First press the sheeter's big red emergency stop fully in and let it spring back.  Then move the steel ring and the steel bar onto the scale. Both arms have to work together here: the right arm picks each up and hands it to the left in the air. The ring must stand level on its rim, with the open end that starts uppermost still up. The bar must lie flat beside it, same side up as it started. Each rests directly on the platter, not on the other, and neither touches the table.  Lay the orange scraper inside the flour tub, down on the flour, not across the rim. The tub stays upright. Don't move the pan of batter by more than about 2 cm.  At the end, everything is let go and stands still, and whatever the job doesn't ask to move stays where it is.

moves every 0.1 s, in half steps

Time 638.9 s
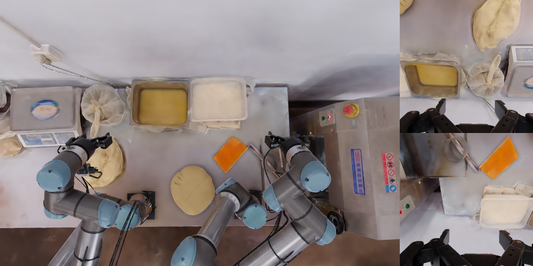C584 R577726272501588548400502499088 L395727271498589546400499498087

R533502513499506490489
R564504525498512480489
R609506543495518465473
R642508555493524455473
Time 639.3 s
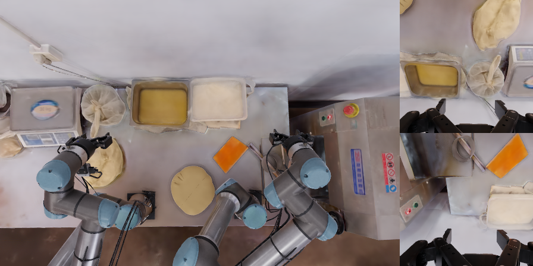C584 R584727275510588547400509503079 L395727271498589546400499498087

R671510566494530445462
R689510573493534441467
R701510576493536437460
R705508578493536435465
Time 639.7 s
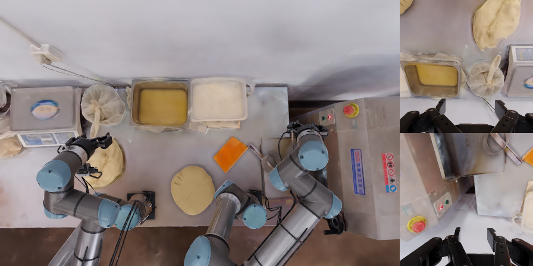C584 R606728283536584541407533515047 L395727271498589546400499498087

R703508576493536435460
R697508574493534437467
R677506566494532443466
R658504560494528449474
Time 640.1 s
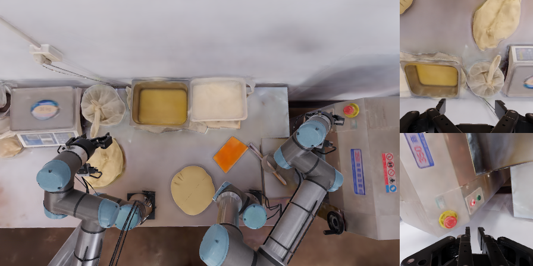C584 R630729292562572532421556526014 L395727271498589546400499498087

R613502543497520464483
R572500528498514476489
R539500517499508486500
R519500510499504492500
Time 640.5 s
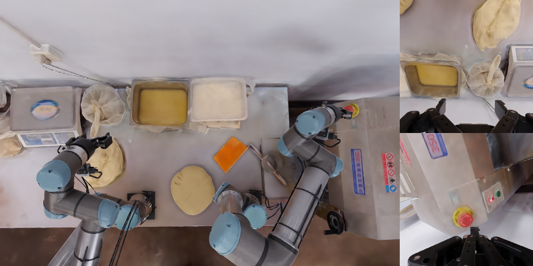C584 R641730296572564526431565531000 L395727271498589546400499498087

R508498505
R504498502
hold
hold
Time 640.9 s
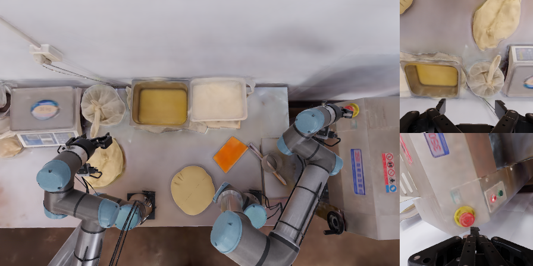C584 R642730296573563525432566531000 L395727271498589546400499498087

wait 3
R512510499
R524518500
R542528499
R554538500
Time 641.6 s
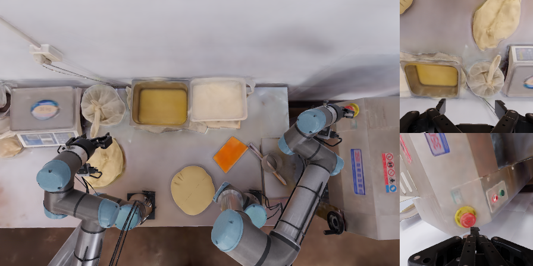C584 R644731296573563526432566531000 L395727271498589546400499498087

R554538500
R550536500
R540530499
R532524499
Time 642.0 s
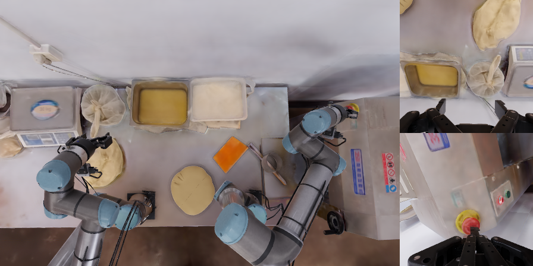C584 R650734297573563526432566531000 L395727271498589546400499498087

R522518500
R514512499
R508508499
R504506498
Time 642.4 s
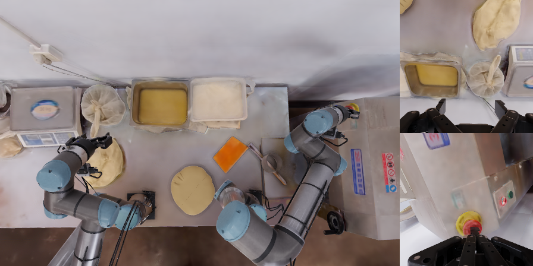C584 R652736297573563526432566531000 L395727271498589546400499498087

R502506498
R500504498
R500504500
hold
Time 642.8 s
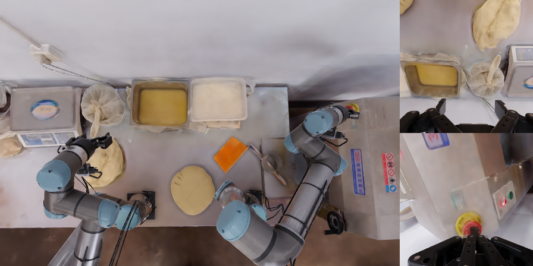C584 R652736296573563525432566531000 L395727271498589546400499498087

R502502500
R504502500
R504502500
R504502500
R506502500
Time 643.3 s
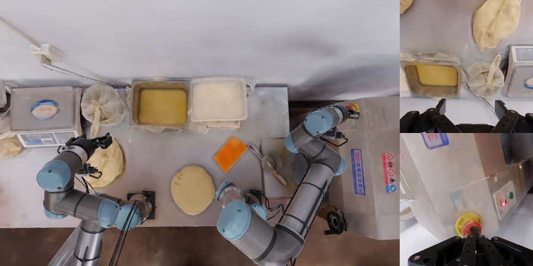C584 R653737297573563525432566531000 L395727271498589546400499498087

R506502500
R506502500
R506502500
R504502500
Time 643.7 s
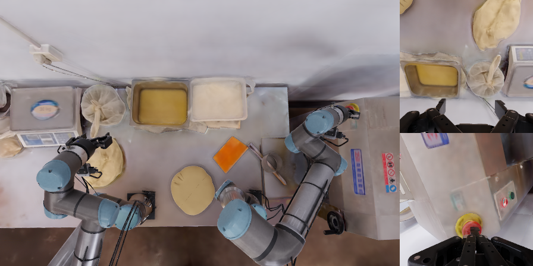C584 R654737297573563525432566531000 L395727271498589546400499498087

R504502500
R506502500
R506504500
R500500500
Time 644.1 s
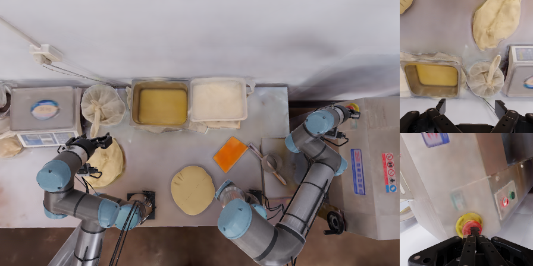C584 R654737297573563526432566531000 L395727271498589546400499498087

hold
R498500500
R496498500
R496498500
R494496500
R496494500
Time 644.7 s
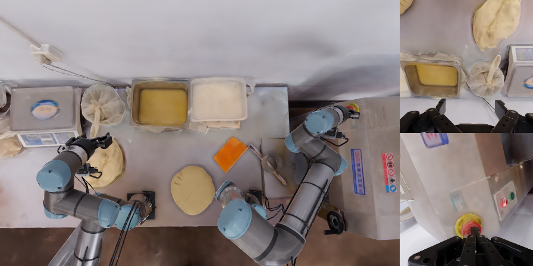C584 R654738297573564525432566530000 L395727271498589546400499498087

R484486499
R474478500
R476478500
R480482500
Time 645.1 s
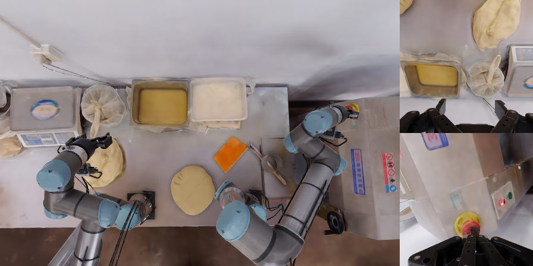C584 R651736296573564525432566530000 L395727271498589546400499498087

R488486499
R492490499
R496492500
R498494500
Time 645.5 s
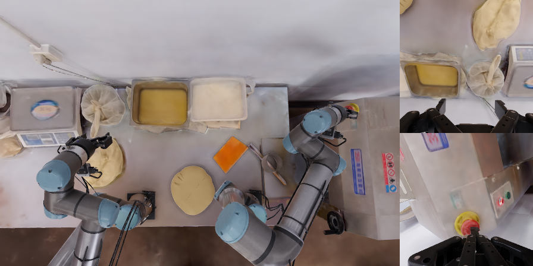C584 R650735296573564525432566530000 L395727271498589546400499498087

R498494500
R500496500
hold
hold
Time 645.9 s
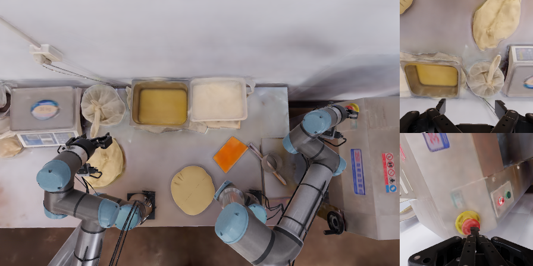C584 R650735296573563525432566531000 L395727271498589546400499498087

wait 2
R474486498
R446470494
R421482462498498520514
R405498432497496536506
R404530396495496558514
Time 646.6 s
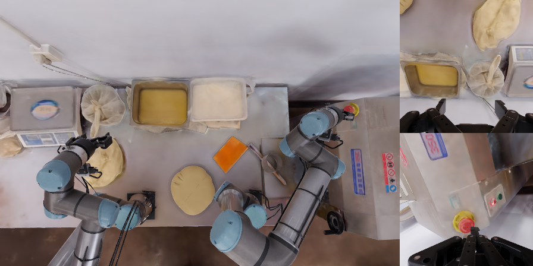C584 R642732293569568526427562530004 L395727271498589546400499498087

R406556370494494572514
R407576352493494584513
R406586342493494590512
R406594338493494594518
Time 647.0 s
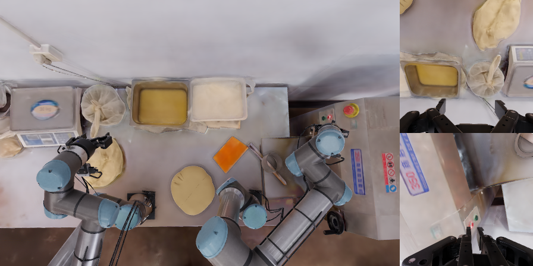C584 R632740276543587525411537526016 L395727271498589546400499498087

R404600336493494594515
R408614342493494592519
R412626349495494588516
R425642376496496574514
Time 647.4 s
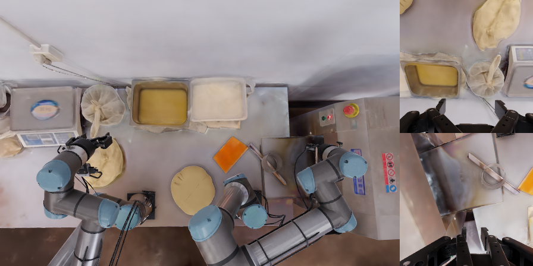C584 R622754256507597521403502523032 L395727271498589546400499498087

R438652399497496562510
R455662432499498542505
R471668458500498526500
R482662477501500516500
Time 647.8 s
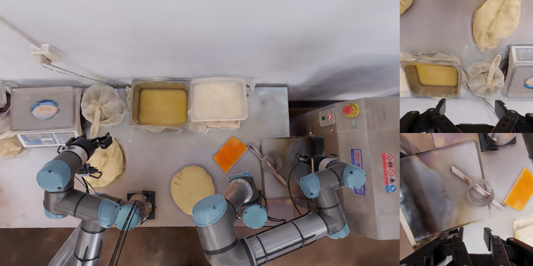C584 R616772247487597521404482522040 L395727271498589546400499498087

R491652489501500508500
R494612496
R496576498
R496544498
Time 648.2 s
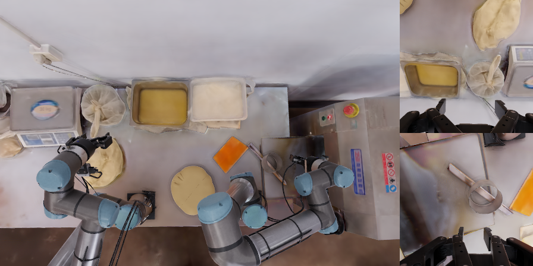C584 R615787246484597521404480522039 L395727271498589546400499498087

R498522500
R498512500
R498506500
R498504500
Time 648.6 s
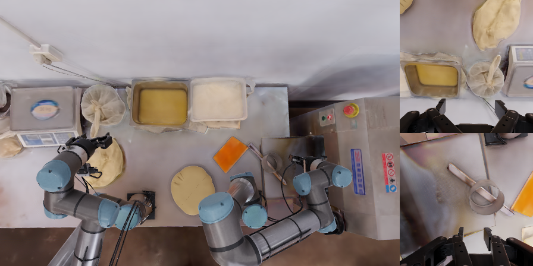C584 R615789246484596521404480522039 L395727271498589546400499498087

hold
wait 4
R497518492
R493536485
R488564477
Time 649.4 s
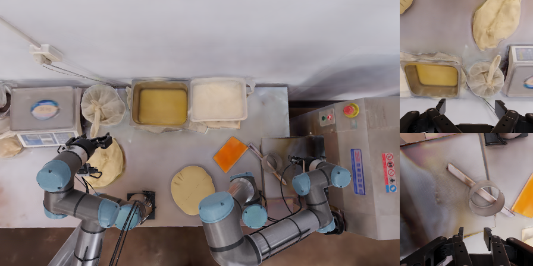C584 R614791245484596521405479521039 L395727271498589546400499498087

R484582469
R481596464
R479602462
R479600464
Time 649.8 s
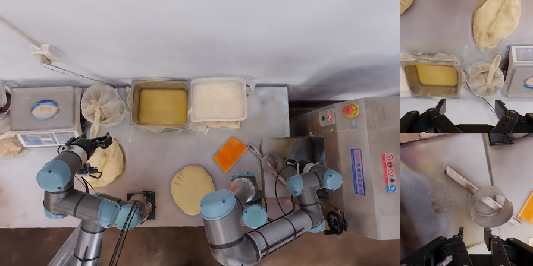C584 R612801241484596521405479521039 L395727271498589546400499498087

R480594468
R482582475
R484572479
R485560485
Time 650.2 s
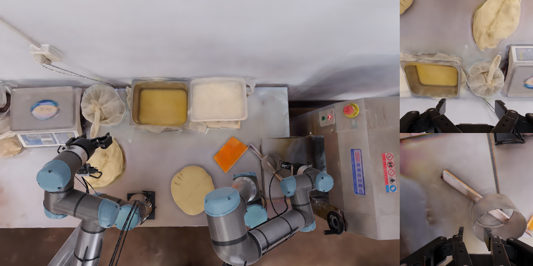C584 R610812238484596521405479521039 L395727271498589546400499498087

R487550487
R491534491500500500461
R494522494500500500461
R496512496500500500461
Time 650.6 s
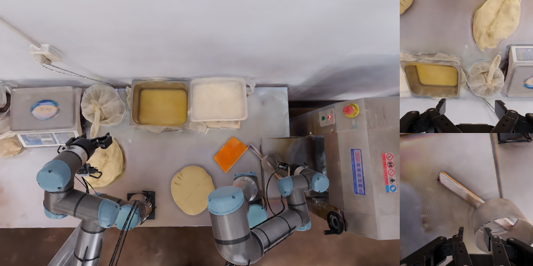C584 R609816237484596521405479521034 L395727271498589546400499498087

R498506498
R500504498500500500471
R500502500500500500486
R500500500500500500495
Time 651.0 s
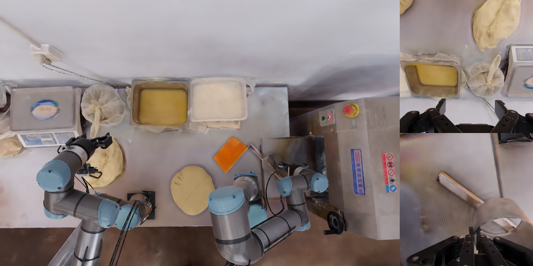C584 R609817237484596521405479521006 L395727271498589546400499498087

R500500500500500500495
R500500500500500500495
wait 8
R504486504 L518502503502510498500
R508472507 L536506507502522496500
R511442511 L559510511504534494494
R517414515 L577512514505544492494
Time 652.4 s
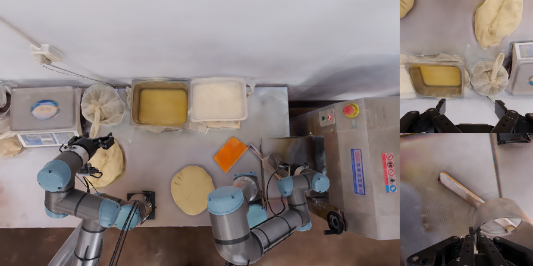C584 R609816237484596521405479521006 L398728272501589546400499503087

R513372517 L591514515507552492490
R506336521502498496495 L601516518507558490490
R471320534509494491495 L609518519509564491492
R438312545515488485495 L615520519509566491492
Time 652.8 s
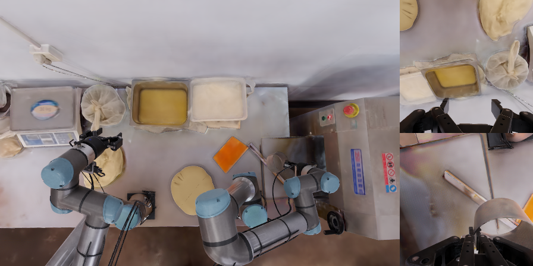C584 R610798240485596522404480520006 L410730274516587547404503528077

R399322558522482480495 L621520519509570489492
R370332568526478474495 L623520520509572489492
R350346575530476472495 L625520520509572489491
R337354578532474470495 L625520520509572489492
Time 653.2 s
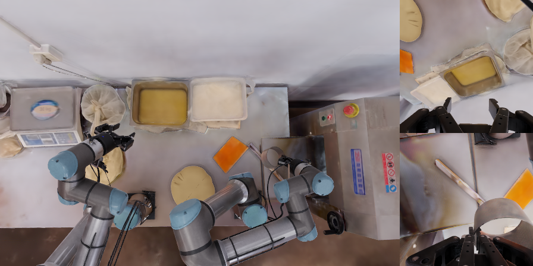C584 R596778248492595531401488511006 L425732276534584543417506555070

R324372575528476472495 L627520520509572489491
R312386572526480476495 L627520520509574489492
R298412565519486483495 L627520520509574489492
R289434558515490489495 L625520520509574489492
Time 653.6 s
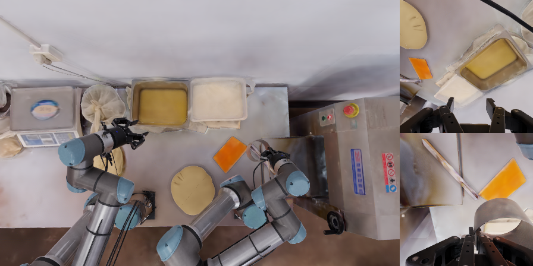C584 R575765257499592540400498501006 L440734279549581533437507578061

R281452551509494493495 L625516520509574487491
R276466547506496496495 L625516520509572487491
R274474545 L625516520509572487491
R272478544 L623516520511572487492
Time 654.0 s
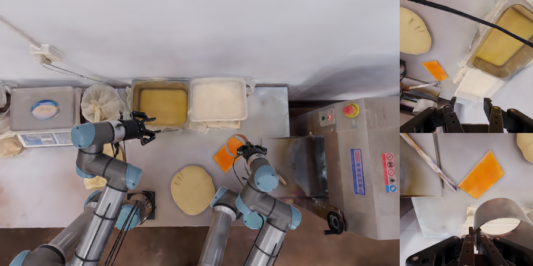C584 R549760263500591541400500499006 L455737281561577518464506593052

R274480545 L619516519509570489492
R274482545 L617516519509568489493
R282482541 L609516517509564489493
R290484540 L603516516509560489493
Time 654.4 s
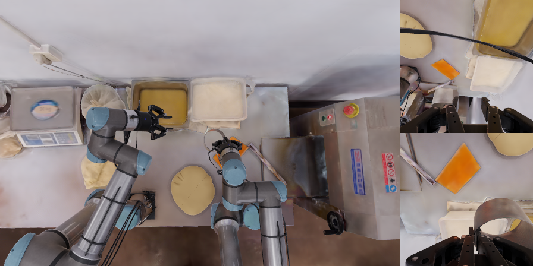C584 R523759268500591542400500499006 L469738283568574503492503600045

R311484535 L593514513507554490494
R331486531 L585514513507550490494
R378490523 L562510509504536494500
R419492514 L542506505502524496500
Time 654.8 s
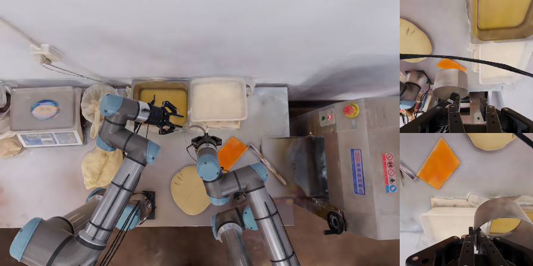C584 R503758272500591542400500499006 L479740285570571491513501599039

R453494508 L524504504502514498500
R476494504 L512502501500506498500
R488494501 L506500500
R494494502
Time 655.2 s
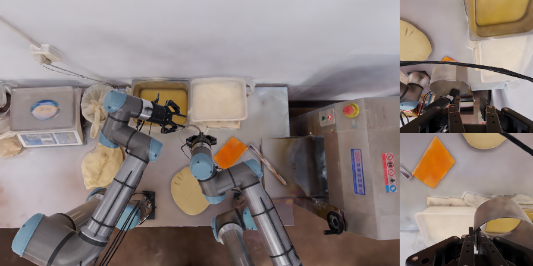C584 R499757273500591542400500499006 L481740285570571488517500599039

R496494500
R498496500
hold
hold
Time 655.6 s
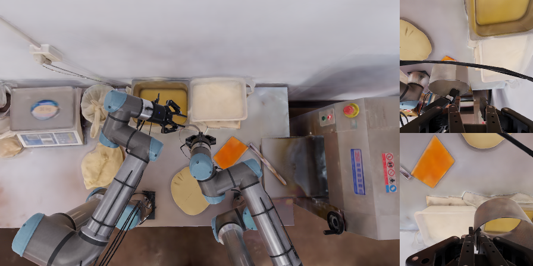C584 R498757273500590543400500499006 L481740285570570488517500599039

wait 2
L508514497500500506500
L516526495499500510500
L527542492497500514500
L535554489497500518500
L537562487495500516500
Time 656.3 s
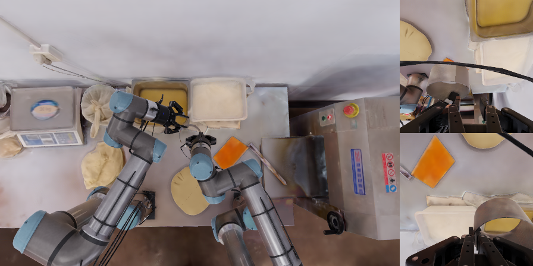C584 R498757273500590543400500499006 L484744284566574488517502599039

L539566487497500514500
L537562489497500510500
L535560491498500506500
L529552492
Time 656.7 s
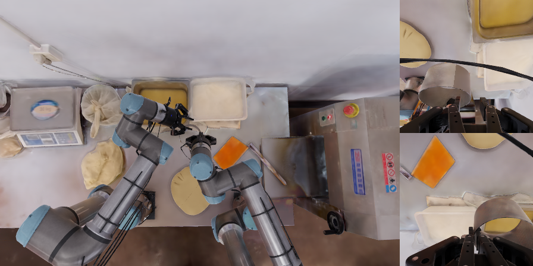C584 R498757273500591543400500499006 L488751283563576487516503599039

L525546492
L516534495500500502461
L510522497500500502461
L506514498500500500461
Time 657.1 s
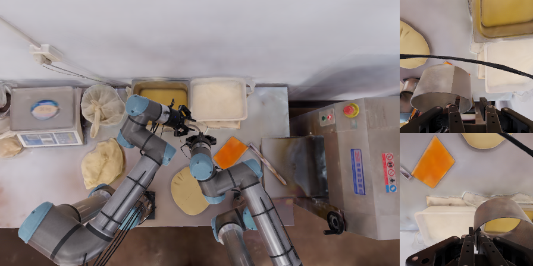C584 R498757273500590543400500499006 L491755283563577487516504599031

L502508498
L500506498500500500476
L500504498500500500491
L500504498500500500494
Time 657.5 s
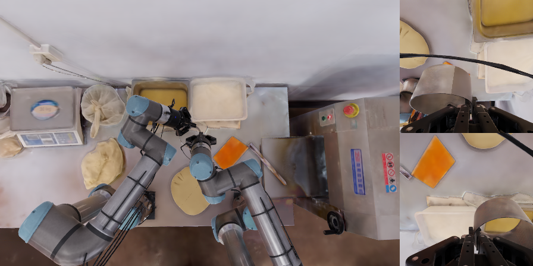C584 R498757273500590543400500499006 L491756282563577487516504599006

L500504498500500500494
L500502498500500502494
hold
hold
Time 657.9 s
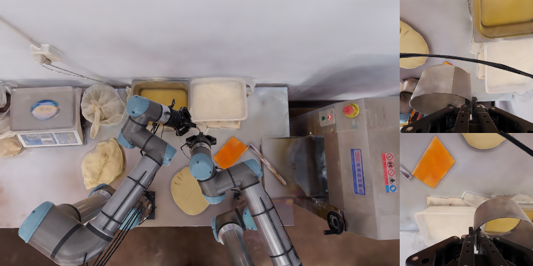C584 R498757273500591542400500499006 L491756282563577487516504599006

hold
hold
hold
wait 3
R500500500500500500530
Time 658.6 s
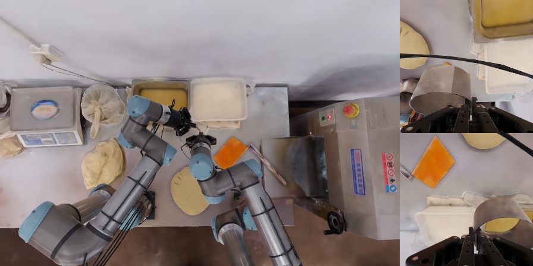C584 R498757273500591542400500499006 L491756282562577487516504599006

R500502498500500500530
R500502498500500500534
R500502498500500500534
R500502498500500500526
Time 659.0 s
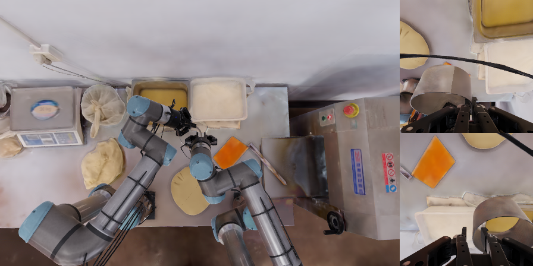C584 R498757273500591542400500499033 L491756282562577487516504599006

R500502498500500500511
hold
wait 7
R502478500
R504456500
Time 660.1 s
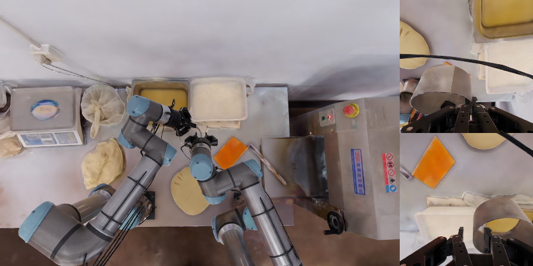C584 R499757272500591542400500499040 L491756282562577487516504599006

R522436496498494498500
R539422493496490498500
R584446476488478495500 L476498502
R623474463481466492500 L452496504
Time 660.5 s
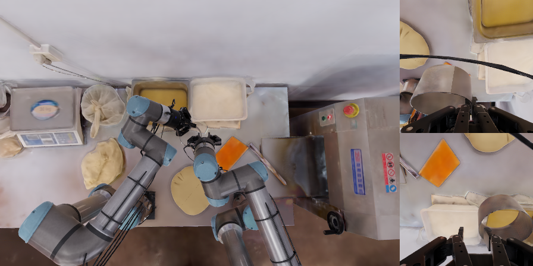C584 R503750271499591541400502495040 L490756282562577487516504599006

R656500452473456490500 L417492506
R677520444469448490500 L393488506
R690532437465446489500 L359488511500490498494
R696536435465444489500 L332488515500482498494
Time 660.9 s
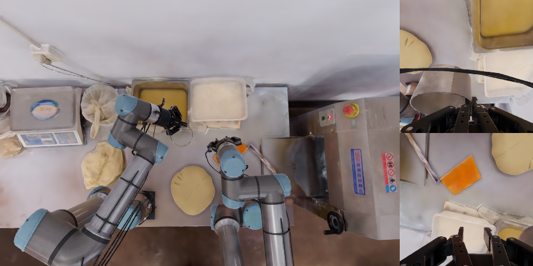C584 R524751266497596528403505475040 L478755284563577488515503599006

R696538433465444489500 L306488523500468498494
R698542431465442489500 L285490529502456498494
R694550429467446489500 L271492532502446498494
R690560427469450492500 L263494536502438498494
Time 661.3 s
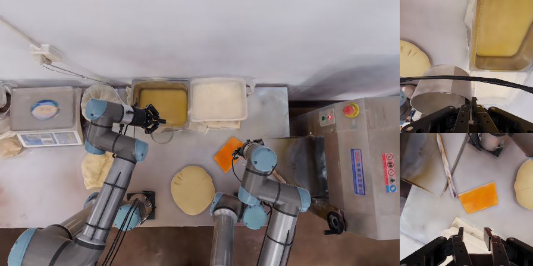C584 R548756258498599513412504452040 L454753287564577499499502600006

R683576422473456492500 L258494537502434496494
R677592420476462494500 L256494539504432496494
R663610418482472495500 L254494539504432496494
R651624415486478497500 L254494539504432496494
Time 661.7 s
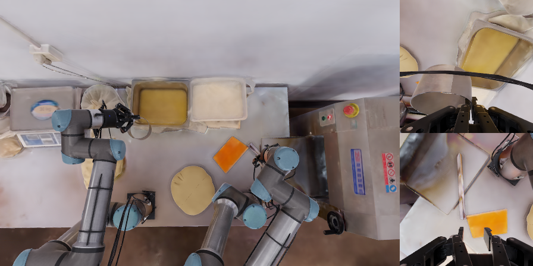C584 R570766249499600503421501438040 L425752293563576518472501596006

R639636417492486497500 L252494539504432498494
R629644418496492500500 L252496539502432498494
R617644421 L252498543502432498494
R608640424 L252500545502434498494
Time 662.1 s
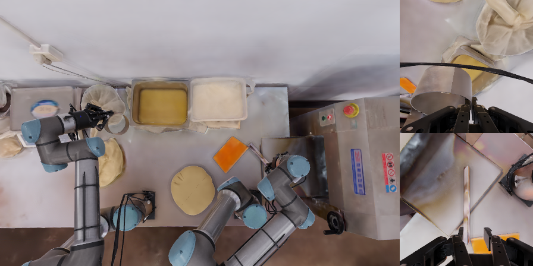C584 R586783239500600501424500435040 L395751298556575536446500584006

R594626431 L253506549504436496494
R583614438 L255510553504438496494
R558582456 L256516561504440496494
R538554471 L258522565504444498494
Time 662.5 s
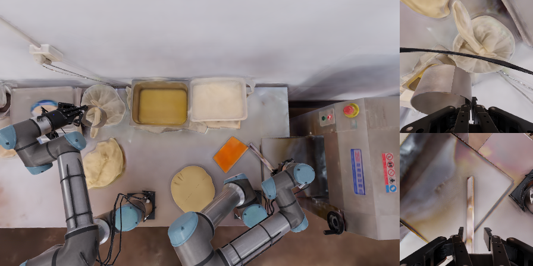C584 R596796232500600501424500435040 L366752304546573551426499567006

R519530483 L260530572502448498494
R511514493 L261536576502450498494
R504508496 L263540580502452498494
R502504498 L265544582502454498494
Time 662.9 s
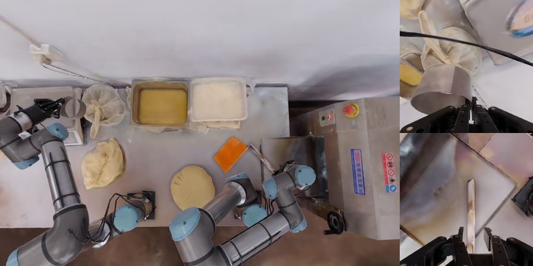C584 R598799230500600501424500435040 L338756314534572560413499550006

L267546584502456498494
L271550584502456498494
L285564576502462498494
L302580567502466498494
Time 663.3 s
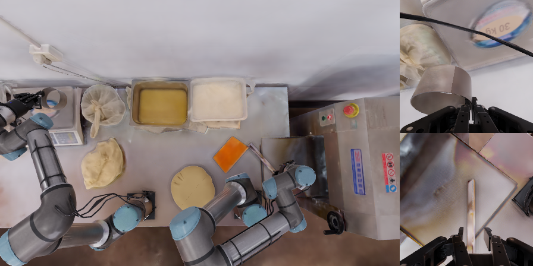C584 R598799230500600501424500435040 L311761324523571566406499534006

L342598546502476498494
L379610529500484498494
L421590516500490498494
L453564506
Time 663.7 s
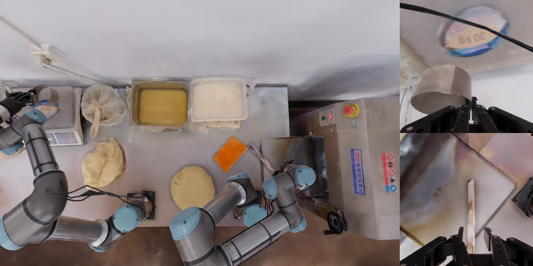C584 R598799230500600501424500435040 L295773328518571568404500526006

L476538502
L488520501
L494512500
L496506500
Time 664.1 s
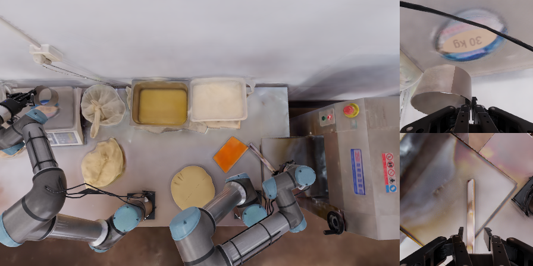C584 R598799230500600501424500435040 L293776328518571568403500525006

L498504500
hold
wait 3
R502516498 L500512500498500502494
R506534494 L500526498494500502494
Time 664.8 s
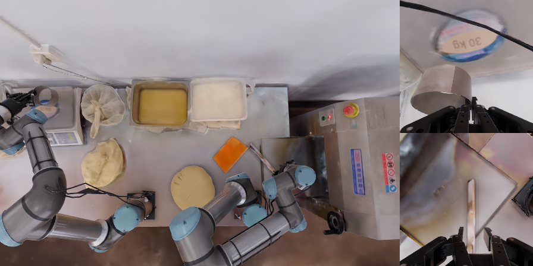C584 R598799230500600501424500435040 L292777328518571568403500525006

R509558489 L500546498490500501494
R511578485 L500562496488500503494
R513590483 L502568496488500501494
R514596481 L502568494488500501494
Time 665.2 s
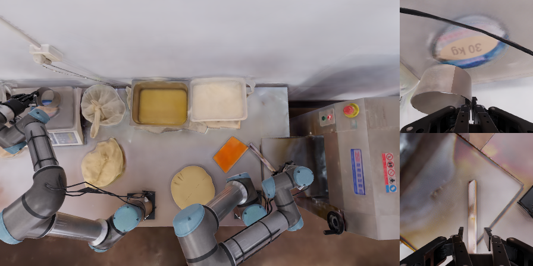C584 R600807229500600501424501435040 L292782328517574565403500525006

R511590483 L502558496490502501494
R507582485 L502548496494502502494
R505572488 L502538498
R503566492 L502530498
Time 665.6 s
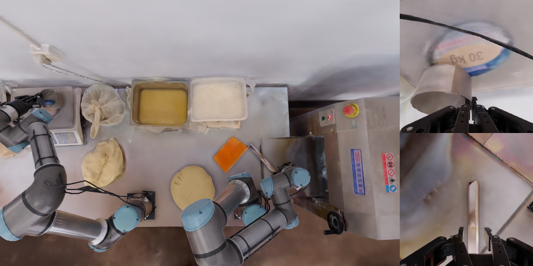C584 R601817227500600501424501435040 L292788328517576563403501525006

R500556496 L502520500
R498550498 L502514500
R498540498 L502508500500500500516
R498534498 L502506500500500500516
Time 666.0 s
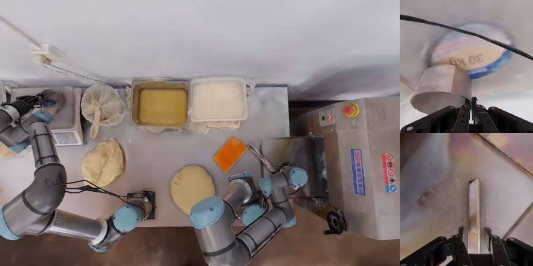C584 R602823227500600501424501435040 L292790328517576563403501526006

R498524498 L502504500500500500534
R496516498 L502502498498500500534
R496510498 L500502498498500500522
R496506500 L500500498498500500517
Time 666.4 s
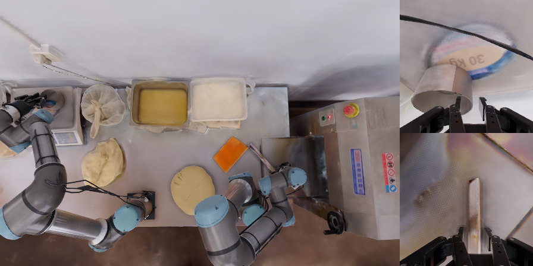C584 R602825227500600501424501435040 L292791328517576562403501526038

R498506500
R498504500
R498504500 L500496502
L498494502
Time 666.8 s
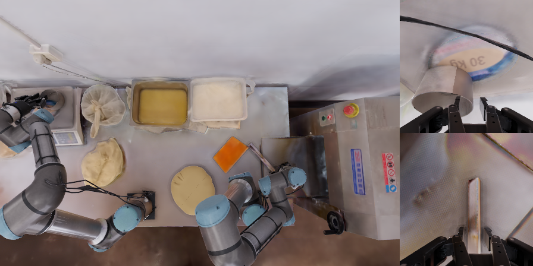C584 R601826227500600501424500435040 L292791328517577562403501526039

L498494502
L500496502
hold
hold
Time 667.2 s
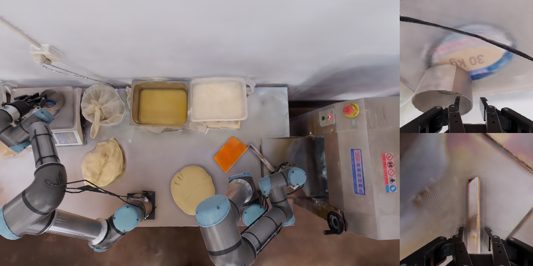C584 R601826227500600501424500435040 L292790328517577562403501526039

R500498500500500500490 L500486498
R500498500500500500490 L498474494
R500498500500500500481 L499454488
R500498500500500500481 L497438484
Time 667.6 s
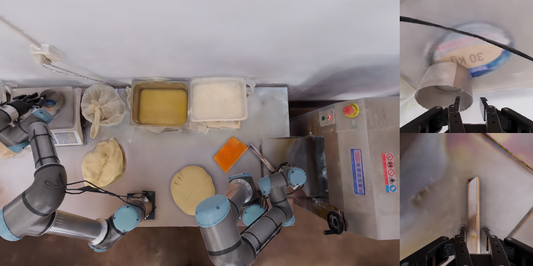C584 R601826227500600501424500435032 L292787327517576562403501526039

R502498500500500500477 L519418467
R502496500500500498481 L544404451
R502496500500500498476 L584386428
R502496500500500498478 L617376409
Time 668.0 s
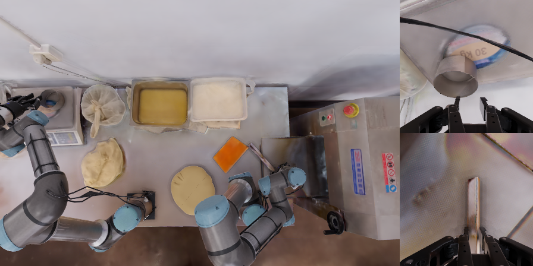C584 R601825227500600501424500435022 L297776322517576562403500526039

R500496500500500500478 L654380404498510504500
R500496500500500500478 L678388400496520506500
R500484500 L704412408491536513500
R500470500 L721432415487548517500
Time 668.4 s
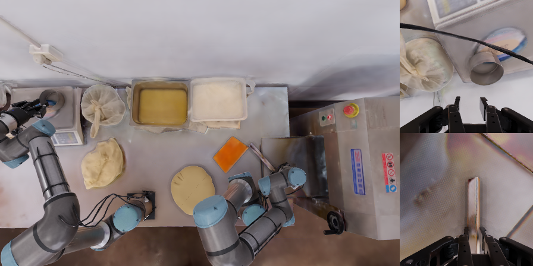C584 R601824227500600501424501435022 L317761311519578560406498533039

R500446500 L733450424484558521500
R500424500 L740462428482566523500
R498386500 L742470433480568525500
R498354498 L744472433480572527500
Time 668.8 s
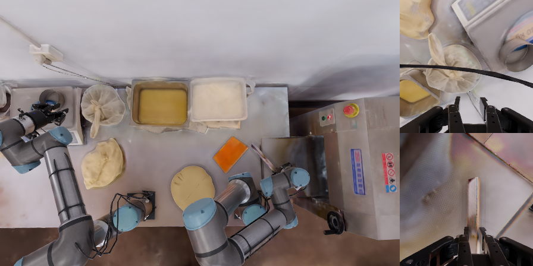C584 R602816227500600501424501435022 L346755303526584549418493556039

R492322501 L744474433480572527500
R484300503500496500490 L744474433480572527500
R448302518500488500490 L742474433482572527500
R415312534500478500490 L742472433482572527500
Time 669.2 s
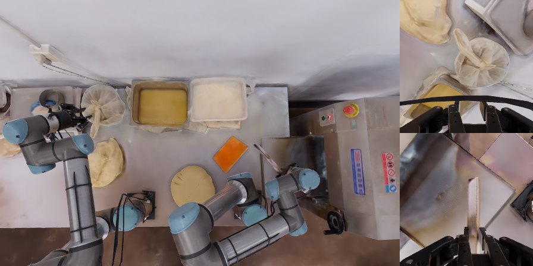C584 R600793228500600501425501433022 L375751296528590533439490579039

R374340552500468500490 L742472433482572527500
R344368566500460500490 L740472432480572527500
R324390575500454500490 L740472432480572527500
R311404580500450500490 L740470434482572529500
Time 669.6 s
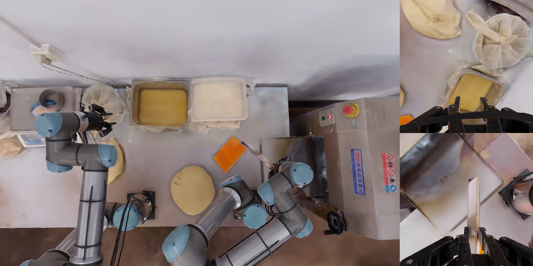C584 R583776236501600501437501423022 L405748288526595518466492594039

R305412581500450500490 L740470434482572527500
R301418583498448502490 L740472436482570527500
R299428583498450502490 L740482438484560523500
R295438584498452500490 L737492442486552521500
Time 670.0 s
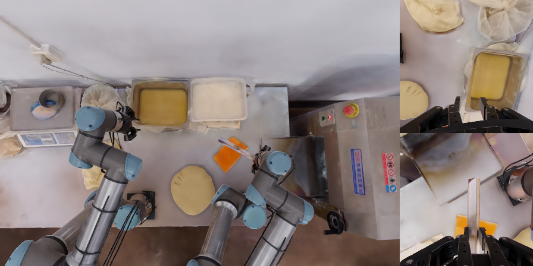C584 R560765246500600501454501411022 L434744281519598504495497600039

R291452586500456500490 L729510448491536515500
R289462588500458500490 L718524453493524510500
R289472588500460500490 L696532459496514506500
R289480588500462500490 L675534466498506504500
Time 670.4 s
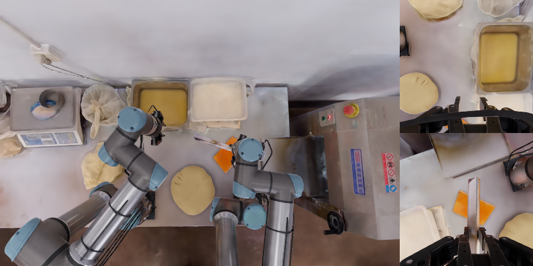C584 R535760256500600500471501404021 L460746276515599499507500600039

R295484584500464500490 L626528476
R303488581500466500490 L583520484
R322490572500470500490 L547512492
R341492564500472500490 L522508496
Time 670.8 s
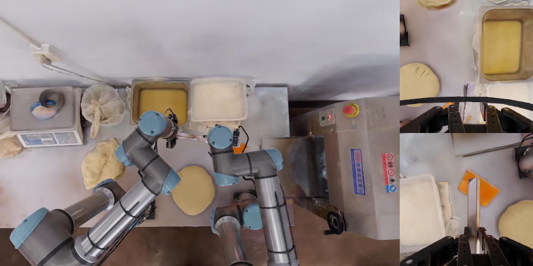C584 R512758266500600501485501401021 L472748273514599499508500600039

R386496547500480500490 L510506499
R425498530500488500490 L504504500
R458500519500494500490
R479502510
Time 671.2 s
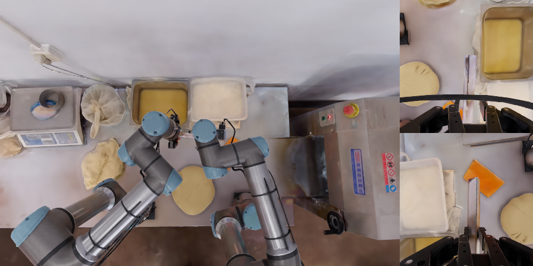C584 R501757270500600501491501400022 L474749273514599499508500600039

R490502505 L496500500
R496504504 L496500500
R498504502 L496500500
hold
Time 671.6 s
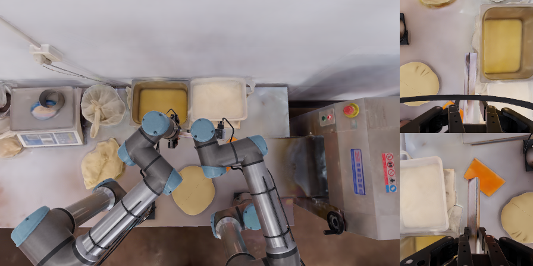C584 R500757271500600501492501400022 L473749273514599499508500600039

hold
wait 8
L502510500500502500500
L504522502
L506536502500504500500
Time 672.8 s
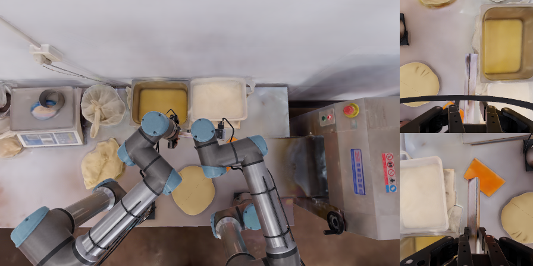C584 R500757271500600501492501400022 L473750273514599499508500600039

L508546503500506500500
L508550503
L508552501
L506548500
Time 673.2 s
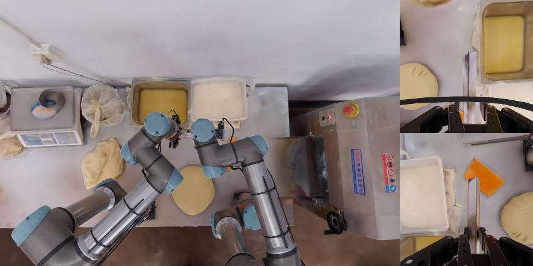C584 R500757271500600501492501400022 L474755273514599498510500599039

L506542500
L504530500500502500461
L504520500500502500461
L502512500500500500461
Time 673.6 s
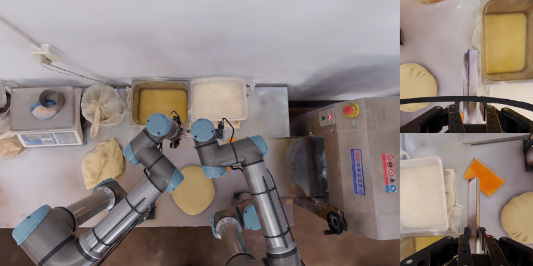C584 R500757271500600501492501400022 L474759273514599498511500599038

L502508500
L500504502500500500474
L500502502500500500474
L500502502500500500474
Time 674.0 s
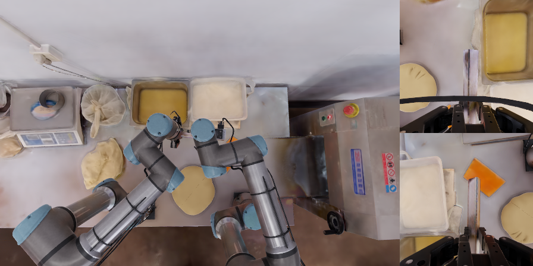C584 R500757271500600501492501400021 L475760273514599498511500599025

L500500500
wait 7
R500502500500500500519
R500504498500500500519
R500504498500500500523
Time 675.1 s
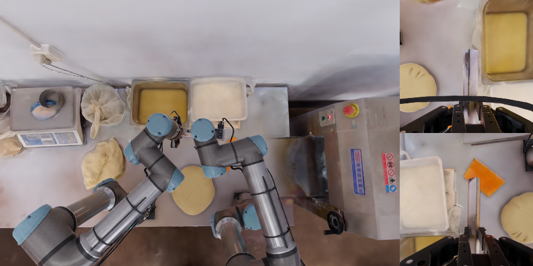C584 R500757271500600501492501400022 L475760273514599498511500599025

R500504498500500500523
R500504496500500500521
R500502496500500500506
hold
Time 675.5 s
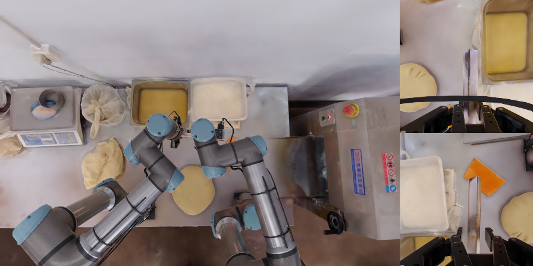C584 R500758270500600501492501400044 L475760273514599498511500599025

hold
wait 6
R504478500
R506456500
R520438502500506500500
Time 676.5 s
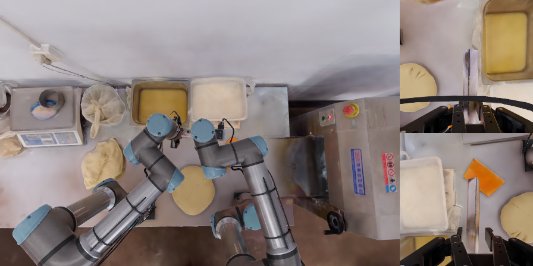C584 R500756270500600501492501400044 L475760273514599498511500599025

R532426502500514500500
R564448505500534500500 L478498502
R592472507500554500500 L456496505
R616496507500572500500 L423494508
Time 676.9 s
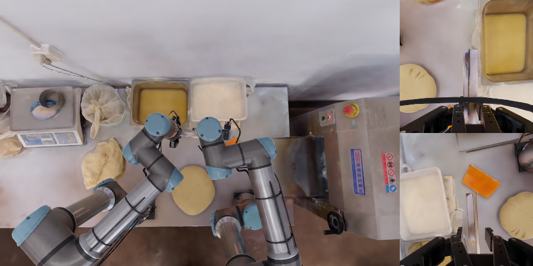C584 R507749271500600501480501402044 L473759274514599499511500599025

R632514508500582500500 L397494508
R640528507500588500500 L369492510
R642536507500592500500 L349490510
R634548506500592500500 L319492512500498500490
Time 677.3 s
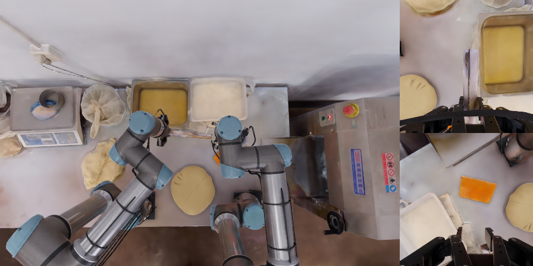C584 R523752272500600501447501415044 L458758275514599499511500599025

R628556506500594500500 L296492512500496500490
R616568505500594500500 L276494513500494500490
R606578506500594500500 L262496514500492500490
R594590505500594500500 L254498513498490500490
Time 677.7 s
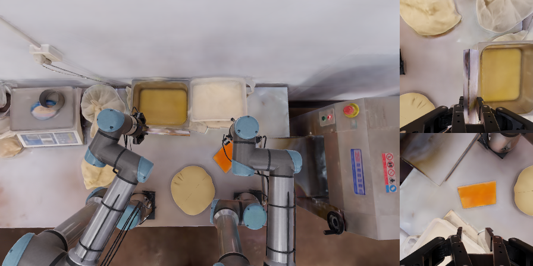C584 R537759273500600501418501442044 L432757278514599499509499600025

R584600505502594500500 L250500513498490500490
R572610504502594500500 L248498512498490500490
R564620503502594500500 L248498514500490500490
R554628502500592502500 L246498514500490500490
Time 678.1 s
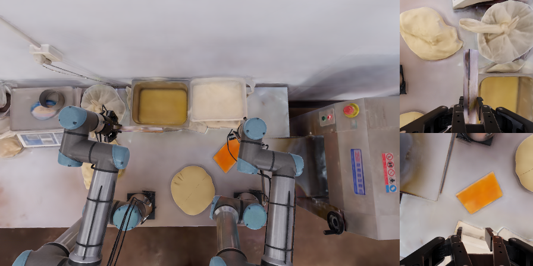C584 R546772273501600501402501478044 L402757280514599500504500600025

R546638502500592502500 L246498514500490500490
R540640501500592502500 L246500514500490500490
R536642501500592502500 L246502516498490500490
R534638501500588500500 L246510518498490500490
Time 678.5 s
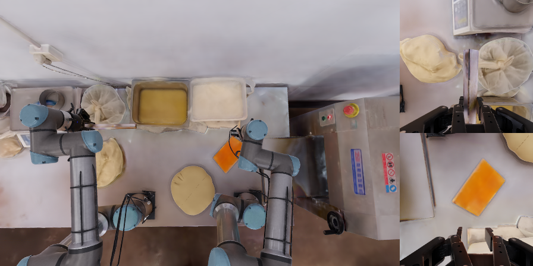C584 R551789274500600501401500516044 L372756282514599500500500600025

R532632500500584500500 L246516518498492500490
R528618500500574500500 L245526522500492500490
R526606500500566500500 L245532522500494500490
R520576500500548500500 L249542527
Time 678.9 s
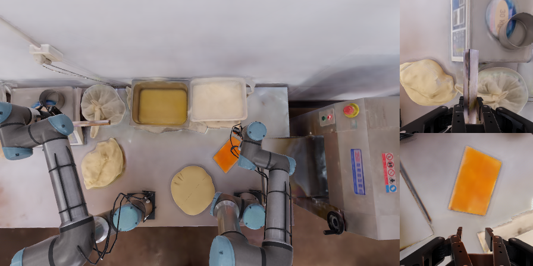C584 R554803274501600501411500546044 L342759285514599501497500600025

R512550499500532500500 L251550529
R508528499500518500500 L253558531
R504516498500510500500 L253564533
R502508498 L255572533
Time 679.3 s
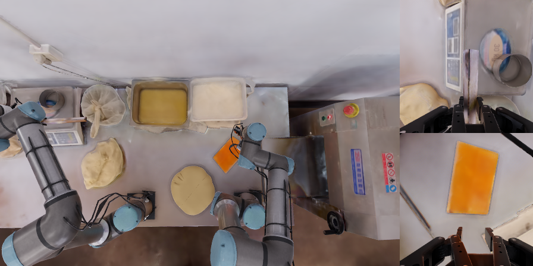C584 R556808274501600501417500555044 L312765290514599501496500600025

R502504498 L257578533
L289592528
L322606524
L377626514
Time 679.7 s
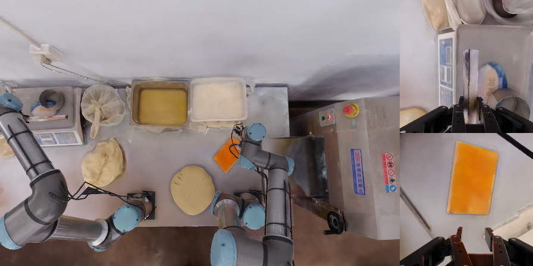C584 R556808274501600501417500556044 L286775293514599501496500600025

L419640510
L456634505
L478622502
L490600499
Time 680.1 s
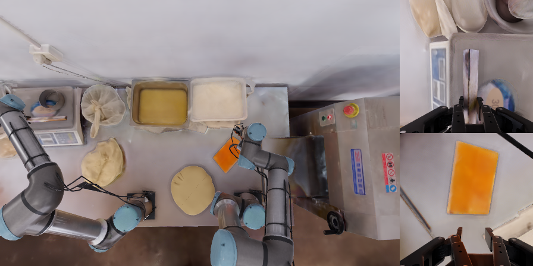C584 R556808274501600501417500556044 L278790295513599501496500600025

L496580498
L500560498
L500546498
L502532498498500498514
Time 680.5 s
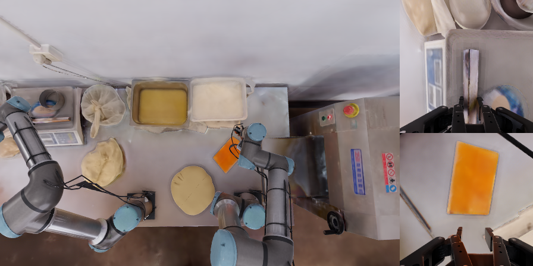C584 R556808274501600501417500556044 L278797294513599501496500600025

L502522498
L502514498
L502510498
L502506498500500500496
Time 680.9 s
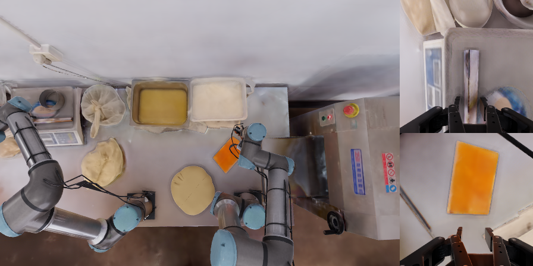C584 R556808274501600501417500556044 L278799294514599501496500600039

L502504498500500500489
L502504498500500500489
L500502500500500500489
hold
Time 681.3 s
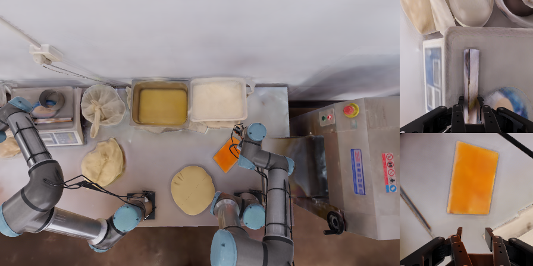C584 R556808274501600501417500556044 L278800294514599501496500600028

hold
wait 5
L500498500500500500511
L500498500500500500511
L500498500500500500511
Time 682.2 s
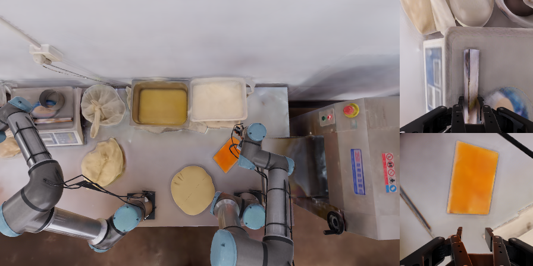C584 R556808274501600501417500556044 L278800294514599500496500600033

L500500500500500500511
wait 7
L500484500
L500470500
L502446498
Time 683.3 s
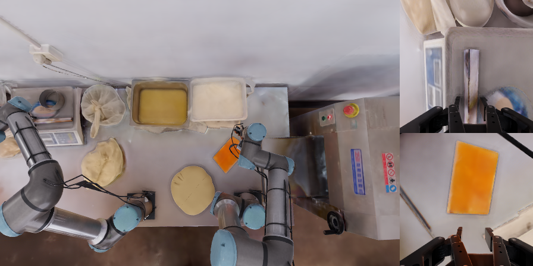C584 R556808274501600501417500556044 L278799294514599500496501600039

L504422498
L517396487
L530378478
L543368469
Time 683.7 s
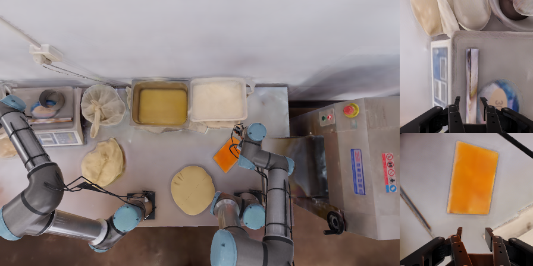C584 R556808274501600501417500556044 L279788293514599500496501600039

L553362464
L553370462
L551378464
L538410473
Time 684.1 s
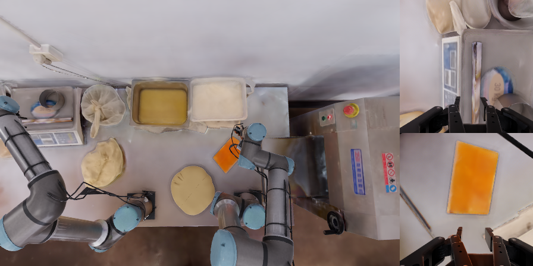C584 R556808274501600501417500556044 L285773289514599500496500600039

L527440482
L517464491
L508480495
L504488498
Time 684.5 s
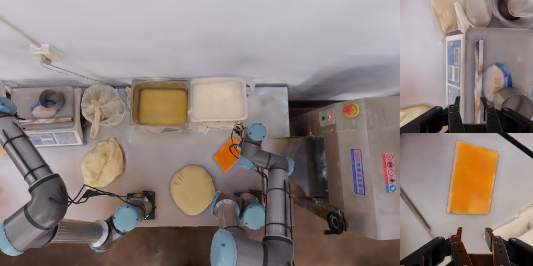C584 R556808274501600501417500556044 L288768287514599500496501600039

L504492500
L502494500
L502496500
hold
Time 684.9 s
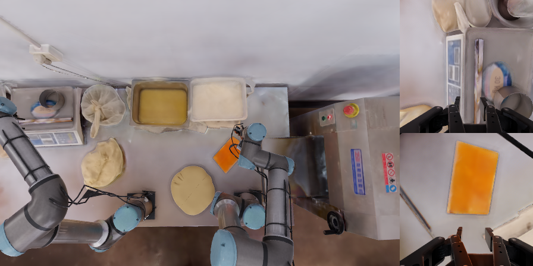C584 R556808274501600501417500556044 L288767287514599500496500600039

hold
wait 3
L536500497500496500500
L573498494498492502500
L623494488498488502496
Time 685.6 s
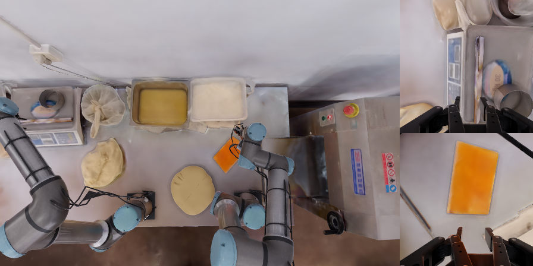C584 R556808274501600501417500556044 L292767287514599500495500600039

L662492483498484502500
L694490477496482504492
L719490475496480504492
L733488472496478504493
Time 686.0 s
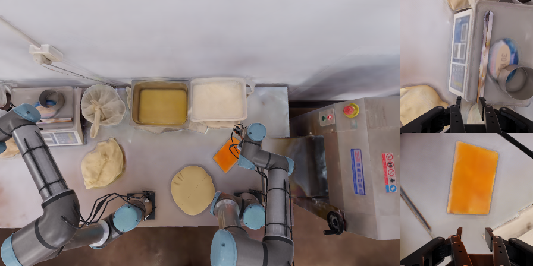C584 R556808274501600501417500556044 L314765285513599500487502599033

L743488471496478504493
L747490469496476504493
L751490469496476504494
L751492465496476504493
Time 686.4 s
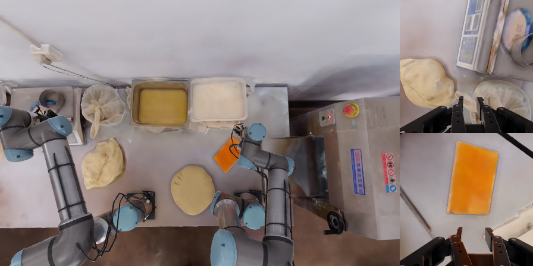C584 R556808274501600501417500556044 L343763282511599499478503597026

L752494463496476504494
L752500457496478504493
L750506453496478504493
L749514447496478504494
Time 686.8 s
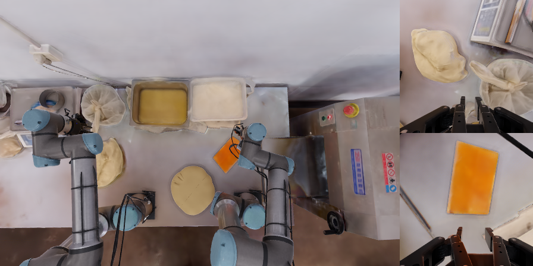C584 R556808274501600501417500556044 L374763277510600499468504595019

L747520441496478504494
L744528435496478504495
L742534429496478504495
L739540422496478504495
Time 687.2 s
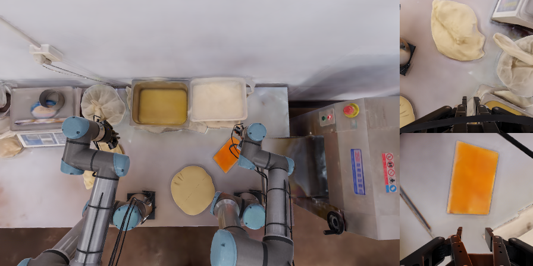C584 R556808274501600501417500556044 L404766270509600498460505591014

L737546416496478504495
L736550412496478504495
L734554410496478504495
L734556410496478504495
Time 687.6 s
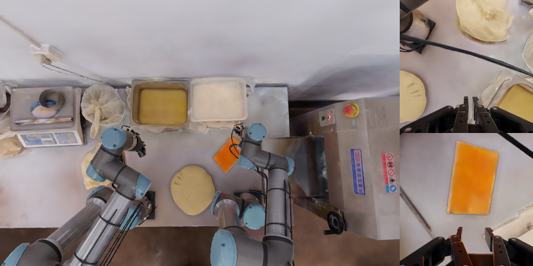C584 R556808274501600501417500556044 L433771261507600497451506587010

L732556408496478504495
L732556408496478504495
L734556408496480504495
L732562408496480504494
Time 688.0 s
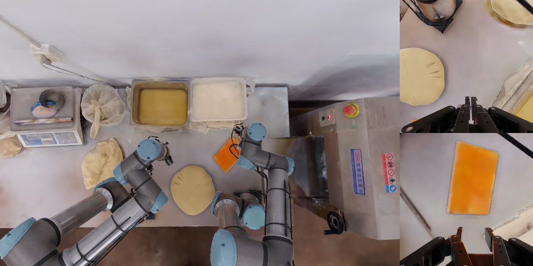C584 R556808274501600501417500556044 L461778250507600496444507582005

L732568410496480504495
L719580415496482504500
L707590420496486504500
L684600430498488502500
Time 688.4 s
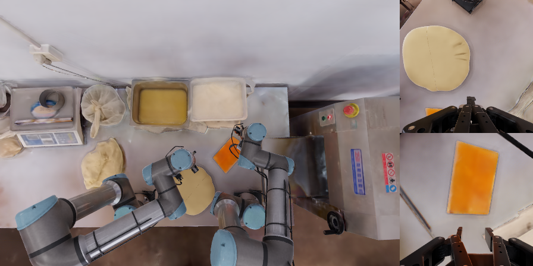C584 R556808274501600501417500556044 L488787240505600494438508578000

L665610437498492502500
R500516500 L645620445
R498532500 L630626452
R498554500500498500500 L609624460
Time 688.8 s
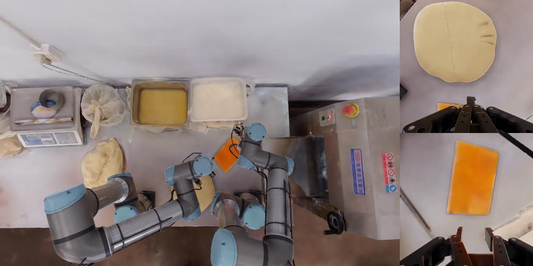C584 R556809274501600501417500556044 L507800234505600494436508576000

R498570498 L591618467
R498576498 L566612475
R498576498 L548608482
R498570498 L529598488
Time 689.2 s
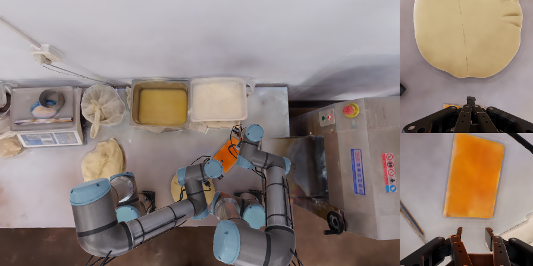C584 R556818274501600501417500555044 L516813230505600494435508576000

R498562498 L517590493
R498552498 L506576496
R498544498 L502566500
R500532500 L500546500
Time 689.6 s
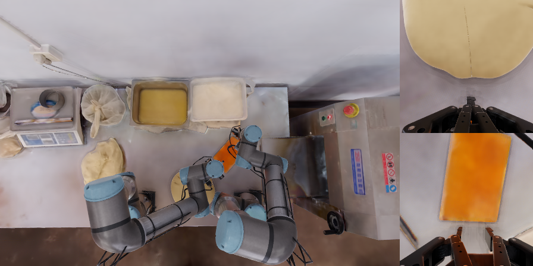C584 R555825273501600501417500555044 L517823230505600494435508576000

R500520500 L498532500
R500512500 L498518500
R500506500 L498510500
L498506500
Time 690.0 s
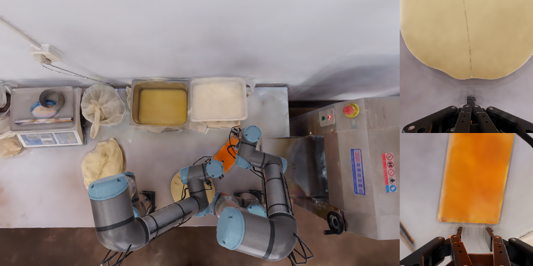C584 R555827273501600501417500555044 L518825230505600494435508576000

L498504500
L498504500
hold
hold
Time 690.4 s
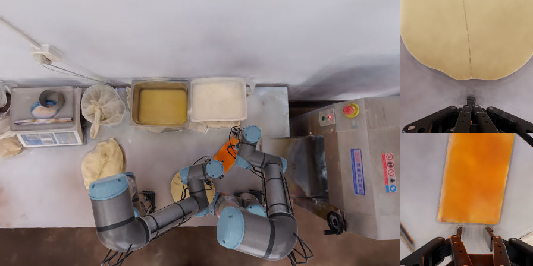C584 R555827273501600501417500555044 L517826230505600494435508576000

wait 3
R500502500 L500502500
R500504500 L500504500
R500506500 L500506500
R500510500 L500508500
R500512500 L500510500
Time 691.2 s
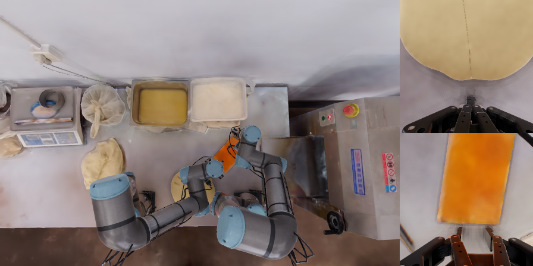C584 R555827273501600501417500555044 L517826230505600494435508576000

R500510500 L500510500
R500510500 L500510500
R500508500 L502508500
R500506500 L502508500
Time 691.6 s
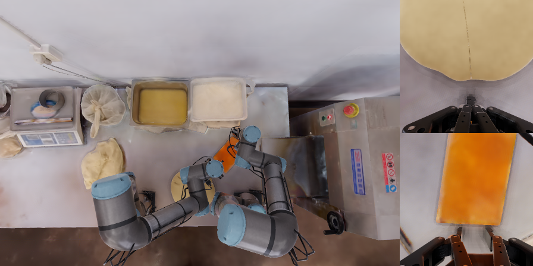C584 R555829273501600501417500555044 L517828230505600494435508576000

R500506500 L502506500
R500504500 L500506500
R500504500 L500506500
R498504498 L498506500
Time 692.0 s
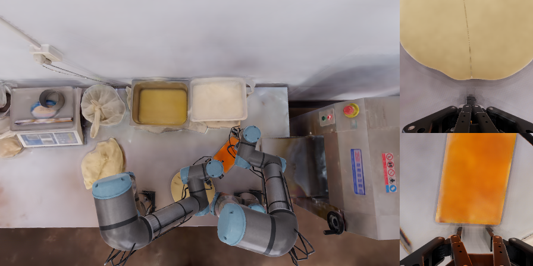C584 R556829274501600502417500555044 L518828230505600494435508576000

R498504498 L498504500
R498502498 L498504500
L498502500
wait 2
L496500500
hold
R500500500 L500500500
hold
L500498500
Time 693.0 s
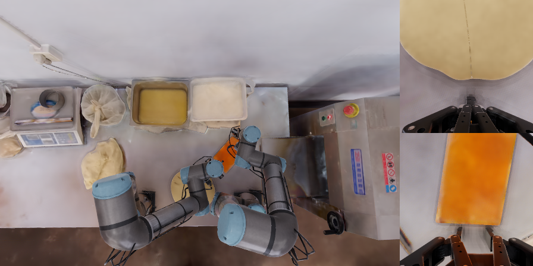C584 R555829274501600501417500555044 L518828230505600494435508576000

L502496500
L502496500
L502496500
L502496500
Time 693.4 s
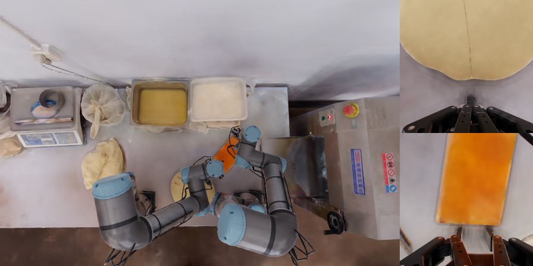C584 R555829274501600501417500555044 L518828230505600494435508576000

L502496500
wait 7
R498500498
R498498498
R496498496
R494498494
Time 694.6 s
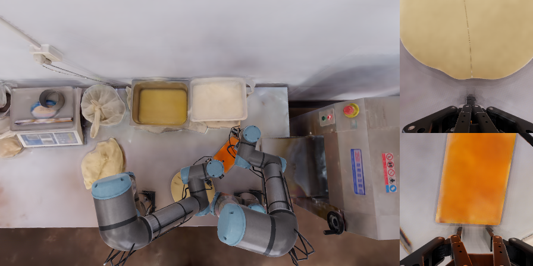C584 R555829274501600501417500555044 L518827230505600494435508576000

R494500494
R494500494
R494500494
R494500494
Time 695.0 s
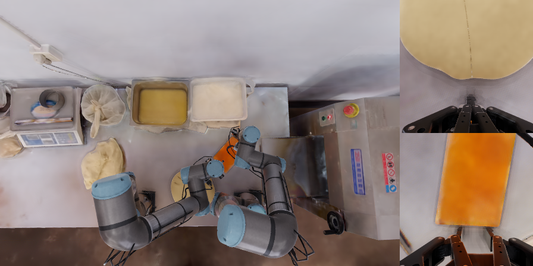C584 R555828273501600501417500555044 L518827230505600494435508576000

R494500494
R492500493
R493500491
R493500491
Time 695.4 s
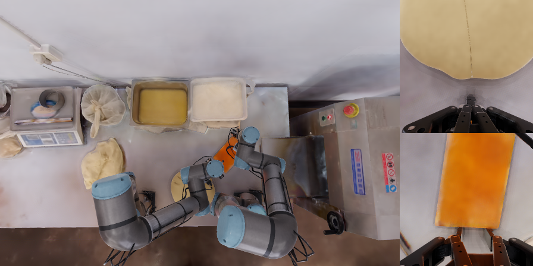C584 R554828272501600501417500555044 L518827230505600494435508576000

R494500494
R494500494
R494500494
R494500494
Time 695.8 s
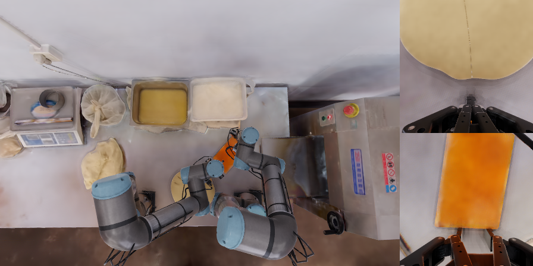C584 R553828272501600501417500555044 L518827230505600494435508576000

R494500494
R494500494
R494500494
R494500494
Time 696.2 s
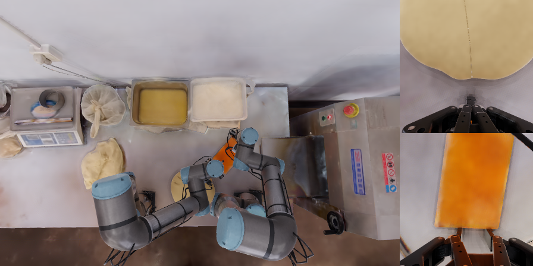C584 R553828271501600501417500555044 L518827230505600494435508576000

R494500494
R494500494
R494500494
R494500494
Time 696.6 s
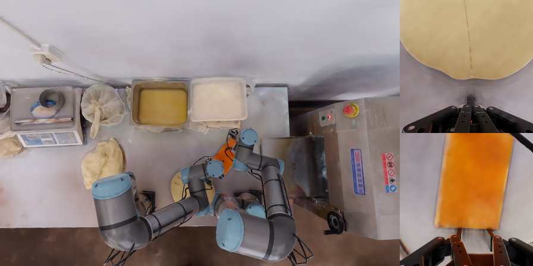C584 R552828270501600501417500555044 L518827230505600494435508576000

R494500494
R494500496
R494500496
R496500496
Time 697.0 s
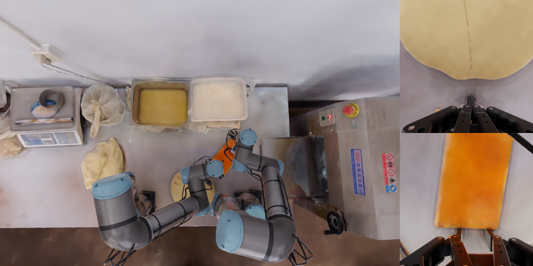C584 R551828270501600501417500555044 L518827230505600494435508576000

R496502496
R496502496
R496500496
R496500496
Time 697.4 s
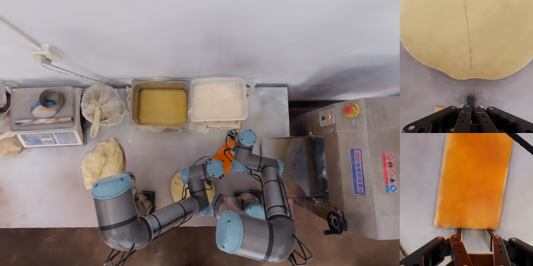C584 R551828269501600501417500555044 L518827230505600494435508576000

R496500494
R494500494
R494500494
R494500494
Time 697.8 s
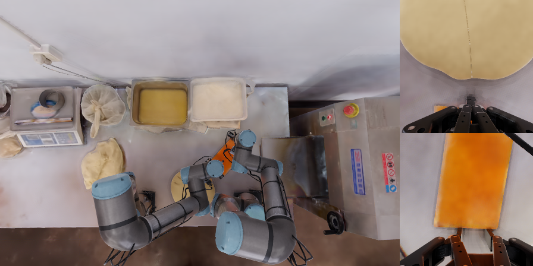C584 R550828268501600501417500555044 L518827230505600494435508576000

R494500494
R494500496
R494500494
R500500500
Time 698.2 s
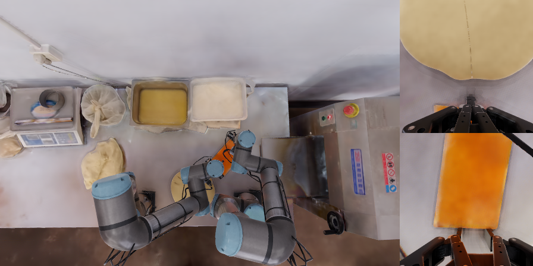C584 R550828268501600502417500555044 L518827230505600494435508576000

hold
R502500502
hold
R502502502 L502502502
R502504502
R502506502 L502502502
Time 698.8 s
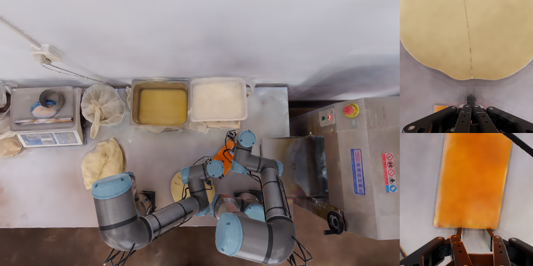C584 R550828268501600501417500555044 L518827230505600494435508576000

R500504500 L502502504
L502502504
L504500504
R498502498 L504500504
R496502496 L504500504
R496502496 L504500504
R496502494 L504500504
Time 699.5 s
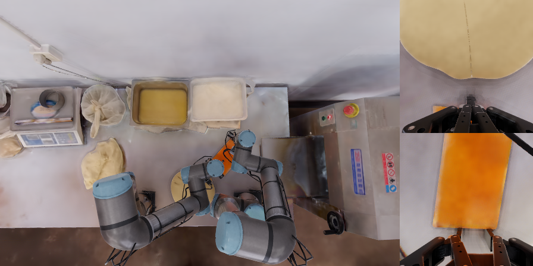C584 R550828269501600502417500555044 L518828230505600494435508576000

R496502494 L504500504
R496502494 L504500502
R494502494 L502498502
R494502494
R494502494
R494502494 L502500502
R496504494
R496504494
R496504494
R496504494
R496504494
R496504494
R496504494
R496504494
R496504494
R496500494 L502496502
R496498494 L502492502
R495492492 L502488502
R495486492 L502482502
R496478494 L504472502
R496472496 L504466502
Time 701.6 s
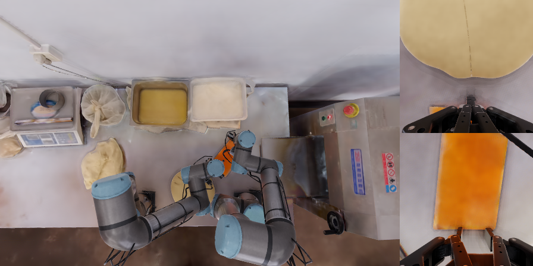C584 R550827268501600501417500555044 L518826230505600494435508576000

R498468498 L504464502
R498464500 L502464502
R498468500 L504468504
R498472500 L504470504
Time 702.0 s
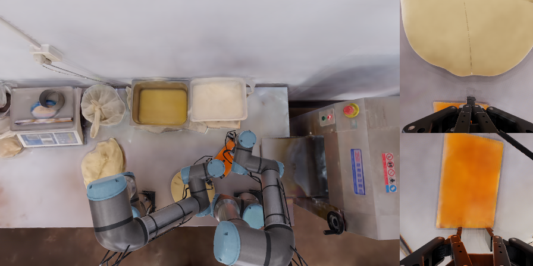C584 R549823267501600501417500555044 L518823230505600494435508576000

R498480500 L504478504
R498486500 L504486504
R498490500 L504490504
R496494498 L504494504
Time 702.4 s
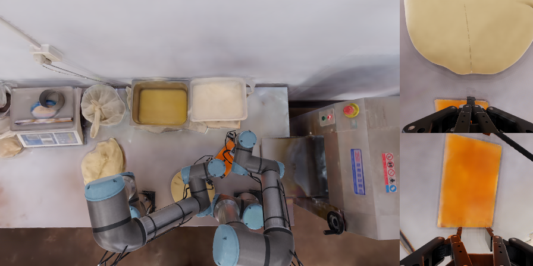C584 R549822267501600501417500555044 L519821231505600494435508576000

R498496500 L502496502
L502496502
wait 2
R502484500502492500500 L488476501
R502472500502484500500 L474454502
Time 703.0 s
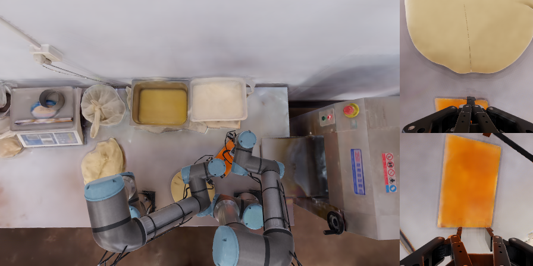C584 R549821267501600501416500555044 L519820231505600494435508576000

R504456498502470500500 L455422507500498498499
R506444498500458498500 L439396511
R503440492500434498500 L419378532495490490499
R499438486500412498500 L406368551491482481499
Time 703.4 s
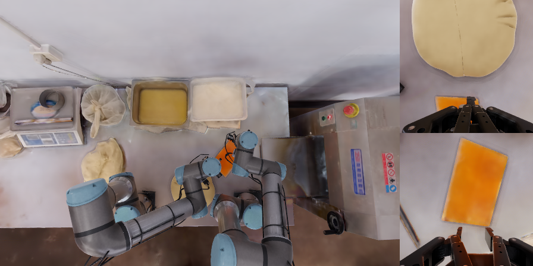C584 R549815266501600502408500539044 L512808233507600494434509575000

R492446477500388498500 L395366582484468471499
R488452473500372500500 L387366606481458462499
R482460469500362500500 L392372630476448452499
R479466464500356500500 L398378649474440446499
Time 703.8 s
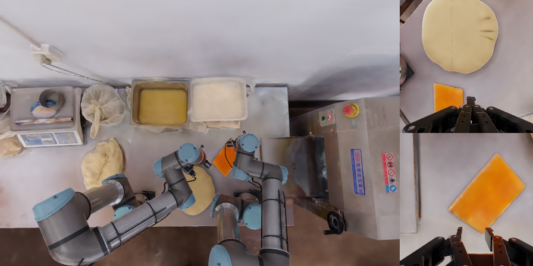C584 R548809263500600502400500490044 L500792245522597488426525562000

R475470462502354502500 L419392668471434440516
R471476456502354504500 L439402686469428435516
R466484449501354510500 L465422692469428435531
R460488445503354514500 L483440693469428435531
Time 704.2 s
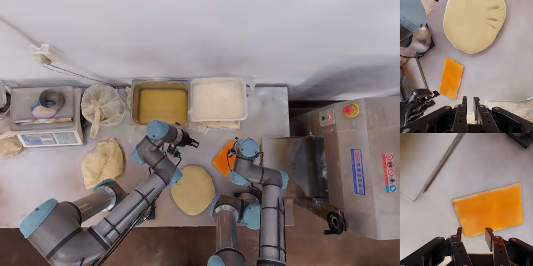C584 R544806258497600502424499435044 L493781266550586487421551535016

R451496436502354524500 L496454678472434442527
R443504429501356532500 L501464663474442446525
R434512421501358542500 L501476616481458462511
R427520412500362550500 L500486574488474475510
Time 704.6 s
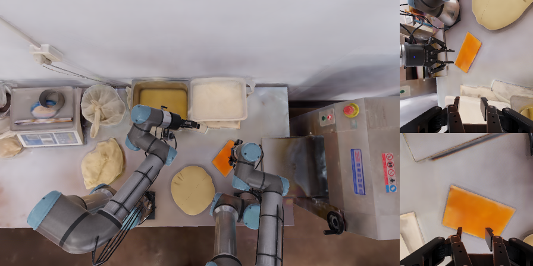C584 R538806250485599496475493403044 L493776285570571493429570509041

R419526405498364556500 L501494540493486485500
R415528401495366562500 L500498520496494494500
R417534401495372560500 L501500510
R419540401493378560500 L500500504
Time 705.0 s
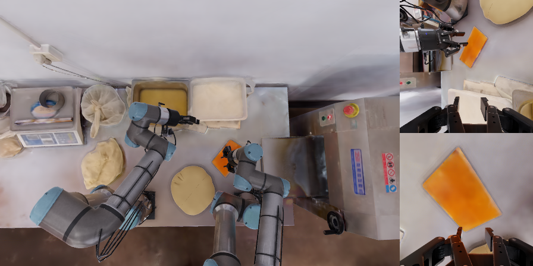C584 R528809238468593481533492406044 L493775289573568495432573505042

R430548416494400550500
R439558429495422538500
R454564446496450526500
R465570459499470516500
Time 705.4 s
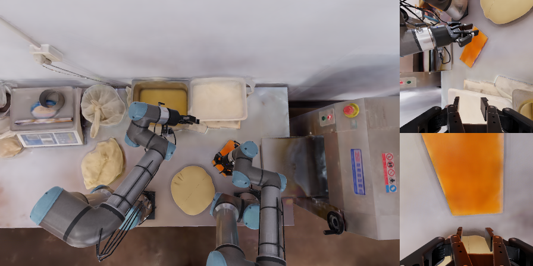C584 R520816230462586466564499423044 L492775289573568495432573505042

R476566472499484508500
R482560479500492504500
R487544487
R493530491
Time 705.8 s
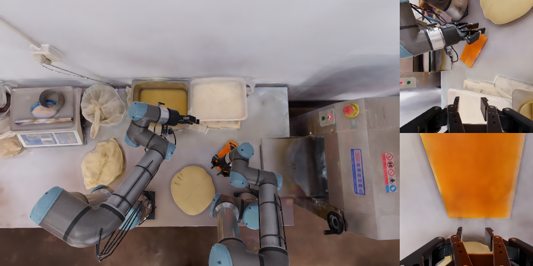C584 R518823227461585464568500427044 L492775289573568495432573505042

R496516496
R498508498
R498504498
hold
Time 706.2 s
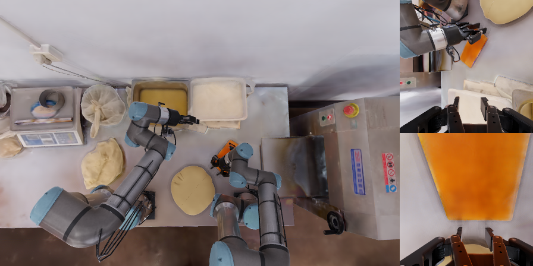C584 R518824226461585464568500427044 L492775289573568495432573505042

hold
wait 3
R502504500
R502512500
R502512500
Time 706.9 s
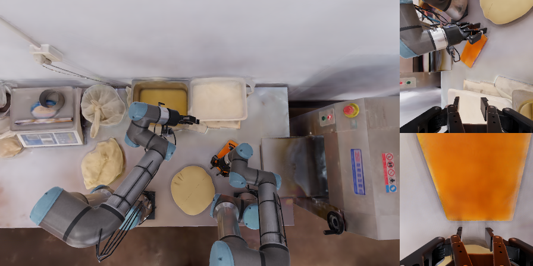C584 R517825226461585464568500427044 L492775289573568495432573505042

R502512500
R500510500
R500508500
R500506500
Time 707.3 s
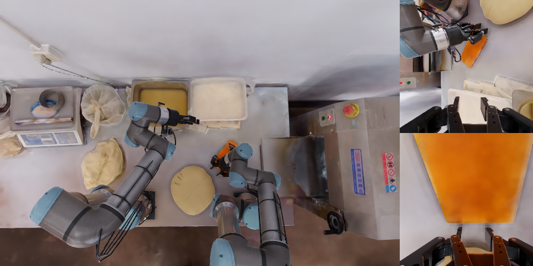C584 R518826226461585464568500427044 L492775289573568495432573505042

R500506500
R506506506
R511506511
R517504517
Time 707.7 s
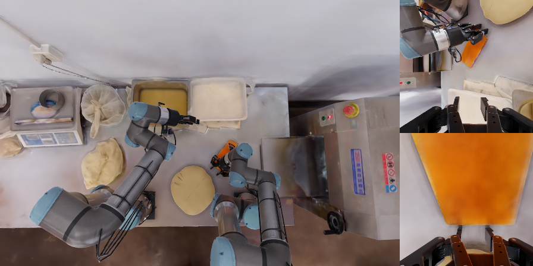C584 R518827226461585464568500427044 L492775289573568495432573505042

R522504524
R526504532
R529504534500504500500
R531504537
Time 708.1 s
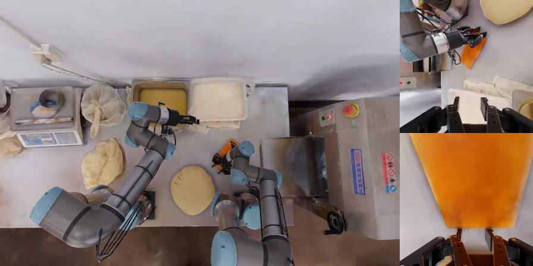C584 R520828229461585464568500427044 L492775289573568495432573505042

R535504539
R541504545500506500500
R543504545502506498500
R500500500500500500500
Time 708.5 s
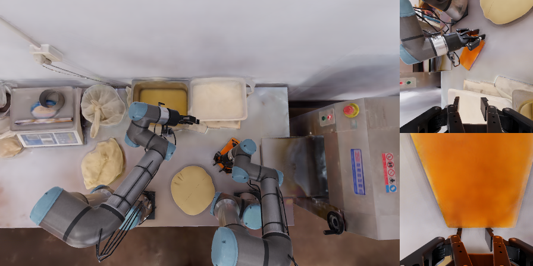C584 R522827231461585464567500426044 L492775289573568495432573505042

hold
hold
hold
R504500500509500491500
R508500501515498483500
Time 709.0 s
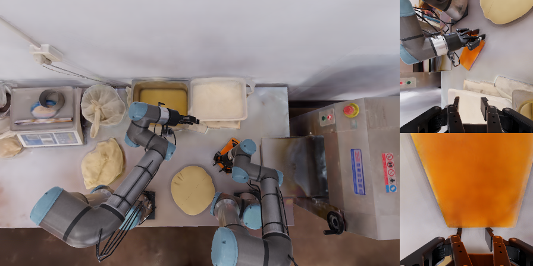C584 R522828231461585465567500426044 L492775289573568495432573505042

R512500501522498476500
R514500501526498470500
R516500505524498476500
R515500509520500479500
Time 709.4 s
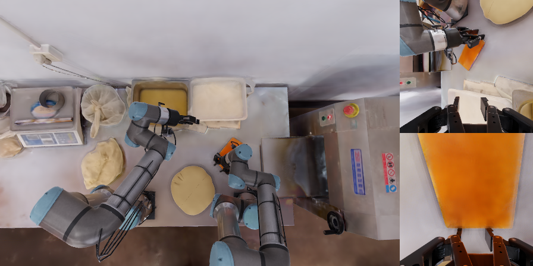C584 R523828231471592473568500427044 L492775289573568495432573505042

R517498513513502487500
R519498518507502492500
R518498521502504496500
R520498524
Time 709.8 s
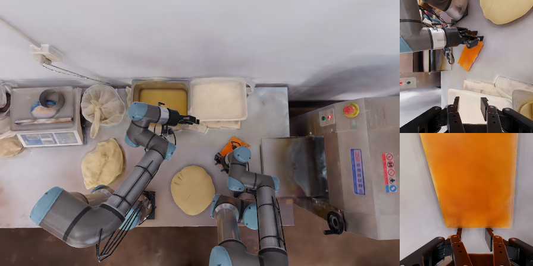C584 R525828233474594477567500426044 L492775289573568495432573505042

R522498526
R522498526500504500500
R524498526
R524498526
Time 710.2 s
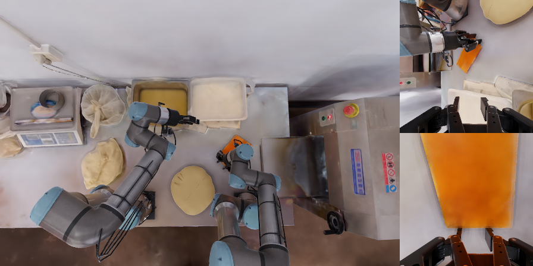C584 R527828235474594477566500425044 L492775289573568495432573505042

R524498526
R524498524
R524498524
R524498524
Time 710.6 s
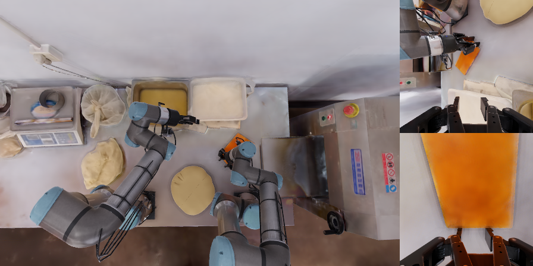C584 R530828238474594477566500425044 L492775289573568495432573505042

R526498524
R526498522
R526498522
R526498522
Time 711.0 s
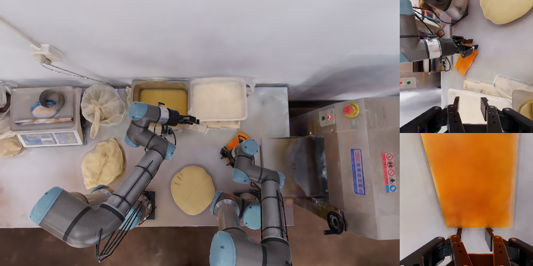C584 R533828241474594477566500425044 L492775289573568495432573505042

R526498522
R526498522
R526498522502498500500
R527498520
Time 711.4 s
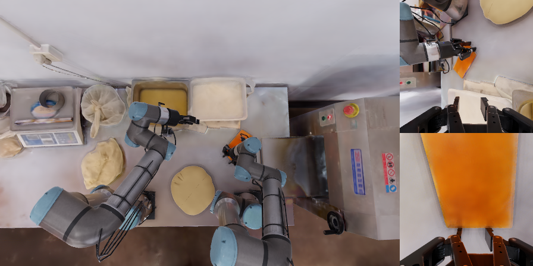C584 R536828243474594477566500425044 L492775289573568495432573505042

R527498520502496498500
R527498520
R521498518
R515498513
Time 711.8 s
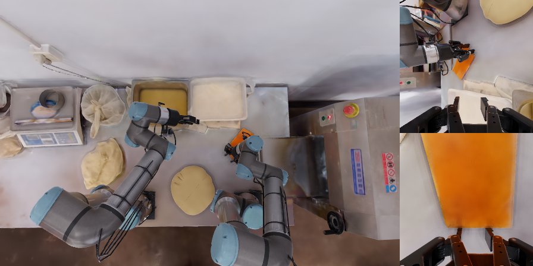C584 R539828245475594477567500426044 L492775289573568495432573505042

R509498509
R506498506
R504500504
hold
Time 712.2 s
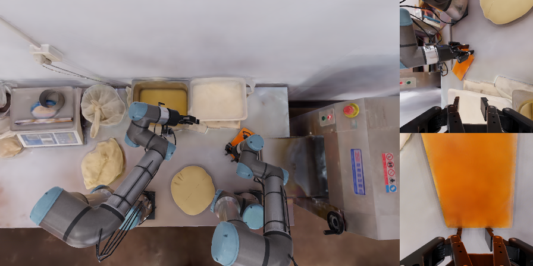C584 R539828246475594477567500426044 L492775289573568495432573505042

hold
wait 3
R506500504498498502500
R511498509
R515498515498496502500
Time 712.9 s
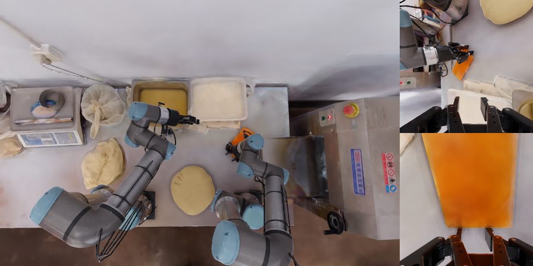C584 R540828247475594477567500426044 L492775289573568495432573505042

R519498518
R521500520
R520500522498496502500
R522500522
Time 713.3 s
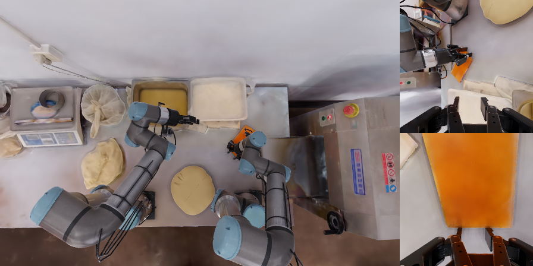C584 R543827249475594476568500427044 L492775289573568495432573505042

R522500522
R522500522
R522500522
R520500524498500502500
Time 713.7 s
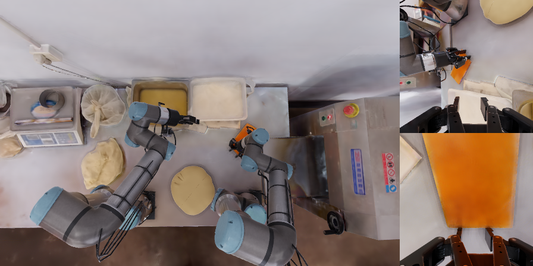C584 R545827252474594476569500428044 L492775289573568495432573505042

R520500524
R520500524
R520500524
R520500524498500502500
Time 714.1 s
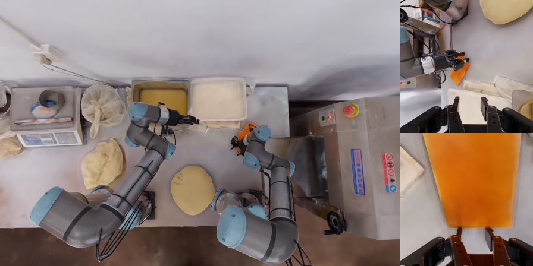C584 R548827255474593475569500428044 L492775289573568495432573505042

R520500524
R520500524
R518500525498502502500
R518500525
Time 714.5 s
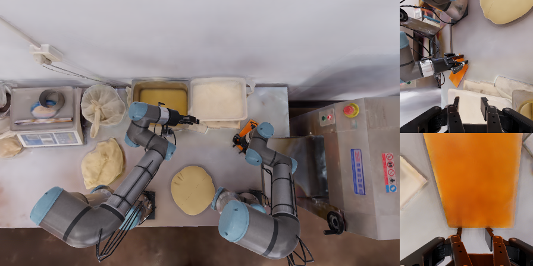C584 R550827258473593474569500428044 L492775289573568495432573505042

R518500525498504502500
R518500525
R518500525498504504500
R518500525498504504500
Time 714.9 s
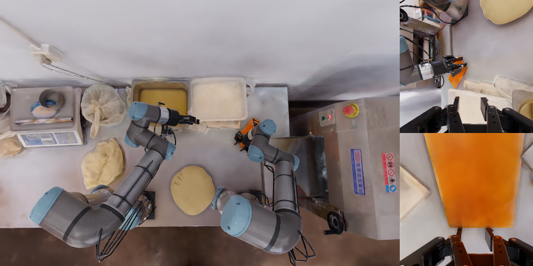C584 R553827261472593474568500427044 L492775289573568495432573505042

R518500525498506504500
R516500525498506502500
R516500525498506502500
R516500527498506502500
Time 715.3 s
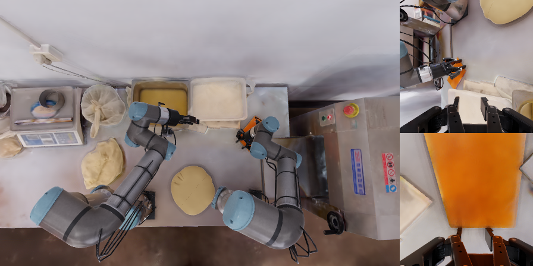C584 R555827264471592474566500425044 L492775289573568495432573505042

R516500527498506502500
R516500527498508502500
R516500527498508502500
R516500527498508502500
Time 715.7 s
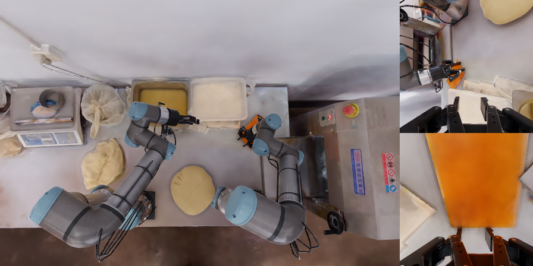C584 R557827268469592474564500423044 L492775289573568495432573505042

R516500525498508502500
R518500525500510502500
R518500525500510502500
R518500525500510502500
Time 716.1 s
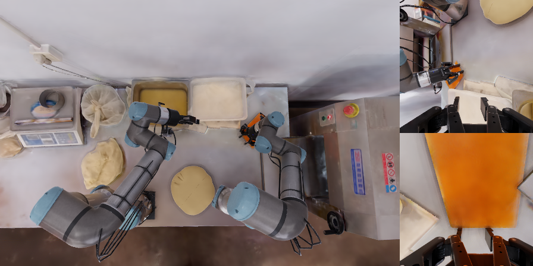C584 R559827271468591475561500421044 L492775289573568495432573505042

R518500525498510502500
R518500525498510502500
R518500525498510502500
R518500525498510502500
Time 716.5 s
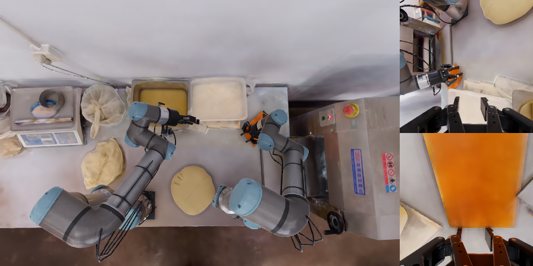C584 R561827274466591476558500419044 L492775289573568495432573505042

R518500525498510502500
R513500519498508502500
R507500513500506502500
R503500508
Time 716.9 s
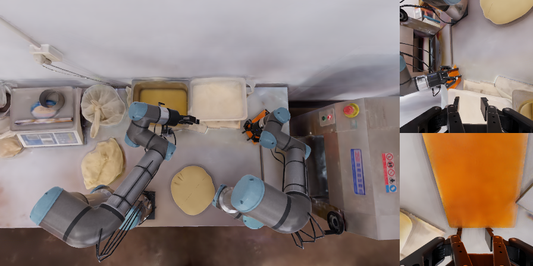C584 R563827276465591477555500417044 L492775289573568495432573505042

R502500504
hold
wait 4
R504500506
R509500511
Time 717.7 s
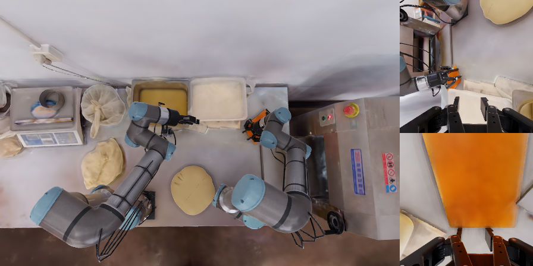C584 R563827277464591477555500416044 L492775289573568495432573505042

R509500511
R513500515498504500500
R515500517498506500500
R516500521500508500500
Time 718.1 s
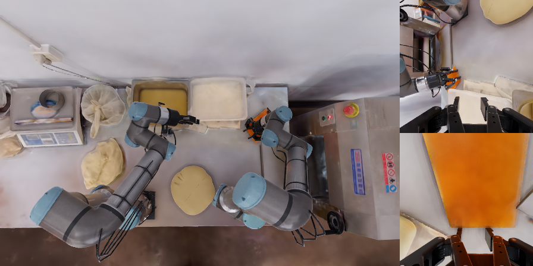C584 R565827279464591477554500416044 L492775289573568495432573505042

R516500523500510500500
R518500523500512500500
R518500525500512500500
R520500526500514500500
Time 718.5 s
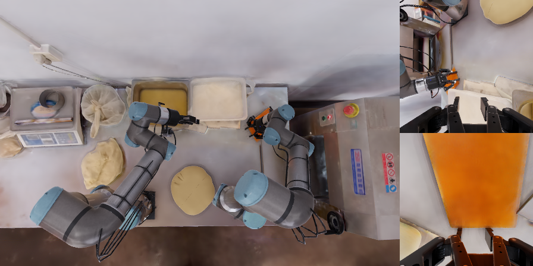C584 R567827282463591479550500413044 L492775289573568495432573505042

R520500526500514500500
R520500526500514498500
R520500526500514498500
R522500526502514496500
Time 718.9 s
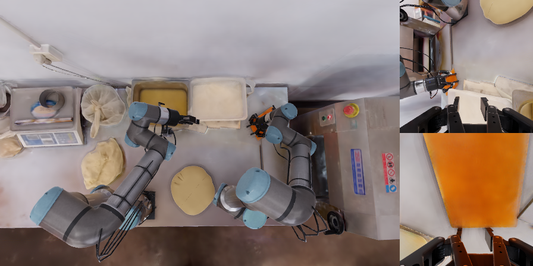C584 R569827285462591481544500410044 L492775289573568495432573505042

R522500526502514496500
R522500524502512494500
R522500524502512494500
R522500524502512494500
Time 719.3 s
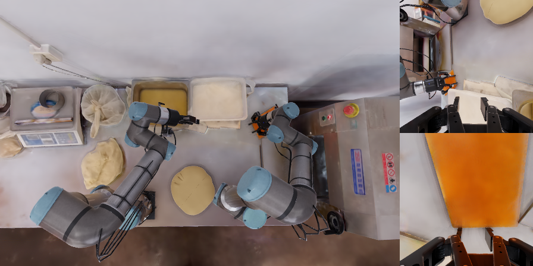C584 R572827288463592484539500408044 L492775289573568495432573505042

R524500524502514494500
R524502524502514494500
R524502522503514492500
R524502522503514492500
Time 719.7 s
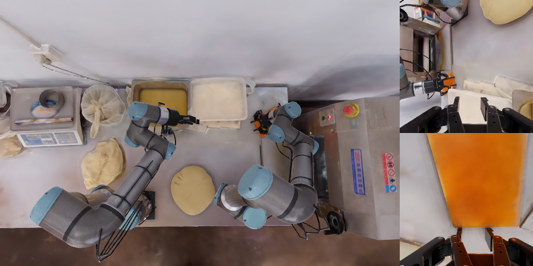C584 R575827291465593487534500406044 L492775289573568495432573505042

R524500522503514492500
R524500522503514492500
R526500522502514494500
R526500522500514494500
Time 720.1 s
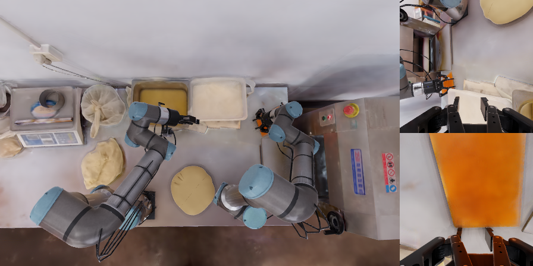C584 R578827294467594491528500404044 L492775289573568495432573505042

R527502520500514494500
R527502520501514492500
R527502520501512492500
R527500520501512492500
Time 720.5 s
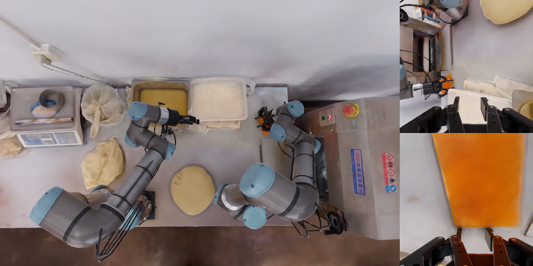C584 R581828296469595493523500403044 L492775289573568495432573505042

R527500518503512492500
R529500518503514492500
R529500518503514492500
R529500518501514492500
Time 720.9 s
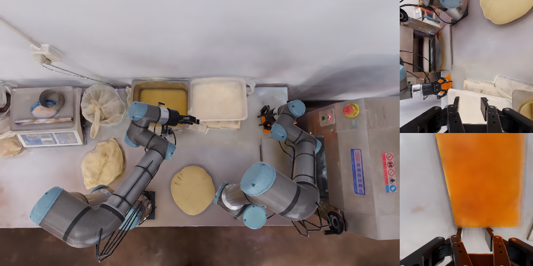C584 R584828298472596495517500402044 L492775289573568495432573505042

R529500518500514494500
R521500514500510494500
R515500507500506496500
R510502505
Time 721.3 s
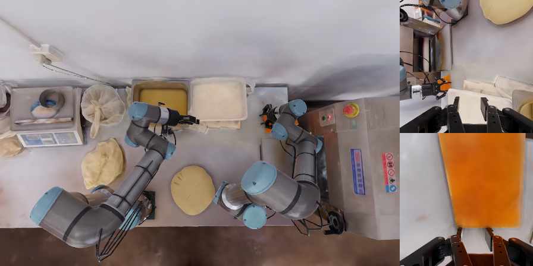C584 R587828300474596497513500401044 L492775289573568495432573505042

R506502500
R502500500
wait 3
R498482500
R498464500
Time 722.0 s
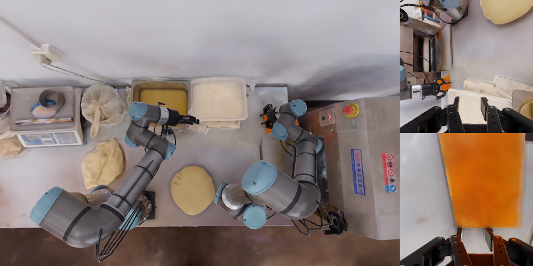C584 R587827300474597497513500401044 L492775289573568495432573505042

R518446503497498490490
R538436505492494479490
R575436510485486459480 L532500504
R607440514478480442480 L563500509
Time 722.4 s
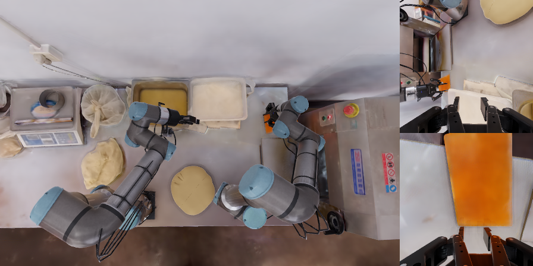C584 R592821301482598493515496401036 L493775289573568495432573505042

R641450515473476430474 L609500515498502502500
R663458517472474422479 L643500519
R680476512472476424477 L671498521496504504500
R690488509473478430481 L691498523496504504500
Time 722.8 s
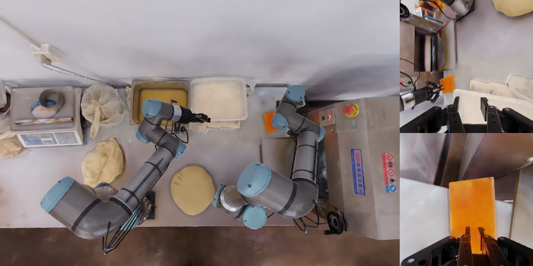C584 R610816302514597482521479404015 L508775292572569494432573505042

R676506504479480440483 L705498524494506504500
R660518500482484452488 L713500525494506504500
R623532498487488467492 L719500525494506504500
R591542497492494479495 L721502525494506504500
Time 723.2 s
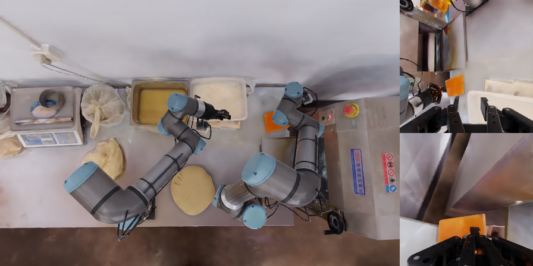C584 R630818303536590476522467408001 L533775295571569490431572505042

R558544499495496488500 L715516523496504504500
R536544499498498494500 L709528520496504504500
R520534500 L693548515
R510524499 L678564512
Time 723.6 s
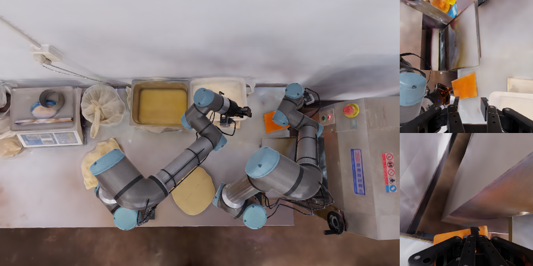C584 R635822303540588476521465409000 L558777298570570488430571504042

R504516496 L658582508
R502508496 L644596505
R500504498 L626600502
L614600501
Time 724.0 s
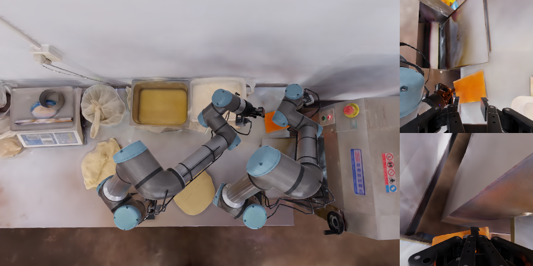C584 R636824302540588476522465409000 L576788298570570487429571504042

L598592500
L586582499
L562560499
L540540499
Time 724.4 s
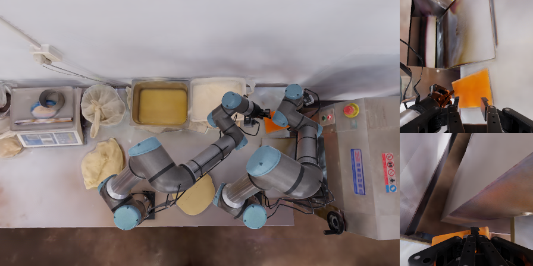C584 R636824302540588475522465409000 L586798298570570487429571504042

L522522500
L512512499
L506506500
L504504500
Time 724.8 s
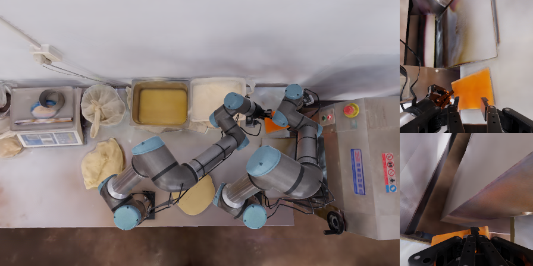C584 R636824302539588475522465409000 L588800298570570487429571504042

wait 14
R500506498 L500502500
R500508498 L500504500
R500510498 L500508500
R500514498 L502510500
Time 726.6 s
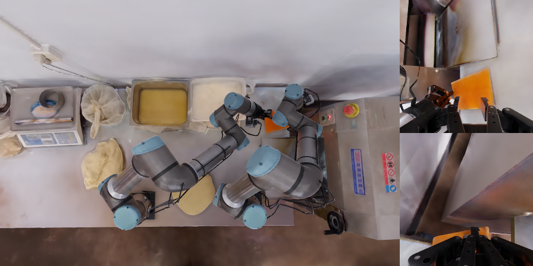C584 R636824303540588476522465409000 L588800298570570487429571504042

R500514498 L502512500
R500512498 L502514500
R500512498 L502518498
R500512498 L502518498
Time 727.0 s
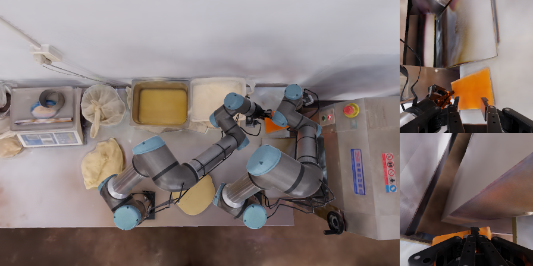C584 R636825303540588476522465409000 L589801299570570487430571504042

R500510498 L502518498
R500510498 L502518498
R500510498 L502518498
R500510500 L502516500
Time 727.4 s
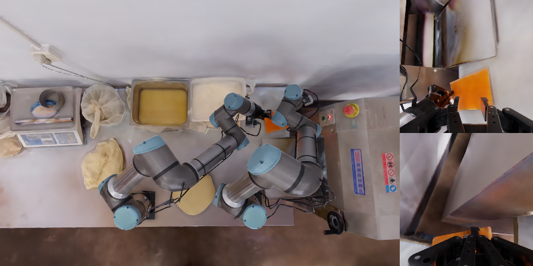C584 R636826302540588476522465409000 L589802299570570487430571505042

R500510500 L502514500
R500508500 L502512500
R500506498 L502510500
R500504498 L502508500
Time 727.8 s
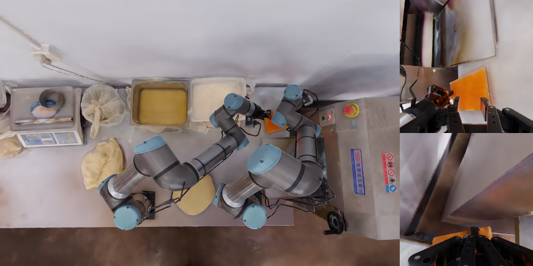C584 R636827303540588476522465409000 L589803299570570487429571504042

L502506500
hold
hold
hold
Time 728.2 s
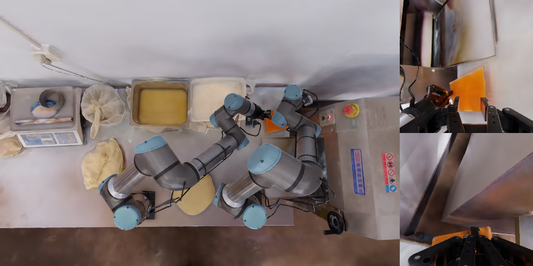C584 R636827302540588476522465409000 L589804299570571487429571504042

hold
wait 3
R500500502
R500502502 L500500500
R500504502 L500502498
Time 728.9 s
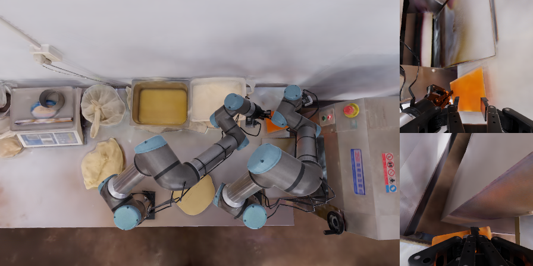C584 R636828302540588475522465409000 L589804299570570487429571504042

R500504502
R500504502 L500504498
R500504502 L502506500
R500506502 L500506500
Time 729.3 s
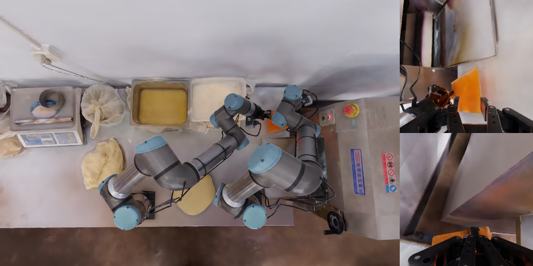C584 R636828302540588475522465409000 L589804298570570487430571504042

R500506502 L500508500
R500506500 L502508500
R500506500 L502508500
R500504500 L502508500
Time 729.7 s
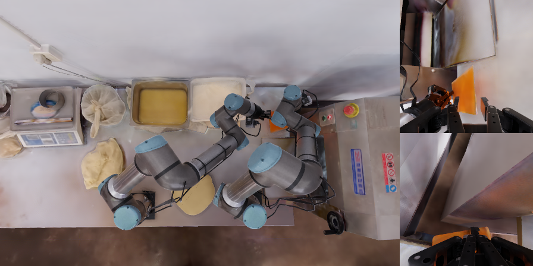C584 R636829302540588476522465409000 L589805298570570487429571504042

L502506500
hold
hold
hold
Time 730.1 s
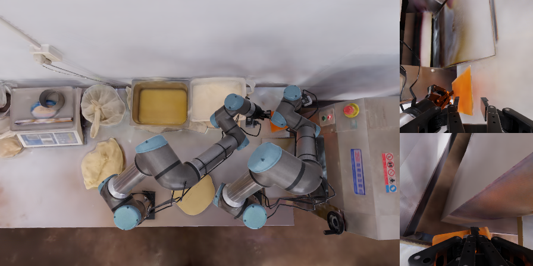C584 R636829302540588476522465409000 L590805298570570487429571504042

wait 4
L506504498
L512508495
L523514494
L529520490500502500500
L533526491
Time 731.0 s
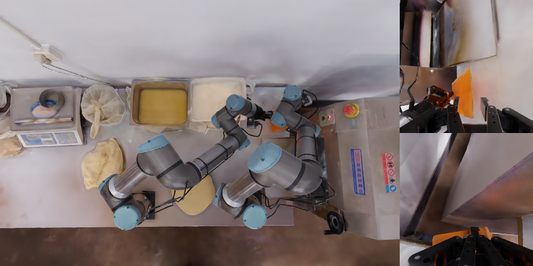C584 R636829302540588476522465409000 L592807298570570487429571505042

L535528491
L533534491
L531536492
L527538492
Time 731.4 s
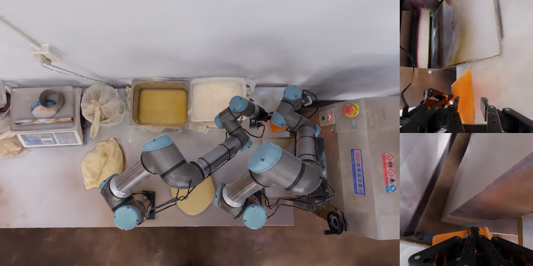C584 R636829302540588476522465409000 L596811297570570487429571505042

L523538494
L520538496
L518536495
L514532495
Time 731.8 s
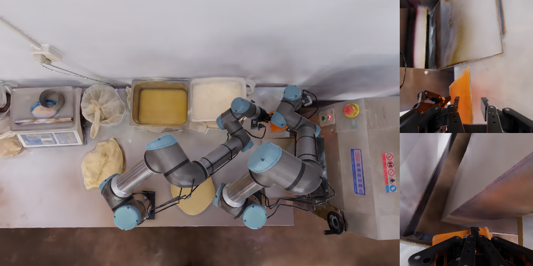C584 R636829302540588476522465409000 L598815296570570487429571505042

L512528497
L510520497
L506514498
L504508498500500500484
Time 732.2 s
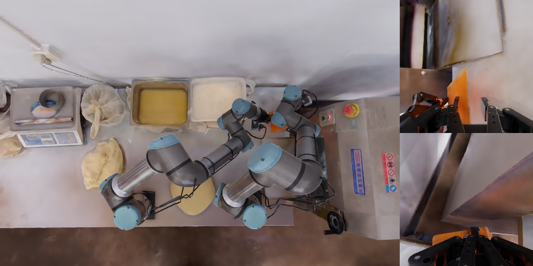C584 R636829302540588476522465409000 L600818296570570487429571505042

L502504500500500500484
L502500500500500500460
L502498500500500500460
L500498500500500502472
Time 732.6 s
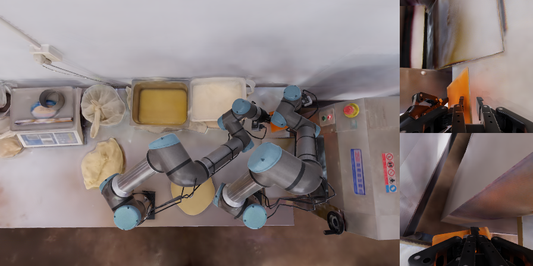C584 R636829302540588476522465409000 L600818296570570487430571505021

L500500500500500502474
L498502500500500502483
L498502500500500502483
L498502500500500500483
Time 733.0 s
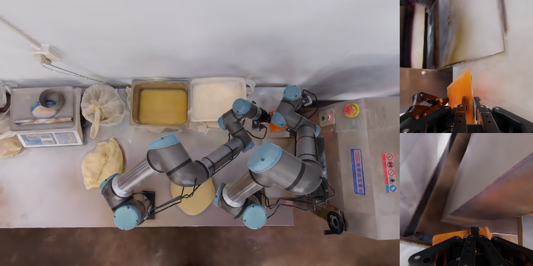C584 R636829302540588476522465409000 L600818296570570487429571505016

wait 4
L496504500
L496504500
R498486500 L496504498
R498470500 L498504500
R494436500 L498502500
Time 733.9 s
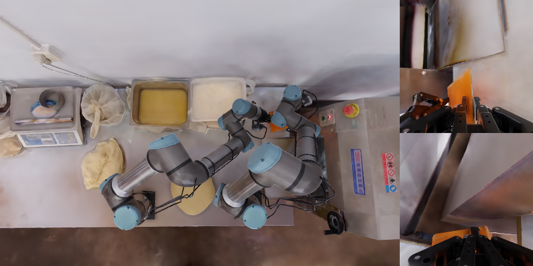C584 R636828302539589475522465409000 L600818296570570487430571505016

R494406502
R488370501 L496494500
R482344499 L496484500
R473324492504502502520 L494470500
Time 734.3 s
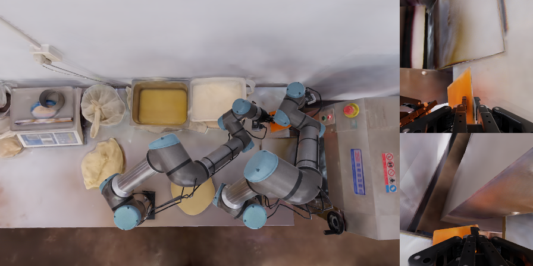C584 R634815302539589475522465409000 L600818295570570487430571505016

R465310483506504506520 L494456500
R456306472509506511540 L492442501
R451306462511508515540 L488432503500500498490
R449312456513508517540 L484426505502500494486
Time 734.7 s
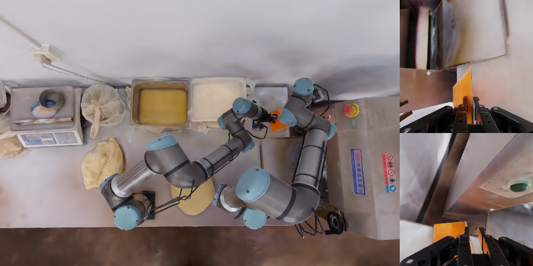C584 R629792299535591477521468408025 L599812295570570486430571505012

R449320454515510517540 L478422504503500490487
R453338456513508515540 L467412507503500484488
R457356461513508513540 L457404511504500480490
R468396469509506509540 L443398516504500478491
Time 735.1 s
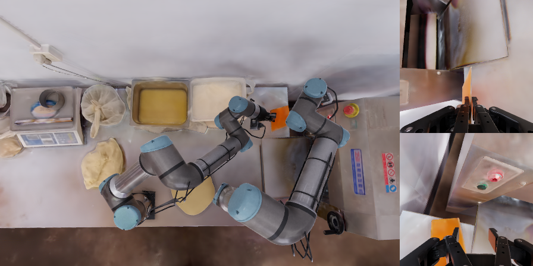C584 R624773294528594481520475405061 L596803296573567487433574506007

R479430480508504507531 L428396518504500480493
R489460489504502504522 L418396522503500482494
R496478496502502502512 L412396523503500482494
R500488498 L414406521503500486494
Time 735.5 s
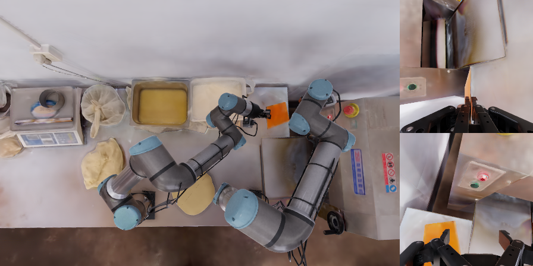C584 R622767292526595482519477405087 L587791299578561488439579506006

R500492500 L418414522503500486494
R502494500 L441436515503500490494
L461456511502500494494
L477472506
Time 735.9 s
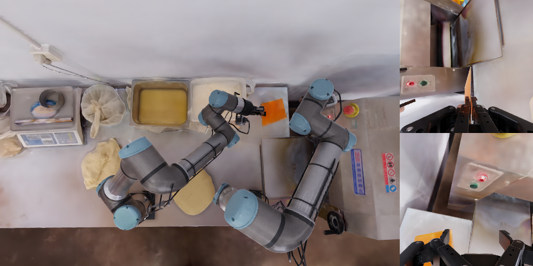C584 R622766292525595482519477404087 L579784301581558488442581507006

L488482503
L494488502
L496490500
L498492500
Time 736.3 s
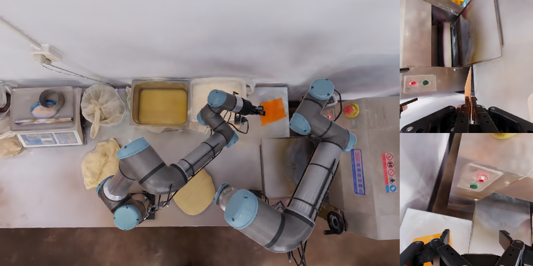C584 R622766292526595482519477404087 L578782301581558489443582507006

L500494500
hold
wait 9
L477484506496498502494
L457466515492496505494
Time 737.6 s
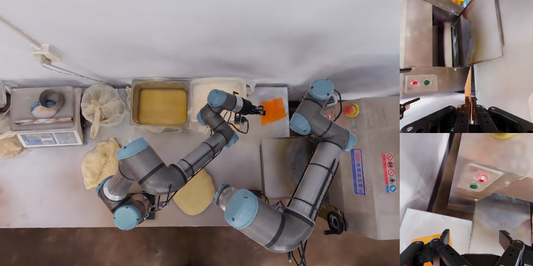C584 R622766292526595482519477404087 L577781301581558489443582507006

L426440526485494509494
L403418535481490513494
L380404543477488514494
L364398548475488516494
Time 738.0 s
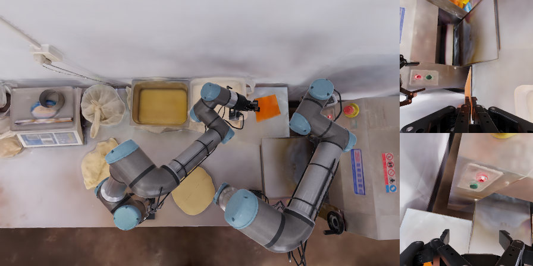C584 R622766292526595482519477404087 L567773305578561487439579499006

L347404552473486516494
L335412557473486516494
L323434560475488516494
L314456564477488514494
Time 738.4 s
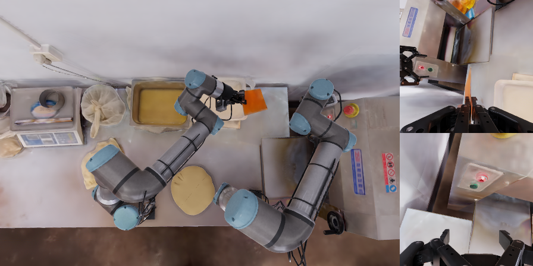C584 R622766292526595482519477405087 L548764312575565484434574487006

L312480566479490514494
L312498568481490513494
L345528558485492509494
L378554549487494507494
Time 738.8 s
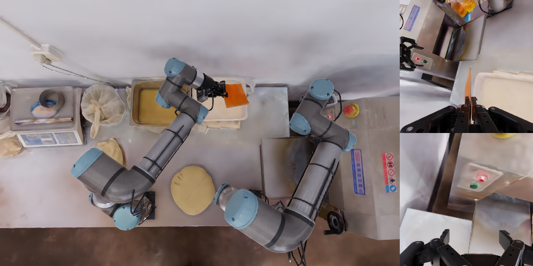C584 R622766292526595482519477405087 L527763320572567482430568478006

L425578534492496503494
L462600523494498504494
L485598515
L497588508
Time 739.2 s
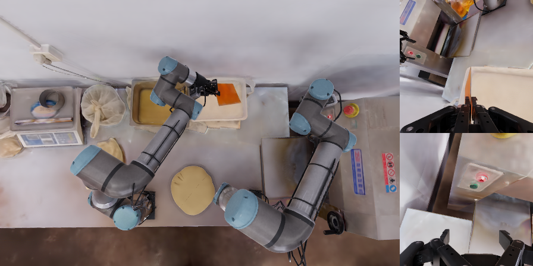C584 R622766292526595482519477405087 L520773323571568481430567476006

L500568504
L500552502
L492544497
L484538495
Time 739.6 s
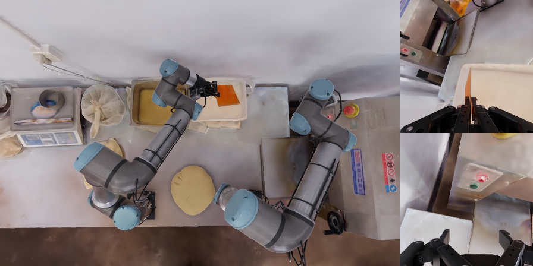C584 R622766292526595482519477405087 L520780324571568481429567475006

L477540492500500502514
L469544490
L463550487500500504500
L459556487
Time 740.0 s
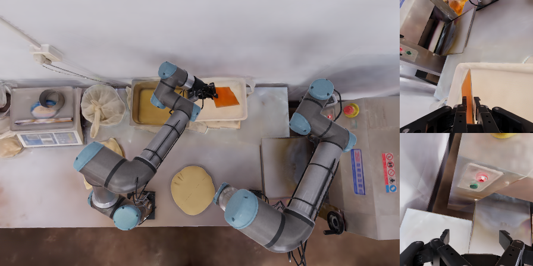C584 R622766292526595482519477405087 L517785323570568480429566475018

L459560487498500506496
L459562487498500506493
L463566487497500508500
L465568487497500508500
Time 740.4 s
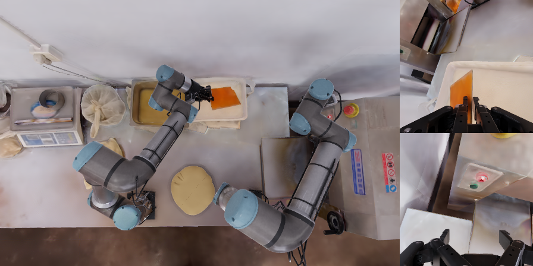C584 R622766292526595482519477405087 L513792321569570480427564475012

L471568490497500508508
L473566492497500508508
L477562492497500508510
L481558492497500508509
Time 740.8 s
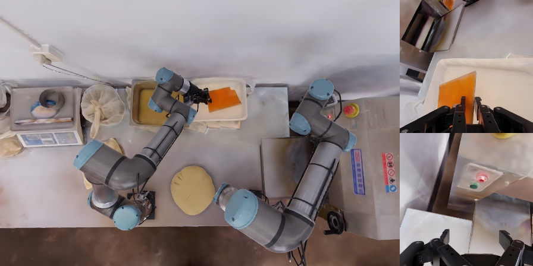C584 R622766292526595482519477404087 L510800320566572479425561474020

L490538497500500504516
L496522500500500504515
L494506502500500502513
L490494503500500502513
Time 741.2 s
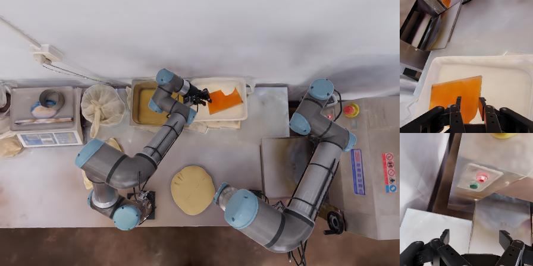C584 R622766292526595482519477404087 L509803320565573479424560474035

L484484505
L477474508
L471460508
L465448507
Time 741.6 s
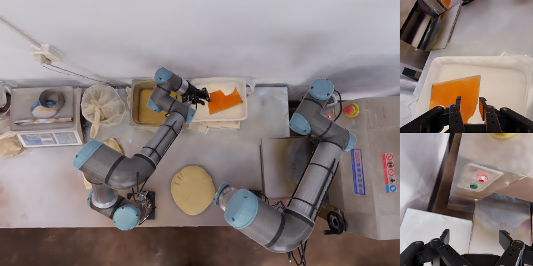C584 R622766292526595482519477404087 L507801320565573479424560474036

L466422493500500498513
L468396479500500498513
L471364460500500498529
L472340446500500500529
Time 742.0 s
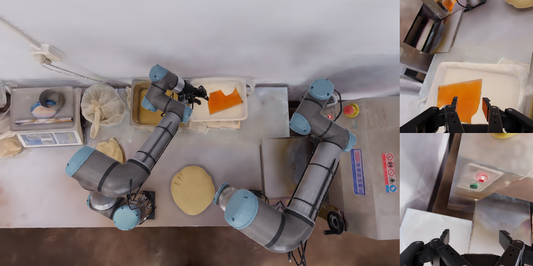C584 R622766292526595482519477404087 L503790319565573479424560474048

L473330438500500500530
L473328434500500500529
L477342438500500500524
L478356442500500500522
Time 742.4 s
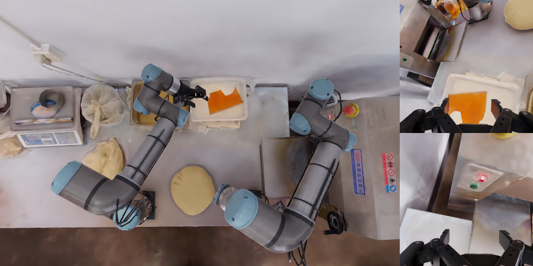C584 R622766292526595482519477404087 L500770311565573479424560474077

L483394459500500500510
L490430471500500500510
L493460483
L497478492
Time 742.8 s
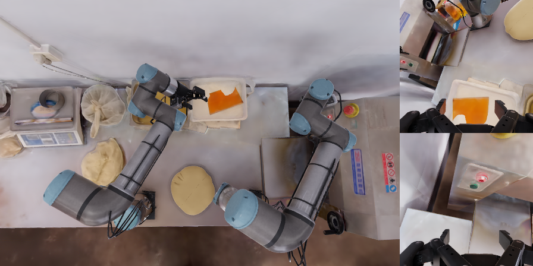C584 R622766292526595482519477404087 L499760308565573478424560474087

L498488496
L498492498
L498496498
hold
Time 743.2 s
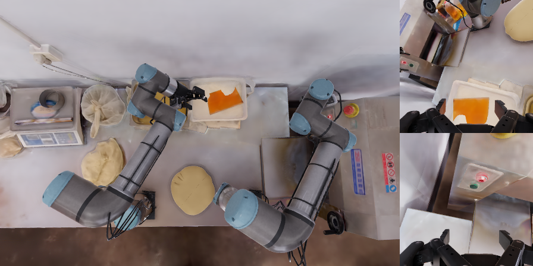C584 R622766292526595482519477404087 L498759307565573478424560474087

hold
hold
hold
hold
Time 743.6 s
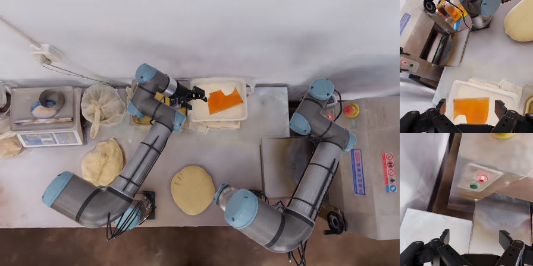C584 R622766292526595482519477404087 L498759307565573479424560474087

hold
hold
hold
hold
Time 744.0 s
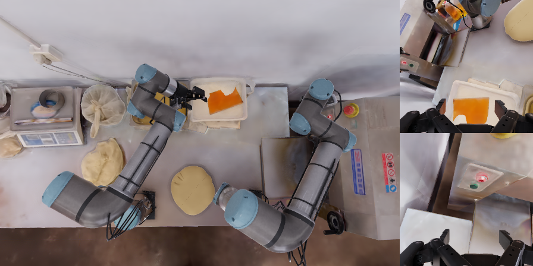C584 R622766292526595482519477404087 L498759307565573479424560474087

hold
hold
hold
hold
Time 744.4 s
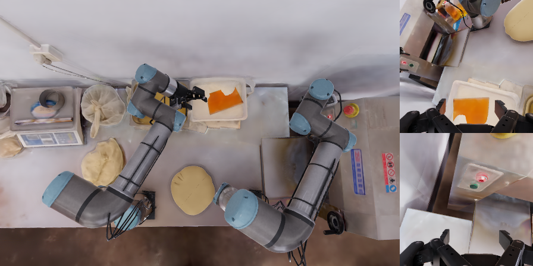C584 R622766292526595482519477404087 L498759307565573479424560474087

done
